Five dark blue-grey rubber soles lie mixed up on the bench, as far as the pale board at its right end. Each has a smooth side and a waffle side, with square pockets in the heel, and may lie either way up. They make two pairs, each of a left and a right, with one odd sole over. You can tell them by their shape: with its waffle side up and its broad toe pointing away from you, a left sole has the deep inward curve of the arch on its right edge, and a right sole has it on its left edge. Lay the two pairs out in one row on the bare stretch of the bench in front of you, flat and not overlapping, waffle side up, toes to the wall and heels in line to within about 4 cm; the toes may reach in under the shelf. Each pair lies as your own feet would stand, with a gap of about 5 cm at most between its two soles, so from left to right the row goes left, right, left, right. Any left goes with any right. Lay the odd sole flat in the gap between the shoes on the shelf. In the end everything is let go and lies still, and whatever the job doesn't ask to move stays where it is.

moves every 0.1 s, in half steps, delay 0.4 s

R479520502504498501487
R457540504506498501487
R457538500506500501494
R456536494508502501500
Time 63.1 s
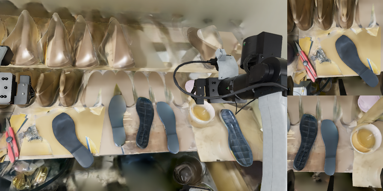C554 R561603327495587549599499511098 L425606315496588547600500507098

R456538498512504502500
R452542497510504502500
R452546497510506502500
R451548499510506502500
R452550497510506502500
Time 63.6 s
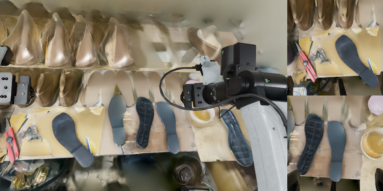C554 R552612329492585551599500516086 L425606315496588547600500507098

R451552499512508502500
R449552499512508502500
R452554497512508502500
R472532497510508502500
R474532499510508502500
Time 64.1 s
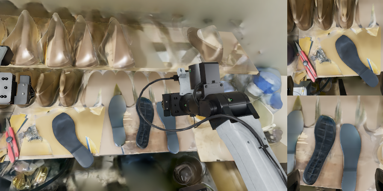C554 R541623330490583555598500519086 L425606315496588547600500507098

R463534503514508503500
R451548499512504502500
R472538499508506501500
R471542501508508499500
R463548503510506500500
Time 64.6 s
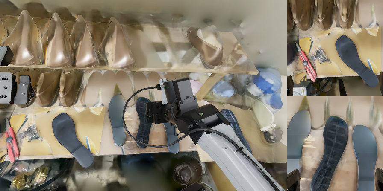C554 R529635330488578561598500520086 L425606315496588547600500507098

R451562501508504499500
R474546499504506499500
R472544499506508499500
R463544503512506502500
R453558499510504500500
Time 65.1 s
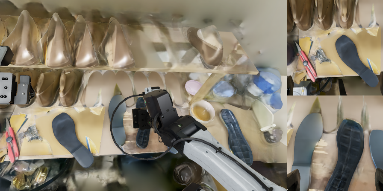C554 R518644330485573566597500522086 L425606315496588547600500507098

R458568496509506498500
R460560497510506500500
R468552498508506499500
R482538499506508499500
R486528499506506499500
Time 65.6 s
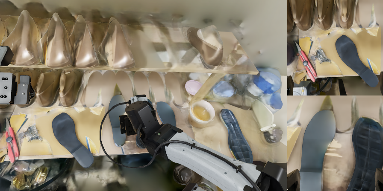C554 R509653330483570569597500524086 L425606315496588547600500507098

R486522499508506499500
R486522497506506499500
R490522498504506499500
R494518499504504499500
R494514499506504499500
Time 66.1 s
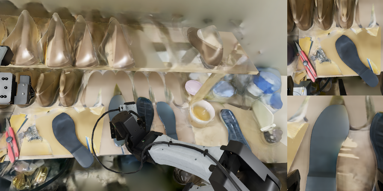C554 R500664330482566573597500524086 L425606315496588547600500507098

R494514499504504499500
R494514499
R496512499504504501500
R496504501506504501500
hold
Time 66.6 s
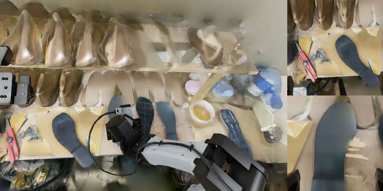C554 R496668330482565574597499524086 L425606315496588547600500507098

R504502499
hold
hold
hold
hold
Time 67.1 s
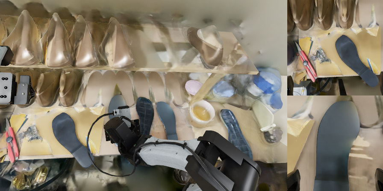C554 R495669330482564575597499524086 L425606315496588547600500507098

hold
hold
hold
hold
R491522506500504500500
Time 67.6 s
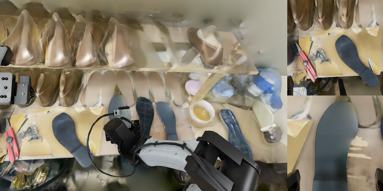C554 R496669330484563576597498523086 L425606315496588547600500507098

R486538512500508500500
R485548514498510500500
R487520514502508502500
R484504521503506507500
R481496525505502507500
R483504525503502505500
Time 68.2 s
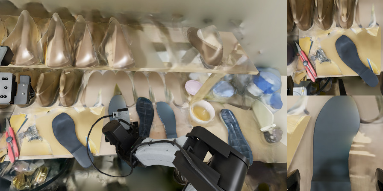C554 R495675330486564576598497520086 L425606315496588547600500507098

R485504524
R485502524
R488496520
R492500519
R494506519
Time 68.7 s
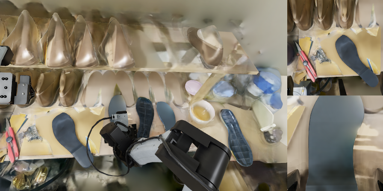C554 R494681331488564576598497518086 L425606315496588547600500507098

R494510521
R499510518
R501510514
R504510511
R504510511
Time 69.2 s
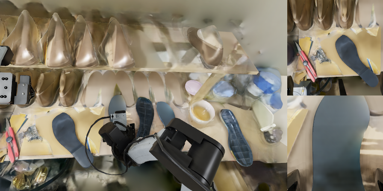C554 R492681333486562577598499518086 L425606315496588547600500507098

R504510511
R504510509
R505508505
R504508501
R502508498
R502508498
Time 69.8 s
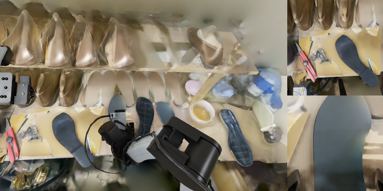C554 R492681334487561578599500517086 L425606315496588547600500507098

R502508498
R502508498
R503508496
R503508496
R503508496
R503508496498498498460 L521512508500512500500
R503508496498498498460 L539524518502524498500
R505508495498498498471 L560534525502536498500
R505508495498498498482 L574534526505542497500
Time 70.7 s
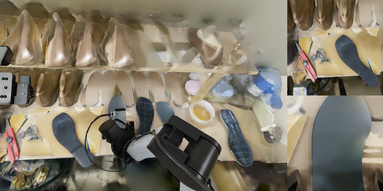C554 R492681335487562578599500517086 L425606315496588547600500507098

R505498493498498498482 L582530528507546495500
R505488493498500498482 L583530526509548496500
R505486493 L562518516509538496500
R506462491 L563520514507538495500
R504442491 L570522519509542496500
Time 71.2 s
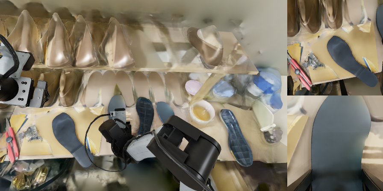C554 R491681335486562578598500518054 L433613320504589545600500491098

R499440494 L564518516507536495500
R498418489510504510490 L559520513505534495500
R499396484516510513490 L556522515505532495500
R504372480522514514490 L562528516503536494500
R496388489523514519490 L549520509501528494500
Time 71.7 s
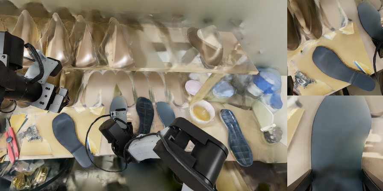C554 R494680333490566574598495518054 L445620325517588545594499467098

R502388488529518520490 L549518509503528494500
R512390478531522518490 L553518512505530495500
R518380467533526518490 L561524511505534495500
R517392477533524520490 L550522507503528494500
R522392478536526523490 L548520505503528494500
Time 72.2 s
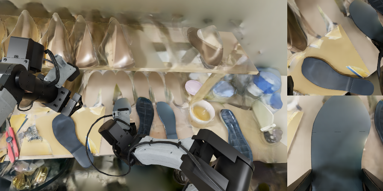C554 R498671328494567574598491516054 L454625327526587543587498451098

R528392471539528521490 L550520505505530495500
R534384462543530522490 L558524507505532495500
R525394474540526526490 L548520503503528494500
R523386484545526531490 L544516502503526494500
R528376483547524529490 L546516503503526494500
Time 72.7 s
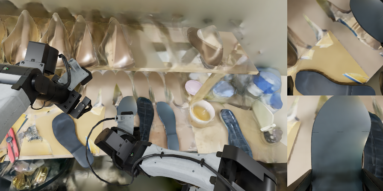C554 R501660321500560580599489508054 L461630329532586540580498439098

R530366479549524530490 L551518501503528494500
R517374487547520533490 L543516500503524494500
R512368500546520537490 L529508499503518494500
R519364508545522533490 L519500497503512494500
R524354511545524529490 L516498499503508494500
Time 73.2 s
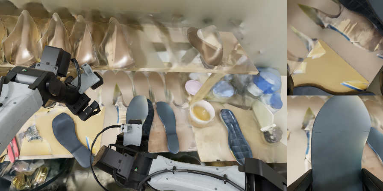C554 R510649313511547588599484496054 L470634331539585536568499427098

R517372509541520530490 L514498499501506494500
R514378521531520530490 L514496499501506496500
R518380534522520526490 L514496499501506496500
R522376545516522523490 L513496498501506496500
R520398536513516517490 L508498499
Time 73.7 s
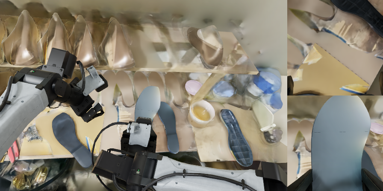C554 R515635312519534592598486485054 L472636331542584534564499423098

R517412542504514511490 L504498501
R516420554494512509490
R516416566488512508490
R513430549493506507490
R511436551491502506490
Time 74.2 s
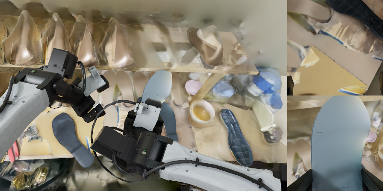C554 R518618319528531591596495472054 L474636331544584533562498421098

R512436557488502508490
R516426568488502510490
R511434551494500511490
R509434550496496509490
R512432557496494511490
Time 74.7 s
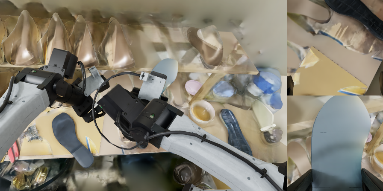C554 R521611332535542583593492465054 L474636331545583532561498421098

R516426568496496511490
R513434551498496510490
R509436552502494511490
R511434559506492511490
R517426570508492512490
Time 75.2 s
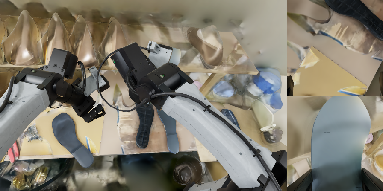C554 R524604346535554576593490464054 L474636331545583532561498421098

R515432552508494510490
R511440553508492510490
R509446561510492510490
R515446574510494510490
R512450555511496508490
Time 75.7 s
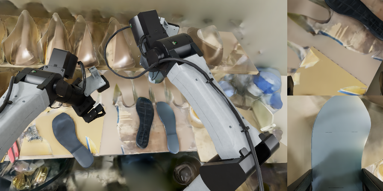C554 R527599359532561573594491467054 L474636331545583532561498421098

R508462554511498508490
R506470556510498510490
R508474556510500510490
R506492544511502506490
R499496528513500506490
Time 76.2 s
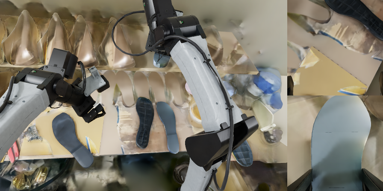C554 R530598373527564571595493470054 L474636331545583532561498421098

R497494518515500505490
R503494507511502504490
R507478497514502503490
R508470491515502505490
R508472489513502505490
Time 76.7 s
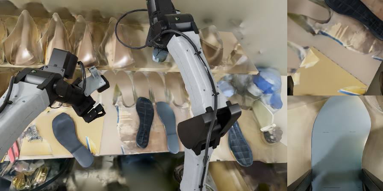C554 R530605385524567570596496471054 L474636331545583532561498421098

R508478487510502502490
R506482489508502501490
R508488489508502501490
R508494489506502501490
R508492489
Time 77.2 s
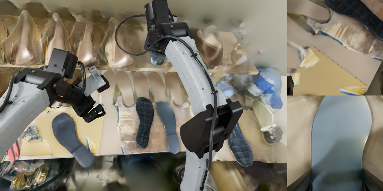C554 R529609387524565572596497471054 L474636331545583532561498421098

R506492489
R506492489
R508492489
R508492489
R506492489
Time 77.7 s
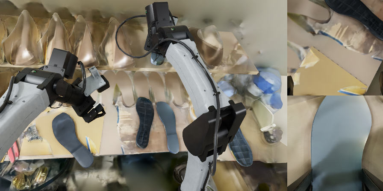C554 R530609387523563574596499471054 L474636331545583532561498421098

R506492489
R506492489
R506492489
R506492489
R506492489
R506484489
R506478489
R506476491
R505476493
R505476497506502501490
R505476497506502501490
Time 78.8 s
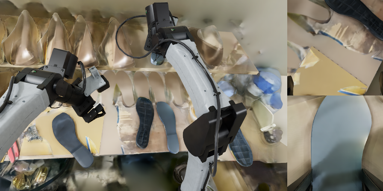C554 R530610387523563574596499471054 L474636331545583532561498421098

R505478495
R505478495
R505478495
R503478496
R505480497
R505480497
R503480496
R502482498
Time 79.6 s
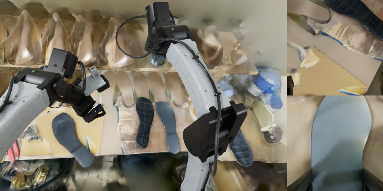C554 R530609386523564573596498471054 L474636331544583532561498421098

R502482498
R502482498
R502482498
R502484500
R500486500
R500488500
R500492502
R498492502
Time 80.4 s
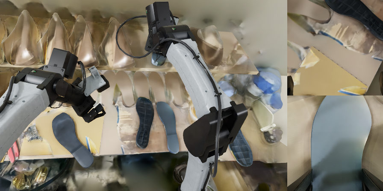C554 R530609386524564573596498471054 L474636331544583533561498421098

R498494502
R498496502
hold
hold
R498500502500500500520
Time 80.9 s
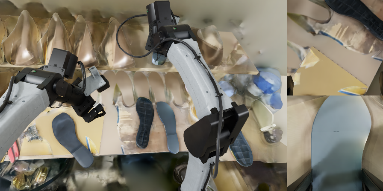C554 R531608386524563574595498470054 L474636331544583533561498421098

R500500502500500500520
R500502500500500500514
R498510500
R498514500
R498516500
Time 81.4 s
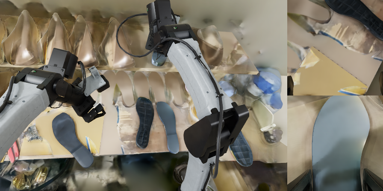C554 R531606386524563574595499470066 L474636331544583533561498421098

R497502493
R494488489
R492468480
R487446481
R487450483
R478460488
R492490478488492498500
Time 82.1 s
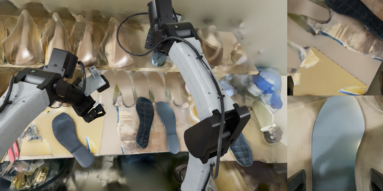C554 R531604384525563574595498470073 L474636331544583533561498421098

R510514469480484496500
R528532458474478495500
R545528445474476495500
R554520437478476496500
R535518452482478497500
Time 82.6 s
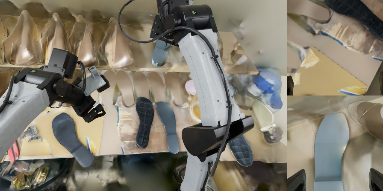C554 R533590377524562575595500470073 L474636331544583533561498421098

R530532457482478497500
R532550459480478496500
R543558455478478496500
R531544465482480497500
R529542465486480497500
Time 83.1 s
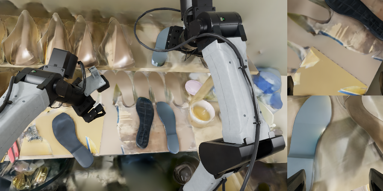C554 R543591367520569570597495477073 L474636331544583533561498421098

R531552463488480498500
R541562455486480499500
R529550465488482500500
R528550469489482502500
R533558474489482504500
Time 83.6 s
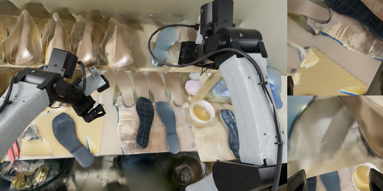C554 R554598358516574565599491486073 L474636331544583533561498421098

R545568468487482506500
R529556477489482506500
R528556483492482509500
R533560486494482511500
R544570482491482515500
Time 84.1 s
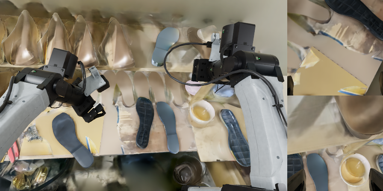C554 R566606349514576563599490489073 L474636331544583533561498421098

R527558489492482513500
R524556490497480514500
R530560491501480516500
R541570485501480518500
R524556490501480516500
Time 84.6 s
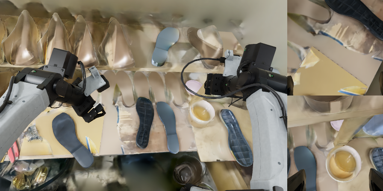C554 R579615344511578561599493491073 L474636331544583533561498421098

R520556492505480515500
R528564493507480516500
R539576487507482518500
R522564492505482517500
R521570494507482516500
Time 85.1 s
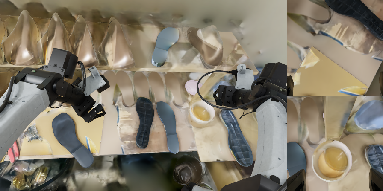C554 R590623341504577564600499494073 L474636331544583533561498421098

R527572495512482514500
R539582489511484516500
R522574490507484518500
R520572492510486514500
R526568491514486511500
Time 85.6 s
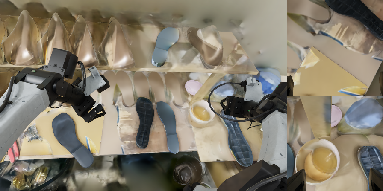C554 R601631339501571570600502497073 L474636331544583533561498421098

R537578487512488512500
R521572488508488514500
R520572490510488512500
R527570489513488508500
R535580484511490508500
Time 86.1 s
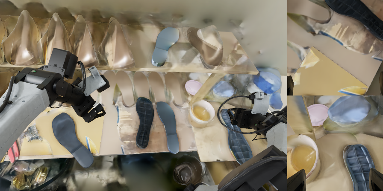C554 R613640336500565576600502498073 L474636331544583533561498421098

R519574487508490512500
R510564490508490510500
R507556493508490510500
R508556491506492509500
R503554493504492511500
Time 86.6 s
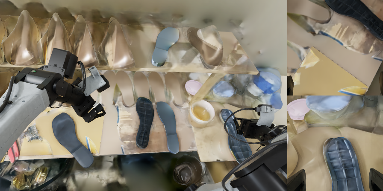C554 R625651333501560580600501498073 L474636331544583533561498421098

R499548494504492511500
R496542497506492511500
R496538499506492509500
R494536499506494509500
R494536497504494511500
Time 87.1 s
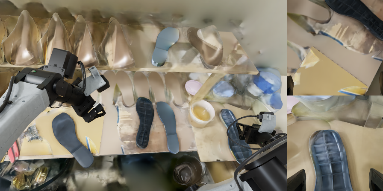C554 R630657331502557582600499498073 L474636331544583533561498421098

R493540497504494513500
R490538498504494513500
R488532500504492511500
R484526501504492511500
R484526501502492511500
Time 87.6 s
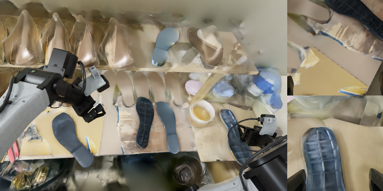C554 R633659330503555583600497498073 L474636331544583533561498421098

R484526501502494511500
R484526501502494513500
R486522501502496511500
R490512500503496507500
R492506499
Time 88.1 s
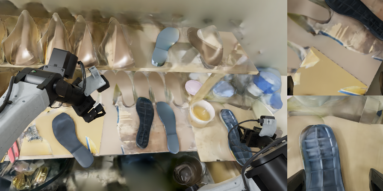C554 R634661330502555583600497499073 L474636331544583533561498421098

R494504499
R496504497
R498506498
R498504498
hold
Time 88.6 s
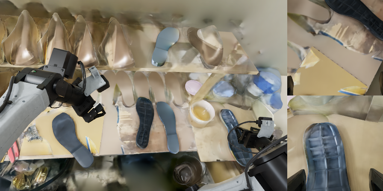C554 R632663330498554584600501501073 L474636331544583533561498421098

hold
hold
hold
R491504494498502500525
R482510488498506500525
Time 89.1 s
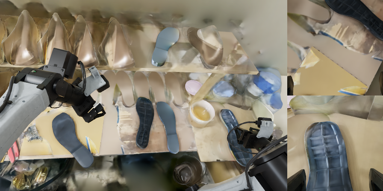C554 R632664330497554584600502502073 L474636331544583533561498421098

R486520499498506498512
R498518512
R506512521
R500520520
R494528521
R492526519
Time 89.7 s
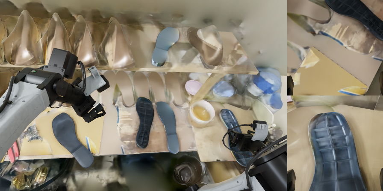C554 R629668328498554584600503500097 L474636331544583533561498421098

R495520517
R495514515
R495512515
R495514515
R495518517
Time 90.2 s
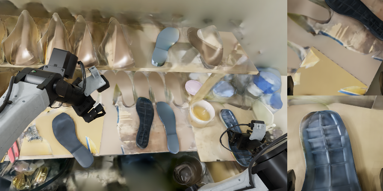C554 R631671330500554584600501499097 L474636331544583533561498421098

R495514515
R494508513
R494504511
R496504509
R494504509
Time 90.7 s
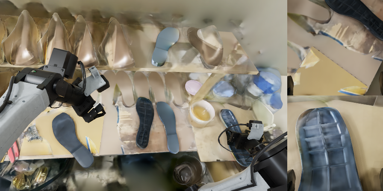C554 R631674332501554584600501499097 L474636331544583533561498421098

R496504509
R497504507
R499504504
hold
hold
hold
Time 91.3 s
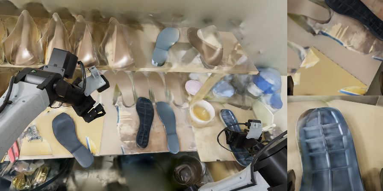C554 R630674333500554584600501499097 L474636331544583533561498421098

R500502500500500502460 L504502499500502500500
R500502500500500502460 L509506496500504500500
R500502500500500502472 L514510492502506498500
R500502498500500502476 L518514489502510498500
R500490498500500502476 L520522481498512500500
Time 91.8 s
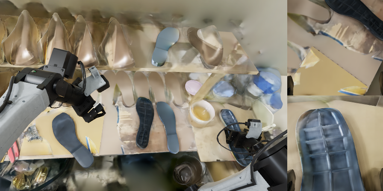C554 R630674333500554584600501499087 L474636331544583533561498421098

R501478496500500502476 L521526475496512499500
R501454492 L523526476498514498500
R502432490 L523526476496514497500
R503404494507494493490 L523524474496514497500
R509380504512488488478 L523522476498514498500
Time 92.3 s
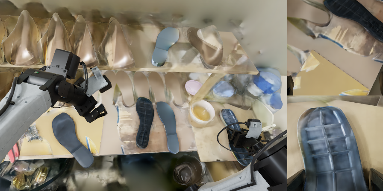C554 R630674333500554584600502499072 L476636332545583533560500420098

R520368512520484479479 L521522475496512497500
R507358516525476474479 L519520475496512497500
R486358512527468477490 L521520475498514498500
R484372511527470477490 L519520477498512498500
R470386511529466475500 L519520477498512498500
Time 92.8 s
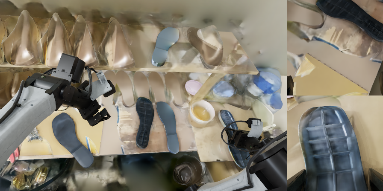C554 R626670331491560579599515499070 L479639330547582531555500416098

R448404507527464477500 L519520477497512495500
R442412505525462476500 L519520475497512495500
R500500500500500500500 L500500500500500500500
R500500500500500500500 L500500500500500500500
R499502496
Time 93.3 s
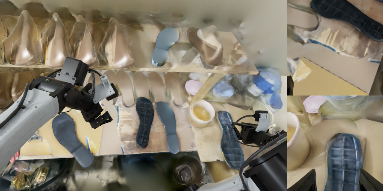C554 R620656331479557580598516515049 L482641329549582530551501414098

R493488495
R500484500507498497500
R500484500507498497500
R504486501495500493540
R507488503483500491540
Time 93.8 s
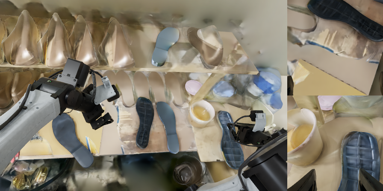C554 R615656330473557577596519520049 L483642328550582529550501413098

R515488507474502485524
R524484513469502480506
R526488511465504481500
R529492509461506481500
R531498508459506480500
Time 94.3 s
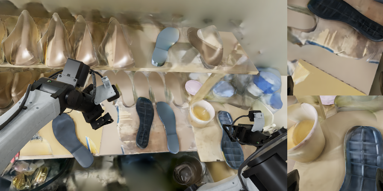C554 R614657329472562573596521518090 L483642328550582529550501413098

R531498506457508480500
R532498504455508479500
R532496504455508479500
R534496504457508478500
R534496504457508478500
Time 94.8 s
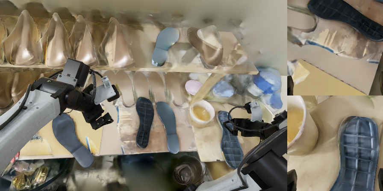C554 R616657331477581554597518513093 L483642328550582529550501413098

R534496504457508478500
R534496504458508476500
R532494504460506476500
R532494504462506477500
R532492504466506477500
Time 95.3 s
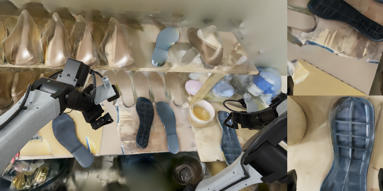C554 R618659332484596524599514506093 L483642328550582529550501413098

R530492504470506478500
R526490503481506482500
R522488504492504486500
R518486503498502489500
R513486506501500492500
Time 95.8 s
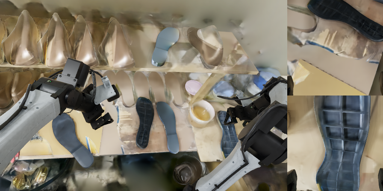C554 R620660332492600498600508502093 L483642328550582529550501413098

R511488506503500494500
R509490508503500494500
R507490505
R505492505
R503494505
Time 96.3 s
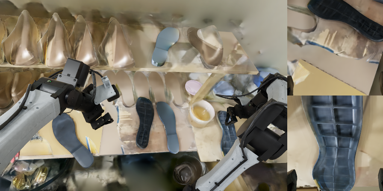C554 R622660332497599488600503499093 L483642328550582529550501413098

R502496502
hold
hold
R498526500
R498550498498502500500
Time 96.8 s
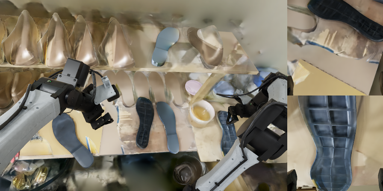C554 R623659333499599489600501499093 L483642328550582529550501413098

R492564490
R488556486493502503500
R488552486493502503500
R488546486495502503500
R490542486495500505500
R490538486495500505500
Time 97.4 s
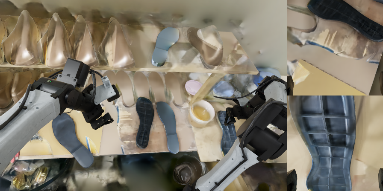C554 R624665334501600491600499499093 L483642328550582529550501413098

R492536488495500505500
R490532486495500505500
R490532486495500505500
R490532486495500505500
R492534486495500505500
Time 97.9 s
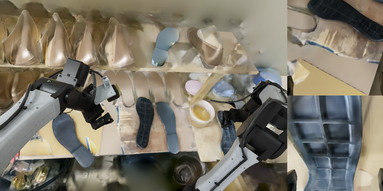C554 R623670333501600491600499498093 L483642328550582529550501413098

R490532486495500505500
R490526486495500505500
R490522486495500505500
R492520486495500505500
R492520486495500505500
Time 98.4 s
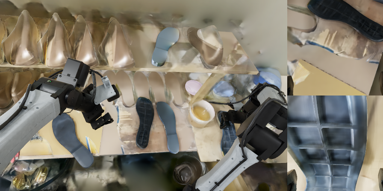C554 R623673333501600491600499498093 L483642328550582529550501413098

R492518486495500505500
R494516489
R497508493
R499504496
R499504496
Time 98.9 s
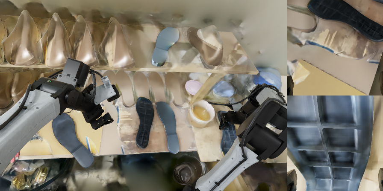C554 R623674333501600490600499498093 L483642328550582529550501413098

R499504496500500500460
R499504496500500500460
R497502495500500502472
R496502497500500502480
R496502497500500502480
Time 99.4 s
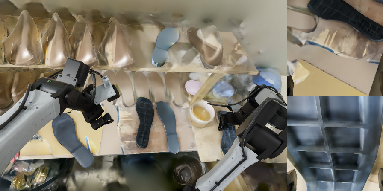C554 R623676332500599489600500498083 L483642328550582529550501413098

R496502497500500502480
R496502497
R496502497
R497488495
R499474496
R501448494
R507424497
R516408503509500494490
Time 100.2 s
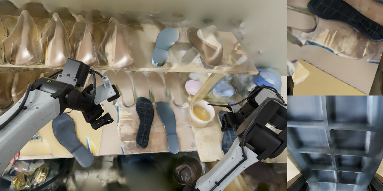C554 R623676332501599488600499498065 L483642328550582529550501413098

R520400502512500492490
R520414500512500492490
R523428506514500488490
R521440510516500489490
R517444509514500490490
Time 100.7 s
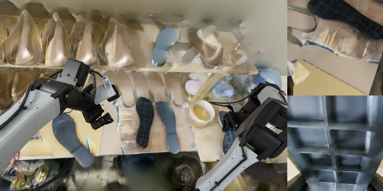C554 R620671329496598482600504498065 L483642328550582529550501413098

R517444509514500490490
R517444509514500488490
R515452509512500490490
R509468506509500494490
R504490501
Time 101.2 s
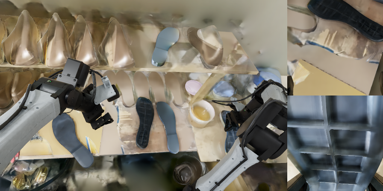C554 R621668328495598482600504498065 L483642328550582529550501413098

R498504498
R498506500
R496506499
R498506500
R498506500
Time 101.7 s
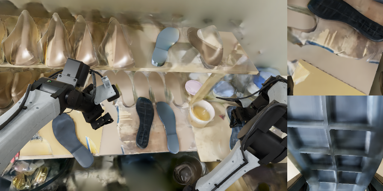C554 R623660329501599489600499498065 L483642328550582529550501413098

R498506500
R498506498
R498506498
R498506498
R496506497
R496506497
R496504497
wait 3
R507480507500490498490 L489494492
R516460513503480496490 L477490481
R508440522507468493490 L469482472
R497436528510460492490 L462476466
R468442518506454491490 L458480462
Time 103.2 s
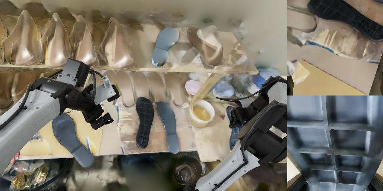C554 R623661329500599488600500499065 L483642328550582529550500413098

R447436521506448489490 L459486458
R428436517506444487490 L459492456
R419446507505444487490 L460496454498506500500
R443466500502460490490 L472504464498506500500
R445476498502462490490 L476506465498506500500
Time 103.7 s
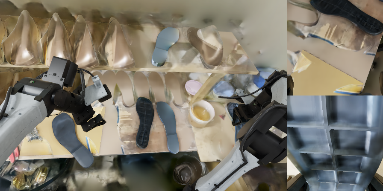C554 R623654330501600490599500514065 L477637324549582530551501414098

R440482495500460488490 L473506460496506499500
R442482495500464490490 L474506463496504497500
R435478498502462488490 L476502465
R434480496503460486490 L475504461496506497500
R438484493500464488490 L478506463496506499500
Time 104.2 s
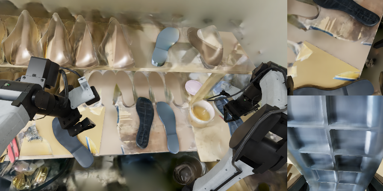C554 R608646332507600495590496543065 L469633319549581531551502414098

R436484496502462488490 L480502468498506498500
R434488496502462488490 L478500467
R440490495500466490490 L481500472
R436488496502464490490 L482496474
R433490498502462488490 L483494472
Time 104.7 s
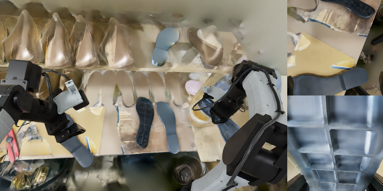C554 R593644330511599497576493564065 L463631313549582530551501414098

R439492499502464488490 L486494477
R437494500502464488490 L494494487504504499500
R433496500502462488490 L499496494504504499500
R439496499502466490490 L501498494
R437496500504464491490 L501498496
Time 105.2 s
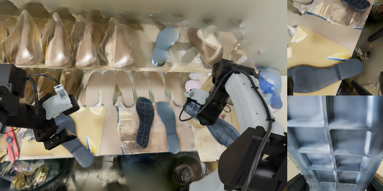C554 R577644328515599501556490582065 L457630307549582528551499414098

R433496502504462491490 L501498496
R441496501504466491490 L501498496
R439498501504466491490 L503500496
R435500500504462491490 L503500496
R443500502504466491490
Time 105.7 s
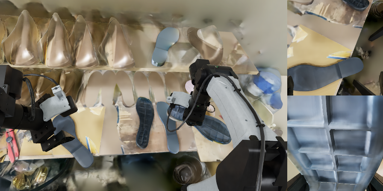C554 R562644328518598505534489593065 L457629307549582529550501413098

R439502501503466493490 L500504498
R435504502505462493490 L500504498
R443504502503466493490 L500504498
R441510501501464492490 L500504498
R434514504501462492490 L500504498
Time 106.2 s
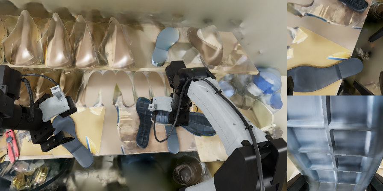C554 R548645327518598510510488599065 L457629306550581530549501413098

R440516505501466492490 L500504498
R438524505498464491490 L500504498
R432530506498460491490 L500504498
R440526507499464492490 L500504498
R436526506499462494490
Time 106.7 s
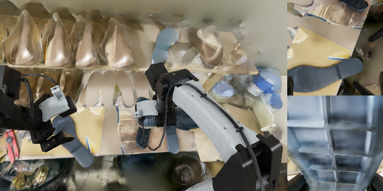C554 R534646327516597517486485598065 L457629306550581530549501413098

R429528507499460494490
R437526509499464494490
R431526510497462495490
R422520514498458498490
R426516515500462500490
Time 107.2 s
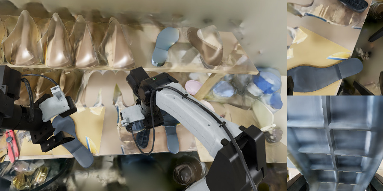C554 R523650327513597520466486593065 L457629306550581530549501413098

R422516514500460500490
R416518515498456500490
R426516515500462500490
R422520512498458502490
R416522513496454501490
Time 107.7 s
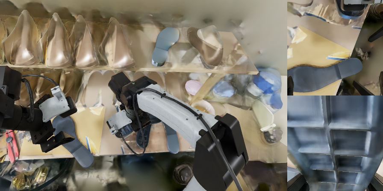C554 R510656327510598520442489581065 L457629306550581529549501413098

R428516513498462502490
R429526509496458501490
R427530511496454501490
R426542515494454501490
R439550509492458501490
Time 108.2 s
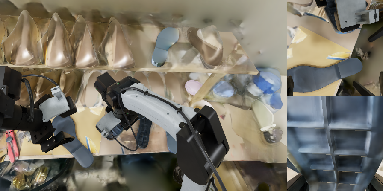C554 R497660329504598519424491564065 L457629306550581529549501413098

R458538506494470501490
R469534504498480502490
R474528507502488502490
R481532505502492500490
R489540496498494498490
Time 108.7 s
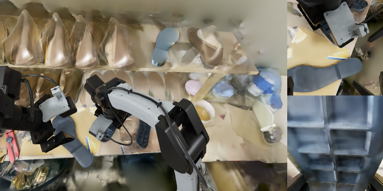C554 R487668330500599514411494545065 L457629306550581529549501413098

R494542491497494495490
R496540489495496495490
R496538491495496495490
R493538493497496495490
R495540493497496495490
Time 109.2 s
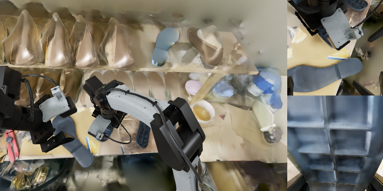C554 R484671332496599516409490540065 L457629306550581529549501413098

R496534491497496495490
R498528489497496495490
R496524491497496495490
R496522491497496495490
R495520493
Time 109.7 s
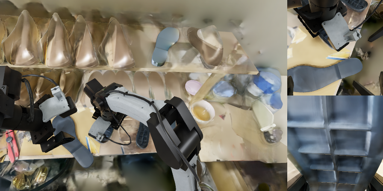C554 R484675332496599516409490540065 L457629306550581529549501413098

R493520493
R495516495
R494508497
R496500501
R497498504
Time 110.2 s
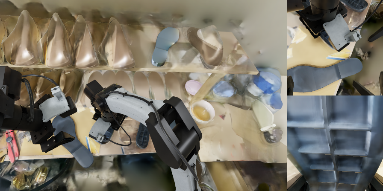C554 R485677331497599515408492539065 L457629306550581529549501413098

R497498504
R497498504
R497498504
R497498504
R497496504
R497496504
R497496504
R498496502
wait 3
R500498500500500500518
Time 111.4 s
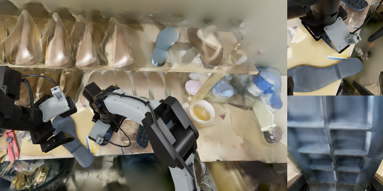C554 R484678331498599513408493538065 L457629306550581529549501413098

R500500500500500500518
R500500500500500500513
hold
hold
hold
R503488496
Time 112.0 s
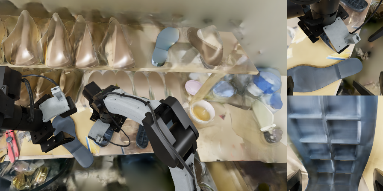C554 R484678331498599514408493538082 L457629306550581529549501413098

R503472496
R503452496
R501434496
R500422498503502505500
R496412499507502507500
R498418500508512510500
R503430496510520512500
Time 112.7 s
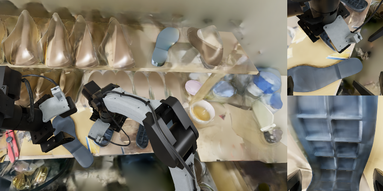C554 R484676330500599512408496538082 L457629306550581529549501413098

R513446494508534512500
R520456492506544513500
R528468491504552513500
R536478490502556511500
R538482495504560513500
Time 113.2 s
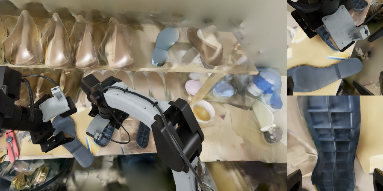C554 R484666330498599513409493542082 L457629306550581529549501413098

R539482497504562513500
R542482502504564513500
R546482504505566515500
R548484507505566515500
R548484503503566515500
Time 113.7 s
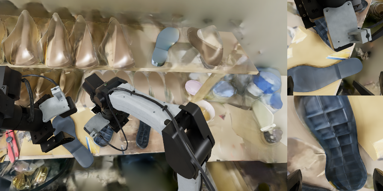C554 R487663327497599516425487564082 L457629306550581529549501413098

R548486505503566515500 L506508503498494502500
R548488503503566515500 L509516506498490502500
R548488503503566515500 L512522510497484504500
R548488503505566515500 L515522509497480504500
R546488503505566515500 L515524509495478505500
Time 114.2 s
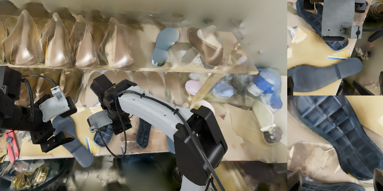C554 R492662327495598519453481586082 L457629306550581529549500413098

R548488503504566513500 L515526509493474505500
R548490503503566515500 L514528511493472505500
R548492503505566515500 L512528510493472505500
R551492501505566515500 L512528510493470505500
R551492501505566515500 L512530512495470505500
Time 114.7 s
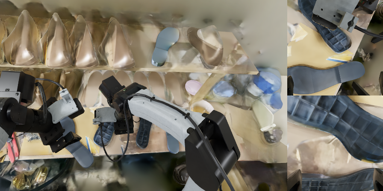C554 R497662327495597522484477596082 L460634308546583532555501416098

R551492501505566515500 L512530512495468505500
R549492501505566515500 L512530512495468507500
R549492499505566515500 L512530512495468507500
R549494499505566515500 L512532514495468507500
R551494499505568515500 L511536516495466507500
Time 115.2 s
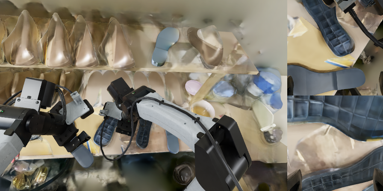C554 R504662328497597526524476594082 L465641310538586535567500425098

R551494499507568516500 L511540516495466507500
R551496499507566516500 L517552517494458509500
R551496499507566516500 L525562521492452511500
R551496499507566516500 L527570521492446513500
R549496499506562513500 L518566522494446513500
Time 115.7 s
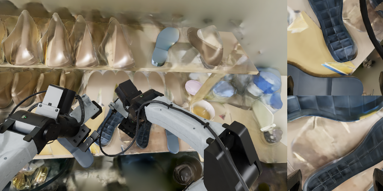C554 R509662327499596528554477581082 L469646311531587538576501435098

R541496499506550511500 L505546517498454510500
R537496499506546511500 L503534517501460508500
R537498497506542509500 L505530517501464508500
R537496497504540509500 L509530516501470508500
R535496498505536507500 L509520518503474507500
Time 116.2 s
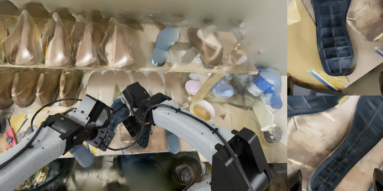C554 R516662327502595531582481554082 L477659314516591538589503455098

R535496498505538507500 L507504520507482503500
R537498497507540507500 L504494521508488501500
R539498497506542509500 L502490521508492499500
R541496497506544509500 L505490519508494501500
R539496497506546509500 L505490519508496501500
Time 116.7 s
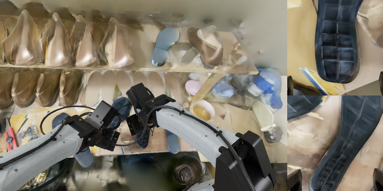C554 R519662327503595531592485536082 L478666314505593536595507470098

R535498498507540507500 L505490519508496501500
R531498498505530505500 L505490515506498501500
R527496499504522503500 L506490513
R525496498504516501500 L504490509
R523496498504512501500 L503496505
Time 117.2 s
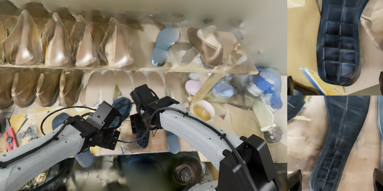C554 R522662327505595532598489518082 L478667314503593537596507474098

R523496498504510499500
R523496498504510499500
R516496499504508499500
R510498500
R506500501
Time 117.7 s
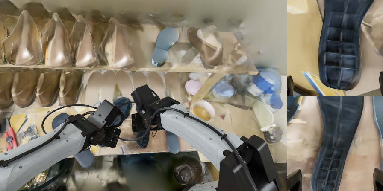C554 R523663327506595532599491509082 L479666316502592539596508475098

hold
hold
hold
hold
L508520510502502500500
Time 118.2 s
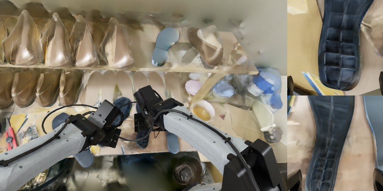C554 R526662326508594533599490505082 L479666316502592540596508475098

L513536519
L510548514499502504500
L500540500497502506500
L493536495497502506500
L489538492497500506500
L484544487495500507500
L481548480492500509500
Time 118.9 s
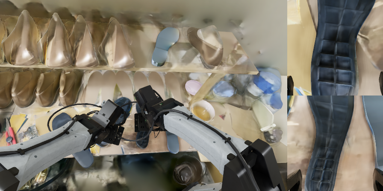C554 R526662327508594533599490505082 L482669321504590542597507475098

L481544480493502507500
L481536480493502507500
L479536480491502506500
L481536482493502507500
L481540482493502507500
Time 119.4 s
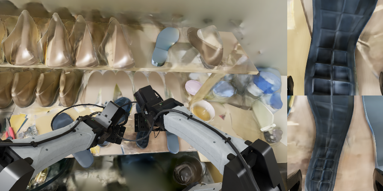C554 R526662327508594533599490505082 L484672323505590544597507475098

L480536478491502506500
L480532478491502506500
L482526478493502507500
L482524478493502507500
L480524478493500507500
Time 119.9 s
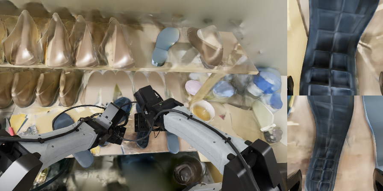C554 R526662327508594533599490505082 L484676324505589544596507475098

L480524478493500507500
L485518483493500505500
L490510490
L493504495
L494504497
L494502497
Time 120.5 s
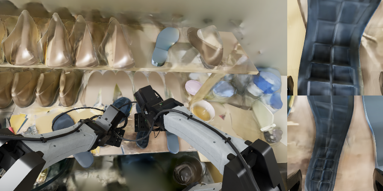C554 R526662327508594533599490505082 L483678322504590543596508474098

L496502499
hold
hold
hold
hold
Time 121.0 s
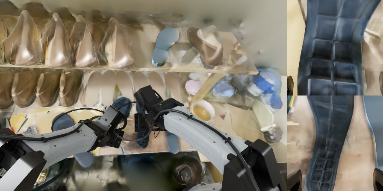C554 R526662327508594533599490505082 L482679321503591541596509474098

R508496501 L502500500500500500460
R518490503500502502500 L502498500500500500460
R528486503499502504500 L502498500500500500477
R532484502 L502498500500500498483
R533486500495498503500 L502486500500500498483
R533488498495498505500 L502474498500500498483
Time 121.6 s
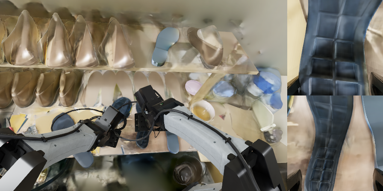C554 R527662327508594534599490504082 L481679321502591541596510474074

R533486500495496505500 L504450501
R533482500497496506500 L506426503505500497490
R530482502497496506500 L524416523510486490490
R528480503497496506500 L541414544515470485490
R528480505497496506500 L552426559517454483490
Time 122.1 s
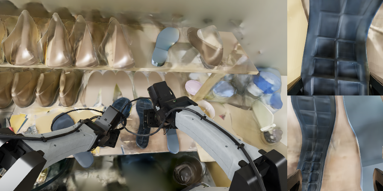C554 R534658329506594534600493500082 L481679319500592539596511474071

R527474509499496506500 L558442562515446485490
R524468513502496509500 L556464559511442486490
R523466517502496509500 L554474559510440488490
R520468514503496507500 L551486556513440486490
R517470515503496507500 L547494554515440486490
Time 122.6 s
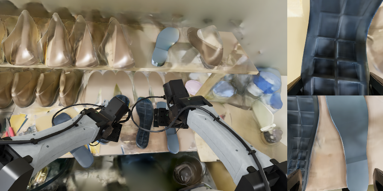C554 R543656328505595531600496497082 L483669321497593536599509486071

R508476512503494505500 L530508538514456490490
R498478512503494505500 L520514526514472492490
R492482509503494505500 L515512519513486494490
R492482509503496505500 L512512514513492498490
R494484509 L505516507508496501490
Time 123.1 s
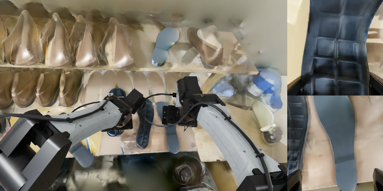C554 R550653329503595531600498495082 L492671329489594532598505520071

R494484509 L502514502506496503490
R495486507 L504512503506498503490
R497492504 L503510505508498501490
L504514503508498501490
L502516500506498503490
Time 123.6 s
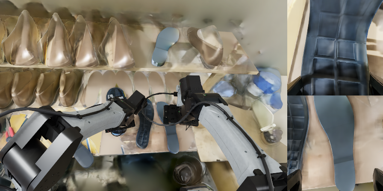C554 R550652330502595531600499497082 L493675332489593534596501528071

L502512500506498503490
L504506503506498503490
L504500503506498503490
L504500503506500503490
L506498503506500501490
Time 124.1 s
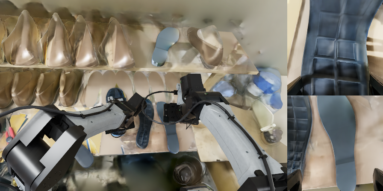C554 R549651331500595532600500498082 L493678332489593535596501529071

L504498503506500501490
L504498503
hold
hold
hold
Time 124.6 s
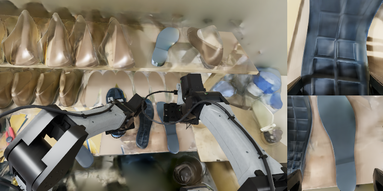C554 R549651331500595532600500498082 L493679332488593535596501529071

hold
hold
hold
R500500500500500500505 L500500500500500500521
R500500500500500500505 L500500500500500500522
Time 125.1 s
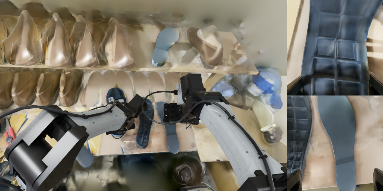C554 R549651331500595532600500498082 L494678332488592537596501529071

L500500500500500500515
hold
hold
hold
L501486494
L503470493
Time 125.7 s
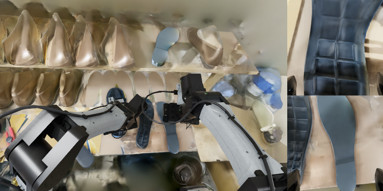C554 R549651331500595532600500498086 L494678332488592537596501529092

L504450489
L509428496
L519406506510498492500
L522396510512498490500
L503402496512498490500
L481410482512498490500
R481512494500504498500 L459422468510498492500
R461522489502508498500 L442440453505500495500
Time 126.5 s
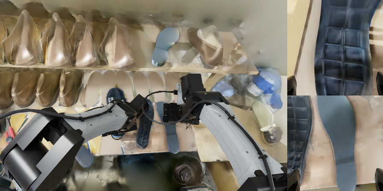C554 R549651331500595532600500498086 L492675328484593532596507528092

R454530485502510498500 L441458454
R452542475500514498500 L437464454
R450548472501518496500 L432466453
R451546470501520494500 L434468451
R453548471501522494500 L435470453
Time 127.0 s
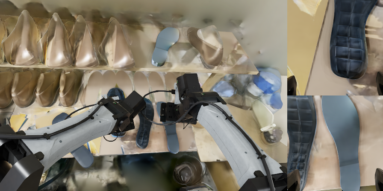C554 R547651331500594534600501498086 L489661323488592537596501529092

R458550472501524494500 L441476456
R466552473501524494500 L448480460
R480548478499520494500 L461484468
R486544479498518491500 L479490480
R487542481498516491500 L488496488
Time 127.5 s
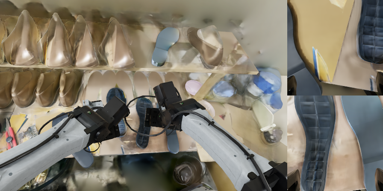C554 R533656328502593537600501493086 L475655312487592538596501529092

R487540481499512492500 L494498491
R491538482499512494500 L493498493
R495536483498510491500 L493496493
R495536483498508491500 L493496493
R495536483498508491500 L495496495
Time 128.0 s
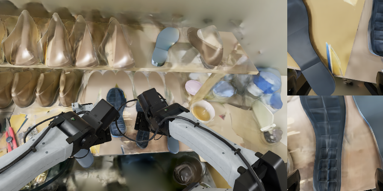C554 R527660325505592538599501485086 L470653308487591538596501529092

R495534483499508492500 L498498498
R499532484498506491500
R505530487498504491500
R508528487498504491500
R508526487498502491500
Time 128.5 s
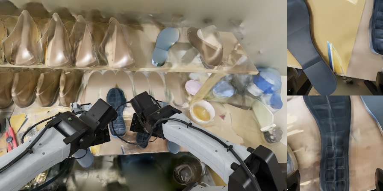C554 R523662324506592539598501481086 L469652307488592538596501529092

R508526487498502491500
R508526487498502491500
R508520489497502493500
R505512495
R502504498
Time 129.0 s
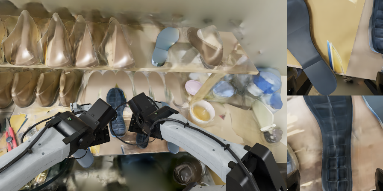C554 R522663324507592539598501479086 L469652307489592537596500528092

hold
hold
hold
R494526497
R493544497
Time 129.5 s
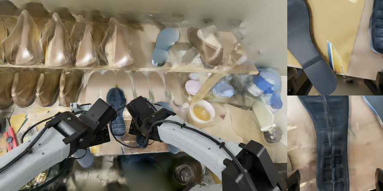C554 R523666323511592538598498479086 L469652307489592537596500528092

R493554493
R497536493
R500528500
R501524504
R504526503
R506522503
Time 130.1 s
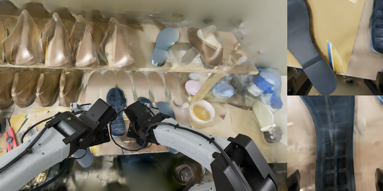C554 R522672322510592538598498479086 L469652307489592537596500528092

R505518505
R506512503
R506512503
R503512505
R503516505
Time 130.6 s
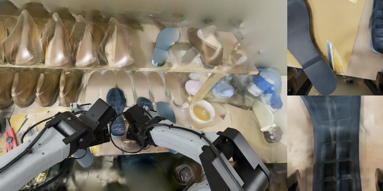C554 R521678323510592538598498479086 L469652307489592537596501528092

R506512503
R506506501
R506502503
R506500503
R506500503
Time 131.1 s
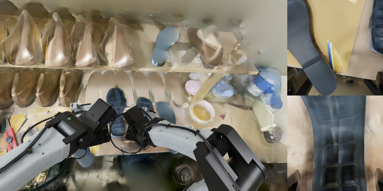C554 R521681323510592538598498479086 L469652307489592537596501528092

R506500503
R506500503
R504500503
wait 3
R498500500500498500460
R498500500500498500460
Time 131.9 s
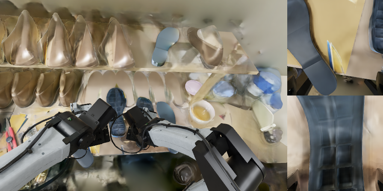C554 R522681323511592538598497479086 L469652307489592537596501528092

R498500500500500502472
R500500500500500502484
R500500500500500500484
R500500500500500500484
hold
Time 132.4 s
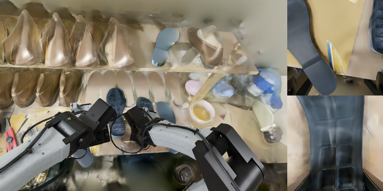C554 R522681323511592538598497479054 L469652307489592537596501528092

hold
R500488500
R498476498
R498452498
R496430501
R479412535509494508490
R468404563512488510490
R466416585513480508490
R469432592511476506490
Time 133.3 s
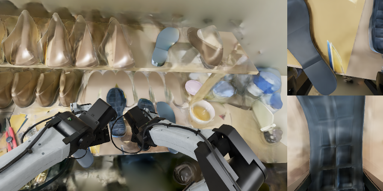C554 R524680320514593534598493480054 L469652307489592537596501528092

R473468578506474503490
R478500561502474500490
R482518539502480500490
R483520525504488501490
R487516516504492501490
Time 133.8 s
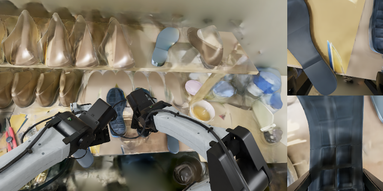C554 R520668332507592538599498487054 L469652307489592537596501528092

R493518507
R498520500
R498514500
R498512502
R497512504
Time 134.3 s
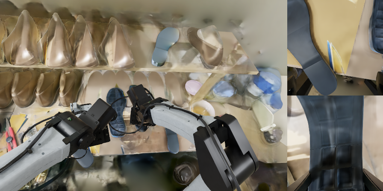C554 R518673338503592539600498496054 L469652307489592537596501528092

R498514502
R500516500
R498512500
R498506502
hold
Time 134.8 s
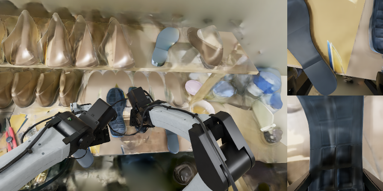C554 R518677338503592539600498497053 L469652307489592537596501528092

R498498502
R498498502
R497498504
R498498502
hold
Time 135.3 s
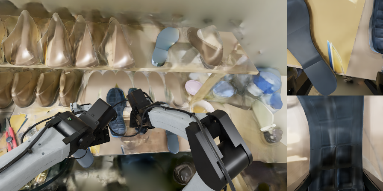C554 R518679338503592538600497497053 L469652307489592537596501528092

hold
R497484504502498500490
R497470507502496500490
R495470517502486500490
R489468528504480503490
R486468532505482505490
R487480526505486505490
R488490518503490505490
R490498519504492503490
R493504515504494503490
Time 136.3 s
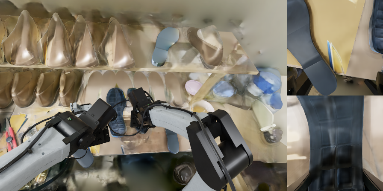C554 R519678338503593537600496501053 L469652307489592537596501528092

R494506513502494502490
R495504507
R499502504
R499500504
R497498504
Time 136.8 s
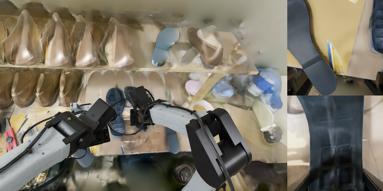C554 R517678341499592539600497508053 L469652307489592537596501528092

R497498504
R497498504
R497498504
R497498504
R497496504
R497496504
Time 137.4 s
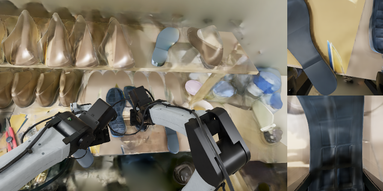C554 R517679341499592539600497509053 L469652307489592537596501528092

R497496504
R497496504
R497496504
R497496504
R499496504
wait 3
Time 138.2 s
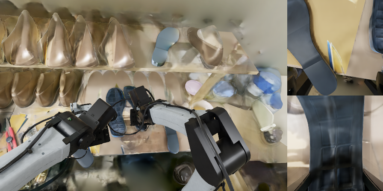C554 R517679341498592538600498510053 L469652307489592537596501528092

hold
R501500494500508500490
R502500488500514500490
R503498482500520500490
R506498481500520498490
R504502480502518498490
R502506480502516498490
R504506480502512498490
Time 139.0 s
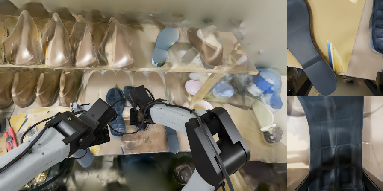C554 R517679341498592538600499507053 L469652307489592537596501528092

R506508481501508496490
R506506481501506496490
R505506483
R505506483
R505506483
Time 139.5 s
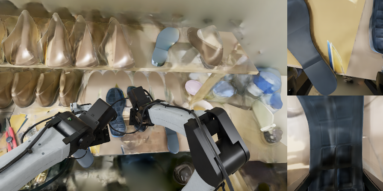C554 R517679341501592538600499498053 L469652307489592537596501528092

R503502486
R501498494
R500494498
R500494500
R500492502
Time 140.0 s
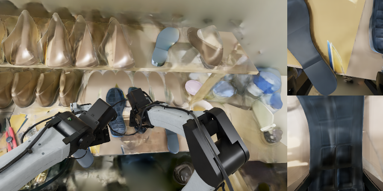C554 R518680339503593538600498497053 L469652307489592537596501528092

R498494502
R498496502
hold
hold
R498498500500498500522 L521514488502502498490
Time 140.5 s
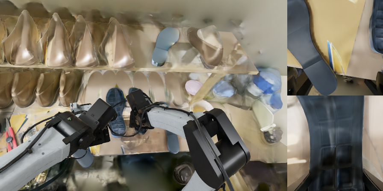C554 R518680338504592538600497496053 L469652307489592537596501528092

R498498500500498500522 L543530476503506496490
R498488498500498500515 L562542465503510494495
R499478494 L568546462503510493500
R499478494 L552538471503506494500
R499468496 L552540471502506498500
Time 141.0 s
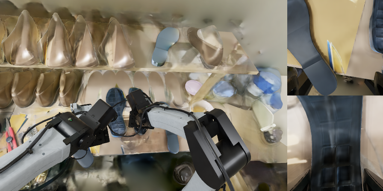C554 R518679338504592539600498496066 L470653306489592538596500527085

R496460497 L558542470502506498500
R494454501 L558542472502508500500
R491450506 L558542472502508502500
R491452504 L564542473504510503500
R493456503 L566542472504510503500
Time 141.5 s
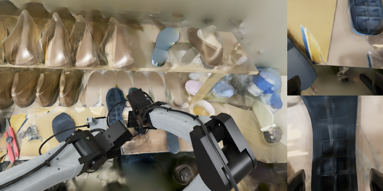C554 R519676336504592538600497496074 L481659301496591541598496519082

R503444505504498503500 L570536474504512503500
R515430507503494505500 L577528478506512503500
R521422510503492505500 L586520484506514501500
R532420516505488507500 L580506495507514497500
R542426516503486507500 L566496504505512495500
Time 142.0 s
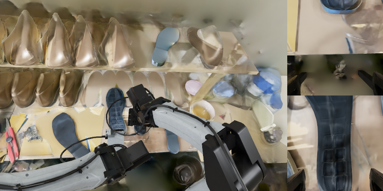C554 R519668335504592538600497497074 L495668295499591542599496510082

R548428513503482505500 L558492507505512497500
R532444512501482504500 L550492505503510496500
R537450509503482507500 L550496503502514498500
R548454507501482506500 L554496504502514498500
R562448505501484506500 L560496503502518498500
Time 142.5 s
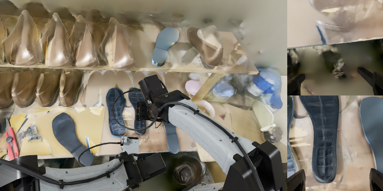C554 R526653335501591541600499500074 L507673291500590543600500501082

R543456508503484507500 L553496502502516498500
R544460506503484507500 L550492505500516498500
R553468500501484508500 L555488512500516498500
R567464498502486509500 L560486515500518498500
R549466501505486507500 L549490511498516500500
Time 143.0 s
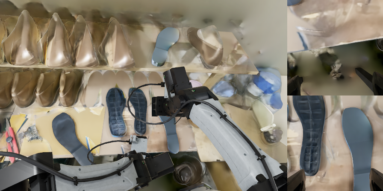C554 R536644335498591542600501505074 L513673292502590544600500496082

R545466498505486507500 L545492508498516502500
R552468493503488507500 L547492511496516501500
R569466490503490505500 L552490516496516501500
R549468497505488505500 L543494512496514499500
R547470490506488503500 L548486525502508502500
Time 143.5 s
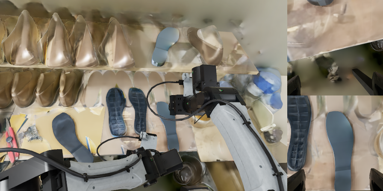C554 R550638335495590544600502507074 L520671295506589545599499489082

R552474481506490503500 L558478539507504503500
R566472476506494501500 L571470556511500504500
R548474484508492501500 L554476547511500504500
R535478486508490499500 L556490549518492501500
R530486481506490501500 L561502552524484502500
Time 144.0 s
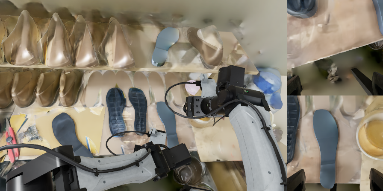C554 R562633332494589544600503508074 L527668298507589544598501482082

R530488479504494501500 L563508553526480503500
R529492477502494500500 L560514536524478500500
R526496480502494502500 L558512519523480496500
R524496482502494502500 L556510504521484494500
R517498485502494502500 L549512501518486493500
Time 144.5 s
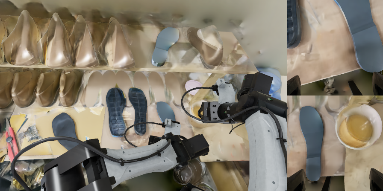C554 R575630325497588547600500506074 L540665308504585553599504487082

R510498492501494504500 L535508500513490494500
R503500496501494506500 L529504497511492496500
R498502500501494506500 L528500491509492498500
R496502501501494506500 L533500488507494497500
R496502501501496508500 L533502486505494495500
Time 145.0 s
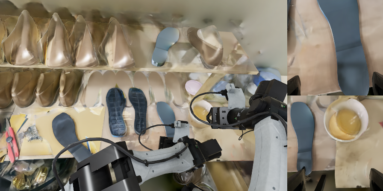C554 R581629321500588548600497505074 L549668312498578563600504498082

R496502501501496508500 L531504485505494495500
R496502501501498506500 L529504487505494497500
R497502504 L527506489505496497500
R499504504 L522508490
R502504502 L516508491
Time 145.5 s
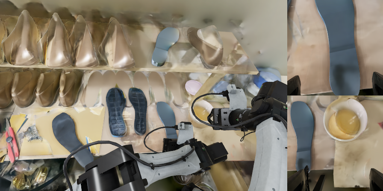C554 R582628321499587548600497507074 L552667312496576565600503502082

R502504500 L516508493
L514508492
L514508492
L512508492
L507506495
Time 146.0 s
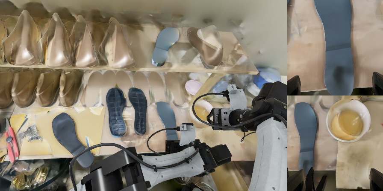C554 R581628321496587549600500508074 L554666311495575566600501506082

hold
hold
hold
L501520506
L501538508500498500500
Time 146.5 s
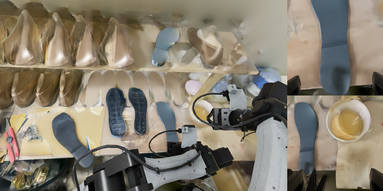C554 R581629321496587549600500508074 L556668310496575566600501505082

L498550510
L492554511499496504500
L488548512
L486542512
L484538511
L479538512499498508500
L477534512497498507500
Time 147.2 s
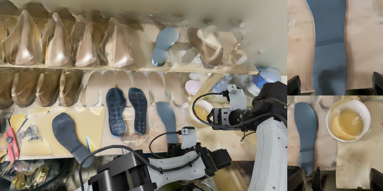C554 R581629321496587549600500508074 L558673311496574567600500505082

L477534514497498507500
L479534514497498506500
L479538514497498506500
L478534510497500507500
L476530508497500507500
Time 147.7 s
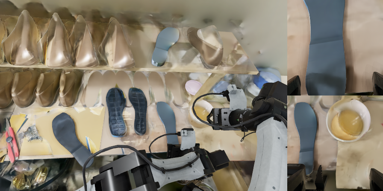C554 R581629321496587549600500508074 L558676311497574567600499506082

L479524506497500507500
L479522506497500507500
L480520507497500507500
L480520507497500507500
L484516507497500506500
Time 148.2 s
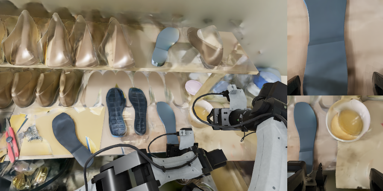C554 R581629321496587549600500508074 L558678312497574567600499507082

L489510504
L496506499
L500502498
L503500496
hold
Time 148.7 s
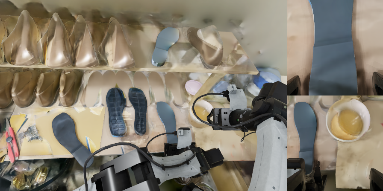C554 R581629321496587549600500508074 L556680313494574567600501507082

hold
R493500503501500506518 L502500498500500500460
R487502502502500513518 L502500498500500500460
R479502502505502519508 L502500498500500500472
R473500503505502525500 L502498498500500500482
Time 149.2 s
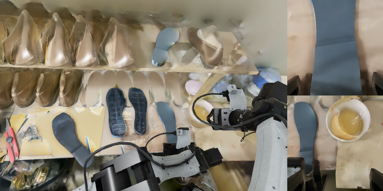C554 R581629321496587549600500508074 L555681313494575566600502507082

R468498506507502530500 L502488498500500500482
R464496506506502532500 L503476496500500500482
R462496507504502533500 L505452495
R460496507504504535500 L507428495
R462496507501504537500 L511416498503498482490
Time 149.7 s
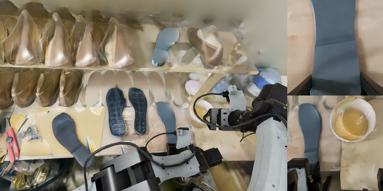C554 R579629321491586550600506507091 L555681313494575566600502507051

R462496507501504537500 L512408500504496468490
R466498510499502538500 L506404499502494458490
R468500510497502540500 L502398500501494451490
R470504511494500542500 L498404502500494447490
R473504511497500540500 L489414504498492447490
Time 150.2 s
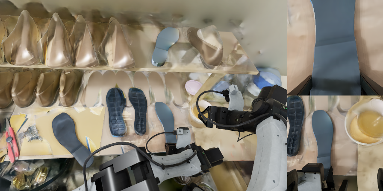C554 R575630322479583551597522505091 L553679312490576565600507506051

R472504507497498540500 L485422505498492445490
R469508502497498540500 L485424503498492445490
R466512498497498540500 L483424503498492443490
R463514493497500540500 L486424501496492442490
R459514490497500540500 L484424501496492442490
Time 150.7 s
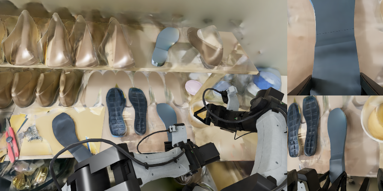C554 R570633323459579547589545501091 L553670311512576563597478509051

R457512490497500540500 L484424501497494440490
R457510490494500542500 L484426501497494440490
R459508490494502542500 L482428501495494440490
R461504493495502540500 L482432499495494440490
R462500495495502540500 L480434498495494440490
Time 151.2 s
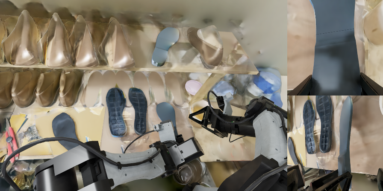C554 R565639322443570542576565496091 L550664311535570563583446513051

R464498497495504540500 L480436496495494440490
R466496498495504540500 L478436496495496442490
R466492498495504538500 L478436496493496442490
R467492500495504538500 L478436496493496440490
R467490502493506537500 L478436496493498440490
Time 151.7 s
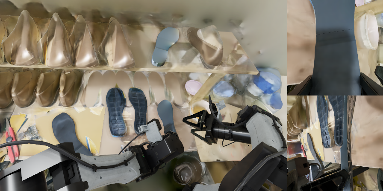C554 R558643318428558537559580488091 L546658312555554563558420518051

R467490504493506537500 L478440496493498442490
R469488504493506535500 L478442496494498444490
R467488504493506535500 L479442494494498446490
R469488504494506533500 L481450494493500450490
R471488505494506531500 L480460496492500454490
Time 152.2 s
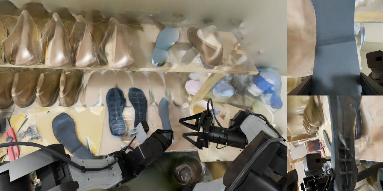C554 R553645317418544536539590479091 L542652312569534564525406523051

R470490511498504522500 L488472498494502468490
R466492516501502514500 L494490497493502484490
R466492518502502511500 L498490498498504491490
R467488514498504510500 L500482498499504492490
R467484512496504509500 L500482498501504494490
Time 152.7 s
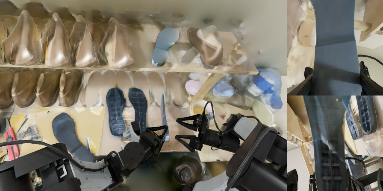C554 R548645316412530536520593470091 L537645311574511567493403524051

R466482510494504509500 L500482498501502494490
R466482510492502511500 L500482498
R466482506490502512500 L500484498
R473482503492502513500 L500484498
R475482502492502513500 L500484500
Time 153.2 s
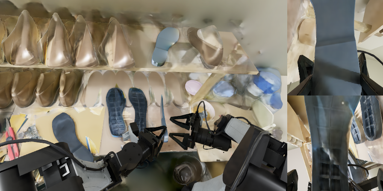C554 R544648319412529537520594473091 L537645311574511566490404527051

R475480502494500511500 L500486500
R475480502494500509500 L500486500
R475476502496498509500 L500490500
R475474502496498509500 L500494500
R478476498497498507500
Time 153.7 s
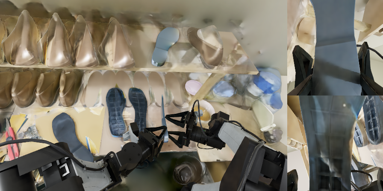C554 R539649321412529538519594472091 L537645311575510565489405528051

R483478495497498507500
R487482495499498508500
R489484496501496506500
R489484496503496505500
R489484496505496505500
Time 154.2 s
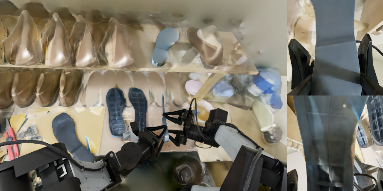C554 R537648322412529538517594470091 L537643311575509566488404527051

R490484498505496505500
R494488499
R496494499
hold
hold
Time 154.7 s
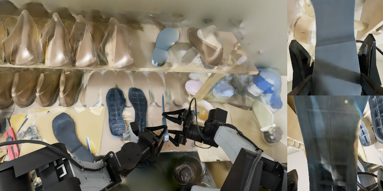C554 R536647322412528538516593468091 L537643311575509566488404527051

hold
hold
hold
R502504500500500498460
R502508498500500498460
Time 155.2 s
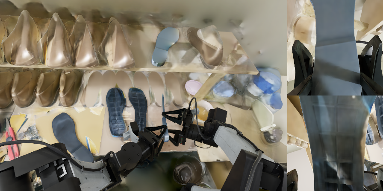C554 R535645322411525537514594470091 L537643311575509566488404527051

R502508498500500498462
R502506498500500498479
R502506498500500500484 L500504500
R502506498500500500484 L500504500
R502506498500500500484
R502506498 L500504500
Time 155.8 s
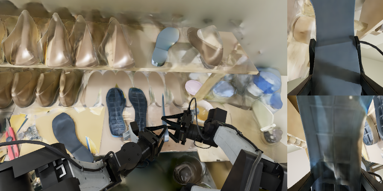C554 R535646322411526537515594470049 L537643311575509566487404527051

R502506498
R502506500
R500504500
R500504500
R500504498
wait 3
L500502500500500500532
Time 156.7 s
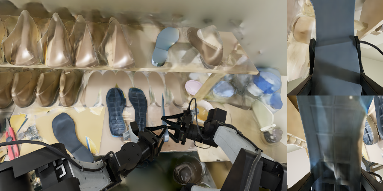C554 R535646322411525537514594470048 L537643311575509566488404527051

L500502502500500500532
L500504500500500500520
R501494504 L500506500
R501492504 L500506502
R501492504 L500508500
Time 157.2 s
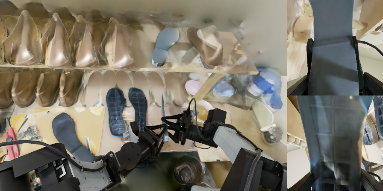C554 R535647321411526537515594471048 L537643311575508566487404526071

R499492504 L489508492
R499492504 L479506482
R500496510501500492490 L460504466
R501500514505496483490 L447490456
R502506523508494467490 L444486461497500504500
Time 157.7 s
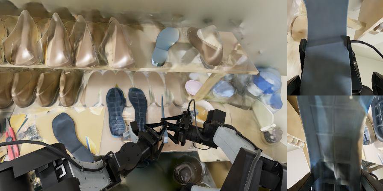C554 R535647321411527537516594471048 L537642311575507566487404526081

R501510527512490457490 L444496473492498513500
R503520529511490449490 L441512489486498522500
R507524530513490443490 L442516497485498524500
R511528530513488441490 L440520507483498527500
R512530533513488439490 L442526507482500531500
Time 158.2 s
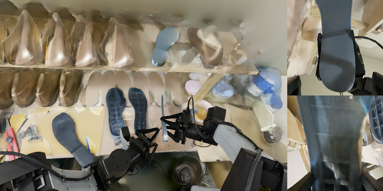C554 R535648323412533535523592470048 L528645305575514565492405529081

R516532535514488437490 L443520510484502532500
R516534535512488437490 L451506513484504530500
R520534536512490437490 L452490516486506530500
R522534537512490437490 L450484517486506530500
R524534537512490435490 L446482514486506530500
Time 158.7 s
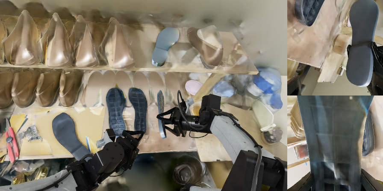C554 R534652327424557530553582477048 L514655305564544563515412546081

R525532541512490435490 L443482514486508530500
R527528542514490435490 L439482511486508530500
R528526544514490435490 L435482510486508532500
R530522544516490436490 L433484510486508532500
R530520546516490436490 L429488509484508534500
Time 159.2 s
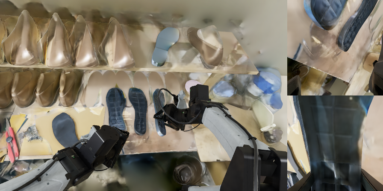C554 R534658331442577527577562486048 L500661306548570553535430561081

R530510538515494450490 L453490510490508522500
R529510540515494452490 L452494507489508524500
R527510542515494452490 L438498505486508530500
R522506537514494460490 L448498507489506524500
R524510537513496462490 L443498510491506527500
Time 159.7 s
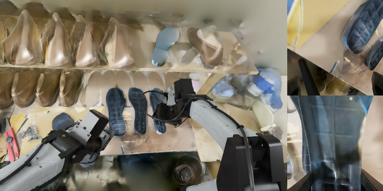C554 R535664336469592526594533496048 L484662305528589537551454573081

R525512541513496464490 L438498507489506528500
R519510538512496468490 L442498507491504527500
R517518530511498476490 L450498509493506525500
R516520525512498482490 L454496508494504523500
R515526515507500485490 L456496508494504521500
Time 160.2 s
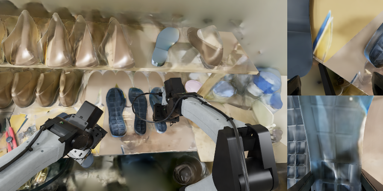C554 R537669339487595527599513502048 L473664304514596524558472576081

R516532501503500486490 L462494509494502519500
R515532495500500488490 L468492508497504516500
R515524497500500488490 L476492508500502512500
R513520498500500488490 L482490507501502508500
R513522498502500488490 L488490508501502506500
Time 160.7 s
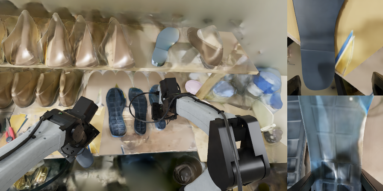C554 R538673344495594532600504504048 L464665304501599515562488577081

R514524499502500488490 L490490508501502506500
R515526495500500488490 L490492508503500507500
R515522497500500488490 L491492506503500507500
R515516497500500488490 L493492507
R513510498502500488490 L495494503
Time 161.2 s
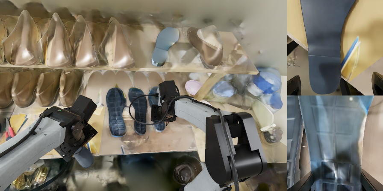C554 R538677344495595532600504504048 L461666304496599513563493577081

R514508499502500488490 L497498504
R514508499502500488490
R514508499502500488490
R511506498500500490490
R507504497501500494490
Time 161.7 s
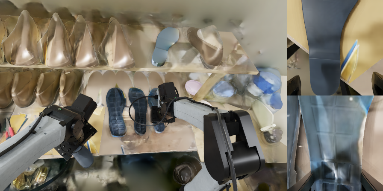C554 R538679344495595532600504505048 L460664305494599514564493577081

R504500501
hold
hold
hold
hold
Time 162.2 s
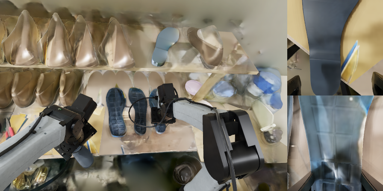C554 R539680344499595532600499505048 L460664305493599514564494577081

R498498500500500500522 L494522489498502500500
R498498500500500500522 L488544477498504502500
R498484498500500500515 L486566475496504501500
R499468496 L486574475493502503500
R498468498 L491552482493502503500
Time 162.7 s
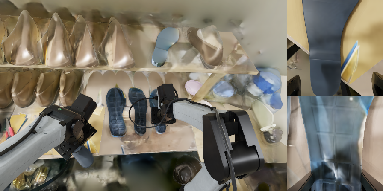C554 R540680344500595532600498505048 L460665305493599514564494577081

R496448509508500501500 L492546478491502502500
R496440511510502502500 L493538482
R495436513509502504500 L493540482
R495446515509502504500 L493534480494500501500
R495452513507500503500 L493528480494500501500
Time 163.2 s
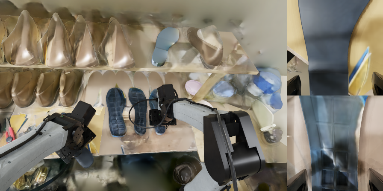C554 R540680341501596528600498505069 L459673304493599514565494576081

R496458509506500503500 L493526480
R496456511507502503500 L495526481
R495454513509502504500 L496524479
R496454511509502504500 L495524481
R496454509507500503500 L495524481
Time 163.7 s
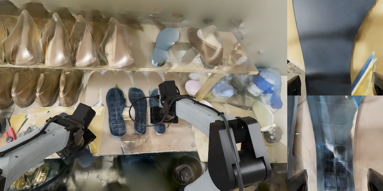C554 R540674340501596529600497505069 L458677305493599514565494576081

R496460511507500503500 L496522479
R494464513507502503500 L494520479
R494470511507502503500 L495518481
R496472511507502503500 L495516481
R496472511507502503500 L495516481
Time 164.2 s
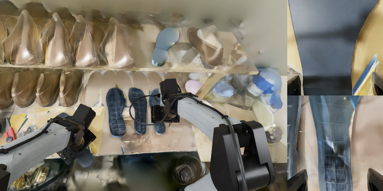C554 R540670340501596529600498505069 L458679305493599514565494576081

R496474511507502503500 L495516481
R496478509506502503500 L497512485
R497488506 L499506492
R498496502 L501504496
hold
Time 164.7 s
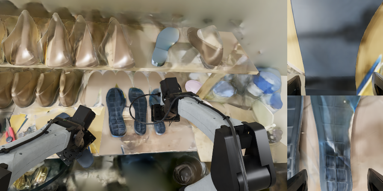C554 R540669341501595531600498505069 L458680304492599513565495576081

L503502496
L501502496
L501502496
L501502496
L501502496
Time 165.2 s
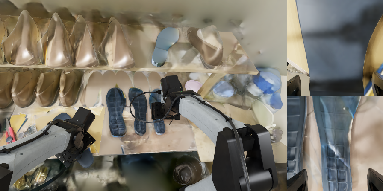C554 R540666342500595532600498504069 L457681303492599513565496576081

R499496494499498508528 L501502496498500500460
R498492489497500516528 L501502496500500500460
R498488487496500524513 L499502494498500502476
R502488488495502528500 L500502498500500502484
R504490489494502531500 L500490498500500500484
R500490488494500533500 L500478498500500500484
R499488486493498535500 L502454500
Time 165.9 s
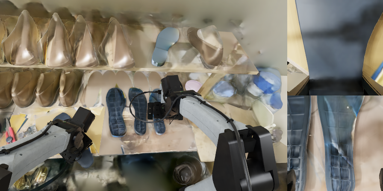C554 R539665341496595532600503505096 L457681302493599512565495576053

R496488487493498535500 L504432503
R494486489493498537500 L531416520518498489490
R494484491493498537500 L556412529530496479490
R493480493495498538500 L577418524536496468490
R494478497497498538500 L590424521538494460490
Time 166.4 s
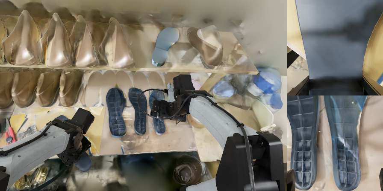C554 R539662339479593529598522501096 L456680298491599507565501576053

R495478495497496540500 L595434526537492456490
R494480497497496540500 L596448530533492453490
R494488499498496530500 L564468516520492467490
R492492499497496528500 L559472523516494468490
R495496495493498529500 L566468541521496465490
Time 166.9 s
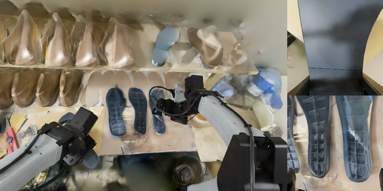C554 R539659337461589525591541497096 L464669299502598519565484575053

R498498498493498525500 L561466542520498469490
R498498498495498528500 L560474540516500468490
R498496498495498529500 L561478546516502466490
R500498498495500528500 L555478543514504470490
R500498500495500529500 L553474542514504468490
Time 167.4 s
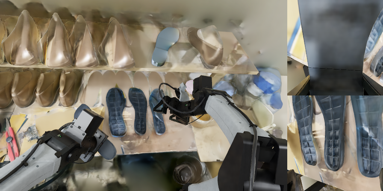C554 R538654336444580523581558495096 L480663307526588539554453570053

R498494498494500531500 L558470551517504464490
R500498500495500528500 L546470545514502470490
R500494500496500530500 L545470545512502468490
R500492500496500534500 L551462552517502463490
R502494500497500528500 L543466543514504470490
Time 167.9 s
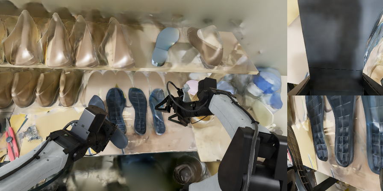C554 R538652335434572522572568492096 L489661316541577549545437563053

R500494500498500530500 L542474536510504469490
R500490500498500534500 L550468546515504462490
R500488500497502538500 L558462551518506457490
R500486502499502540500 L557472545514506458490
R500484502499504540500 L556474539512506457490
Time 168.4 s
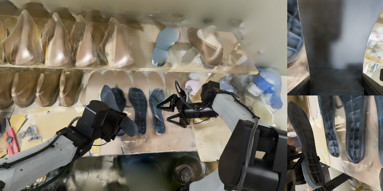C554 R537650334423561519559580488096 L500657327558558557529420552053

R499484504499504540500 L554472537514506458490
R501484504501506539500 L555468533514508460490
R501484506501506537500 L555464531514508460490
R503486507502508535500 L557454531515508462490
R502488509502508533500 L561444532517510463490
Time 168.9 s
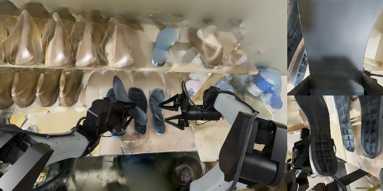C554 R537647333413546517544588483096 L509653337570534563509408539053

R494496513505508525500 L549448523513508474490
R487502516507506518500 L534458514507506483490
R478508508500506512500 L525458509506506489490
R470510496490504512500 L523456508510506490490
R469504490484504511500 L523456508510506492490
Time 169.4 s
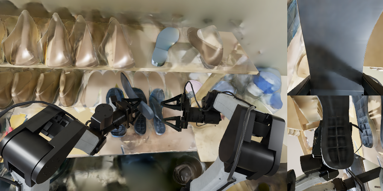C554 R535643332406528518524595479096 L517651344576509564487405529053

R471502491481504513500 L523456508510504492490
R472506489482502511500 L519464506509504494490
R470508488480502510500 L512478502505502495490
R472506487482502511500 L504486501
R474502485480502510500 L502492500
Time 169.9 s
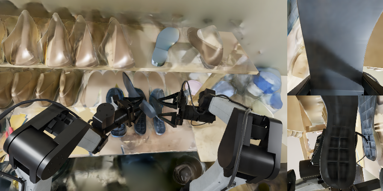C554 R532645337406524522522597487096 L518650345577506563483406530053

R483502485480502508500 L500494500
R486500485482502507500 L500494502
R488498486487500506500 L500494502
R488496486491500504500 L500494502
R490496488493500505500 L498496500
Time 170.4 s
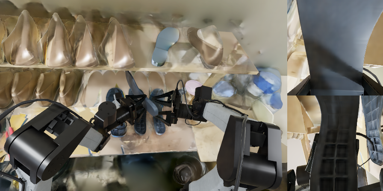C554 R527644338405523523520597486096 L520647345578503562482406528053

R494502489493500503500
R496510487491500502500
R496512487493500503500
R496512487
R498512487
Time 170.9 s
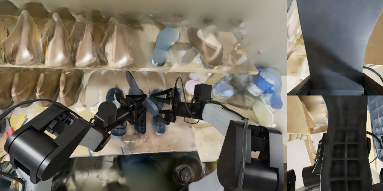C554 R525641338405522522518597482096 L520647345578503562481406528053

R499514486
R498510489
R499506494
hold
hold
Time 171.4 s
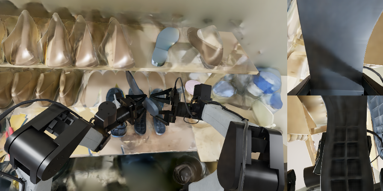C554 R524641337405522522518596479096 L520647345578503562481406528053

hold
R500502498502498500460
R500508498502498500460
R502506498502500500462
R502506500502500500479
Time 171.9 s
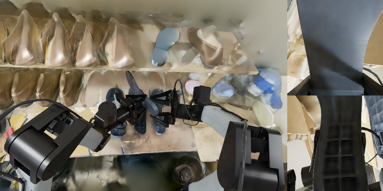C554 R524643336405522522517596478096 L520647345578503562481406528053

R502506500500500502483 L500504500
R502506498500500502484 L500504500
R502506498500500500484
R502506498
R502506498
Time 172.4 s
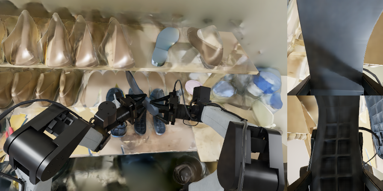C554 R524643336405522522518596479054 L520646345578502562481405527053

R500504498
R500504498
R500504498
R500504498
R500504498
R500504500
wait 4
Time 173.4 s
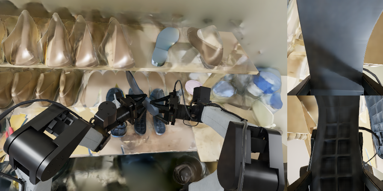C554 R524643336405522522517596479054 L521646345578502562481405527053

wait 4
L500500500500500500534
L500500500500500500534
L500500500500500500521
R500492502
R500490502
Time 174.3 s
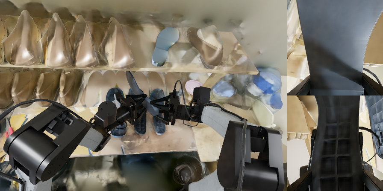C554 R524643336405522522517596479054 L521646345578502562481405527058

R500490502
R500490502 L489500492
R500490502 L477500481
R504496501503504493490 L460502466
R508502499510506479490 L445504455
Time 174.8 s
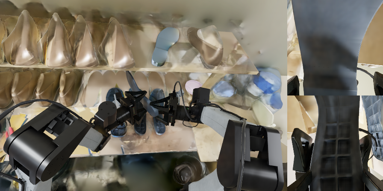C554 R524645336405523522519596480054 L521646345578502562480406528085

R518508499515510464490 L457506468
R524510500523512453490 L479506482
R532510504528512448490 L494506491
R538512505529512444490 L495506493
R544516504527512442490 L495508493
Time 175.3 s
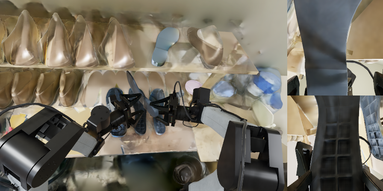C554 R525645335406527523522595477054 L515645340578501563480406527085

R550518505525512440490 L493506495
R554520506525512440490 L495506495
R556520506525512440490 L496502497
R558524505524512439490
R563528502520512439490
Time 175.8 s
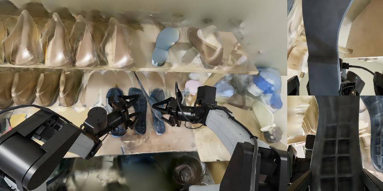C554 R529646335418547532545588485054 L514645339578502562480406527085

R565530502518512438490
R565532500518512436490
R565532500518510436490
R567532502518510436490
R570536505516512436490
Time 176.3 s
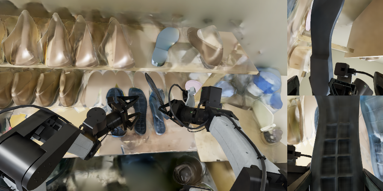C554 R539649335442567546573568492054 L513646338579502562481406527085

R571540503514512434490
R569546501512512433490
R569548501512514433490
R567552498510514437490
R565552498509514443490
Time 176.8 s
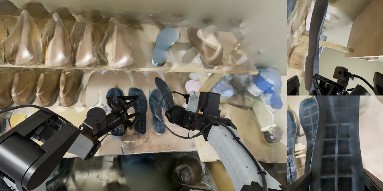C554 R548655335467577554590544493054 L513646338579502562481406527085

R554538496504512456490
R540542493498510469490
R527540495498508479490
R521540498499506486490
R517536495498504487490
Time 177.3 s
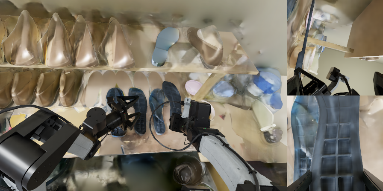C554 R556665336495578563599512492054 L513646338579502562481406527085

R515530495498504489490
R515520495500504490490
R515518497500506490490
R514518499500506490490
R515522497500506490490
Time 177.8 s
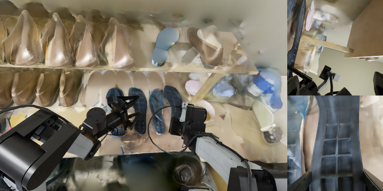C554 R559673335503578562599504490054 L513646338579502562481406527085

R515524495498506489490
R513520494498504491490
R513514496499504492490
R513508496500504490490
R513506496499504492490
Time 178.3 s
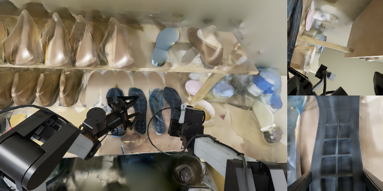C554 R559676335503578563599503490054 L513646338579502562481406527085

R513506496499504492490
R513506496499504492490
R513506496499504492490
R511504498499504494490
R506502499
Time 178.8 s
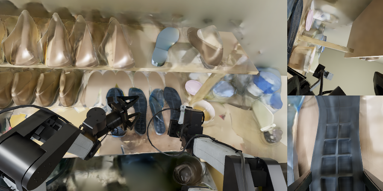C554 R559677335504578562599503490054 L513646338579502562481406527085

hold
hold
hold
hold
hold
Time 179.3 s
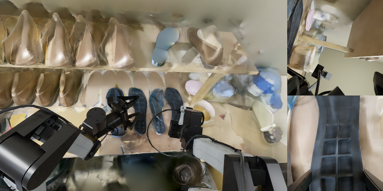C554 R561678335507578562599500489054 L513646338579502562481406527085

R498500500500500500522
R500500500500500500522
R500500500500500500515
R498502498
hold
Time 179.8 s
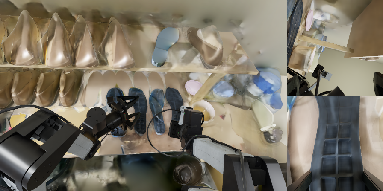C554 R561678335508578562599499488057 L513646338579502562481406527085

hold
R499488492
R498474487
R497452485
R498432491506500501500
R498422498508500501500
R499412508512500500500
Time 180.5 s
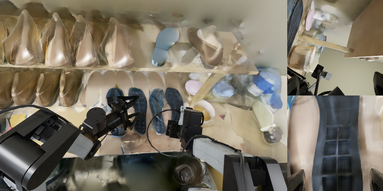C554 R561678334508579561599499488074 L513646338579502562481406527085

R499408492514500501500
R501408472512500500500
R504410456512500500500
R506408454514500501500
R506430477514500501500
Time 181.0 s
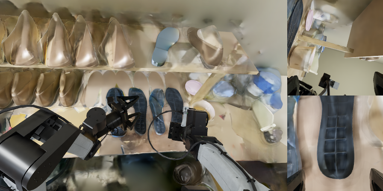C554 R560669327508581558599498489074 L513646338579502562481406527085

R504450501514500501500
R502468509508500501500
R503478507
R502478509
R502476509
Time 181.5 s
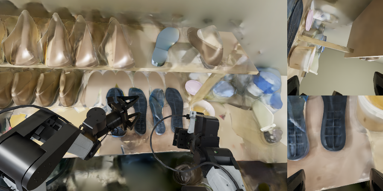C554 R561657317508579561599498489074 L513646338579502562481406527085

R503480507
R502490502
hold
hold
hold
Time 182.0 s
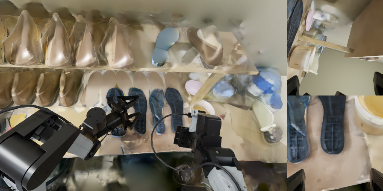C554 R561655318508578562599498488074 L513646338579502562481406527085

hold
hold
hold
hold
hold
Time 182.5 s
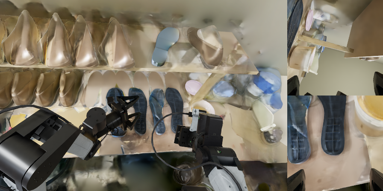C554 R561654318508578562599499489074 L513646338579502562481406527085

hold
hold
hold
hold
hold
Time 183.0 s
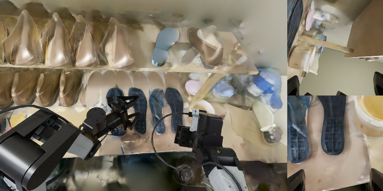C554 R561654318508578562599499489074 L513646338579502562481406527085

hold
hold
hold
hold
hold
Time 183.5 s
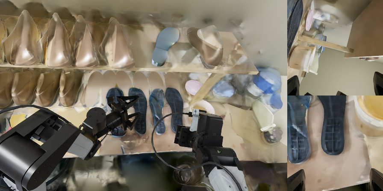C554 R561654318508578562599499489074 L513646338579502562481406527085

done
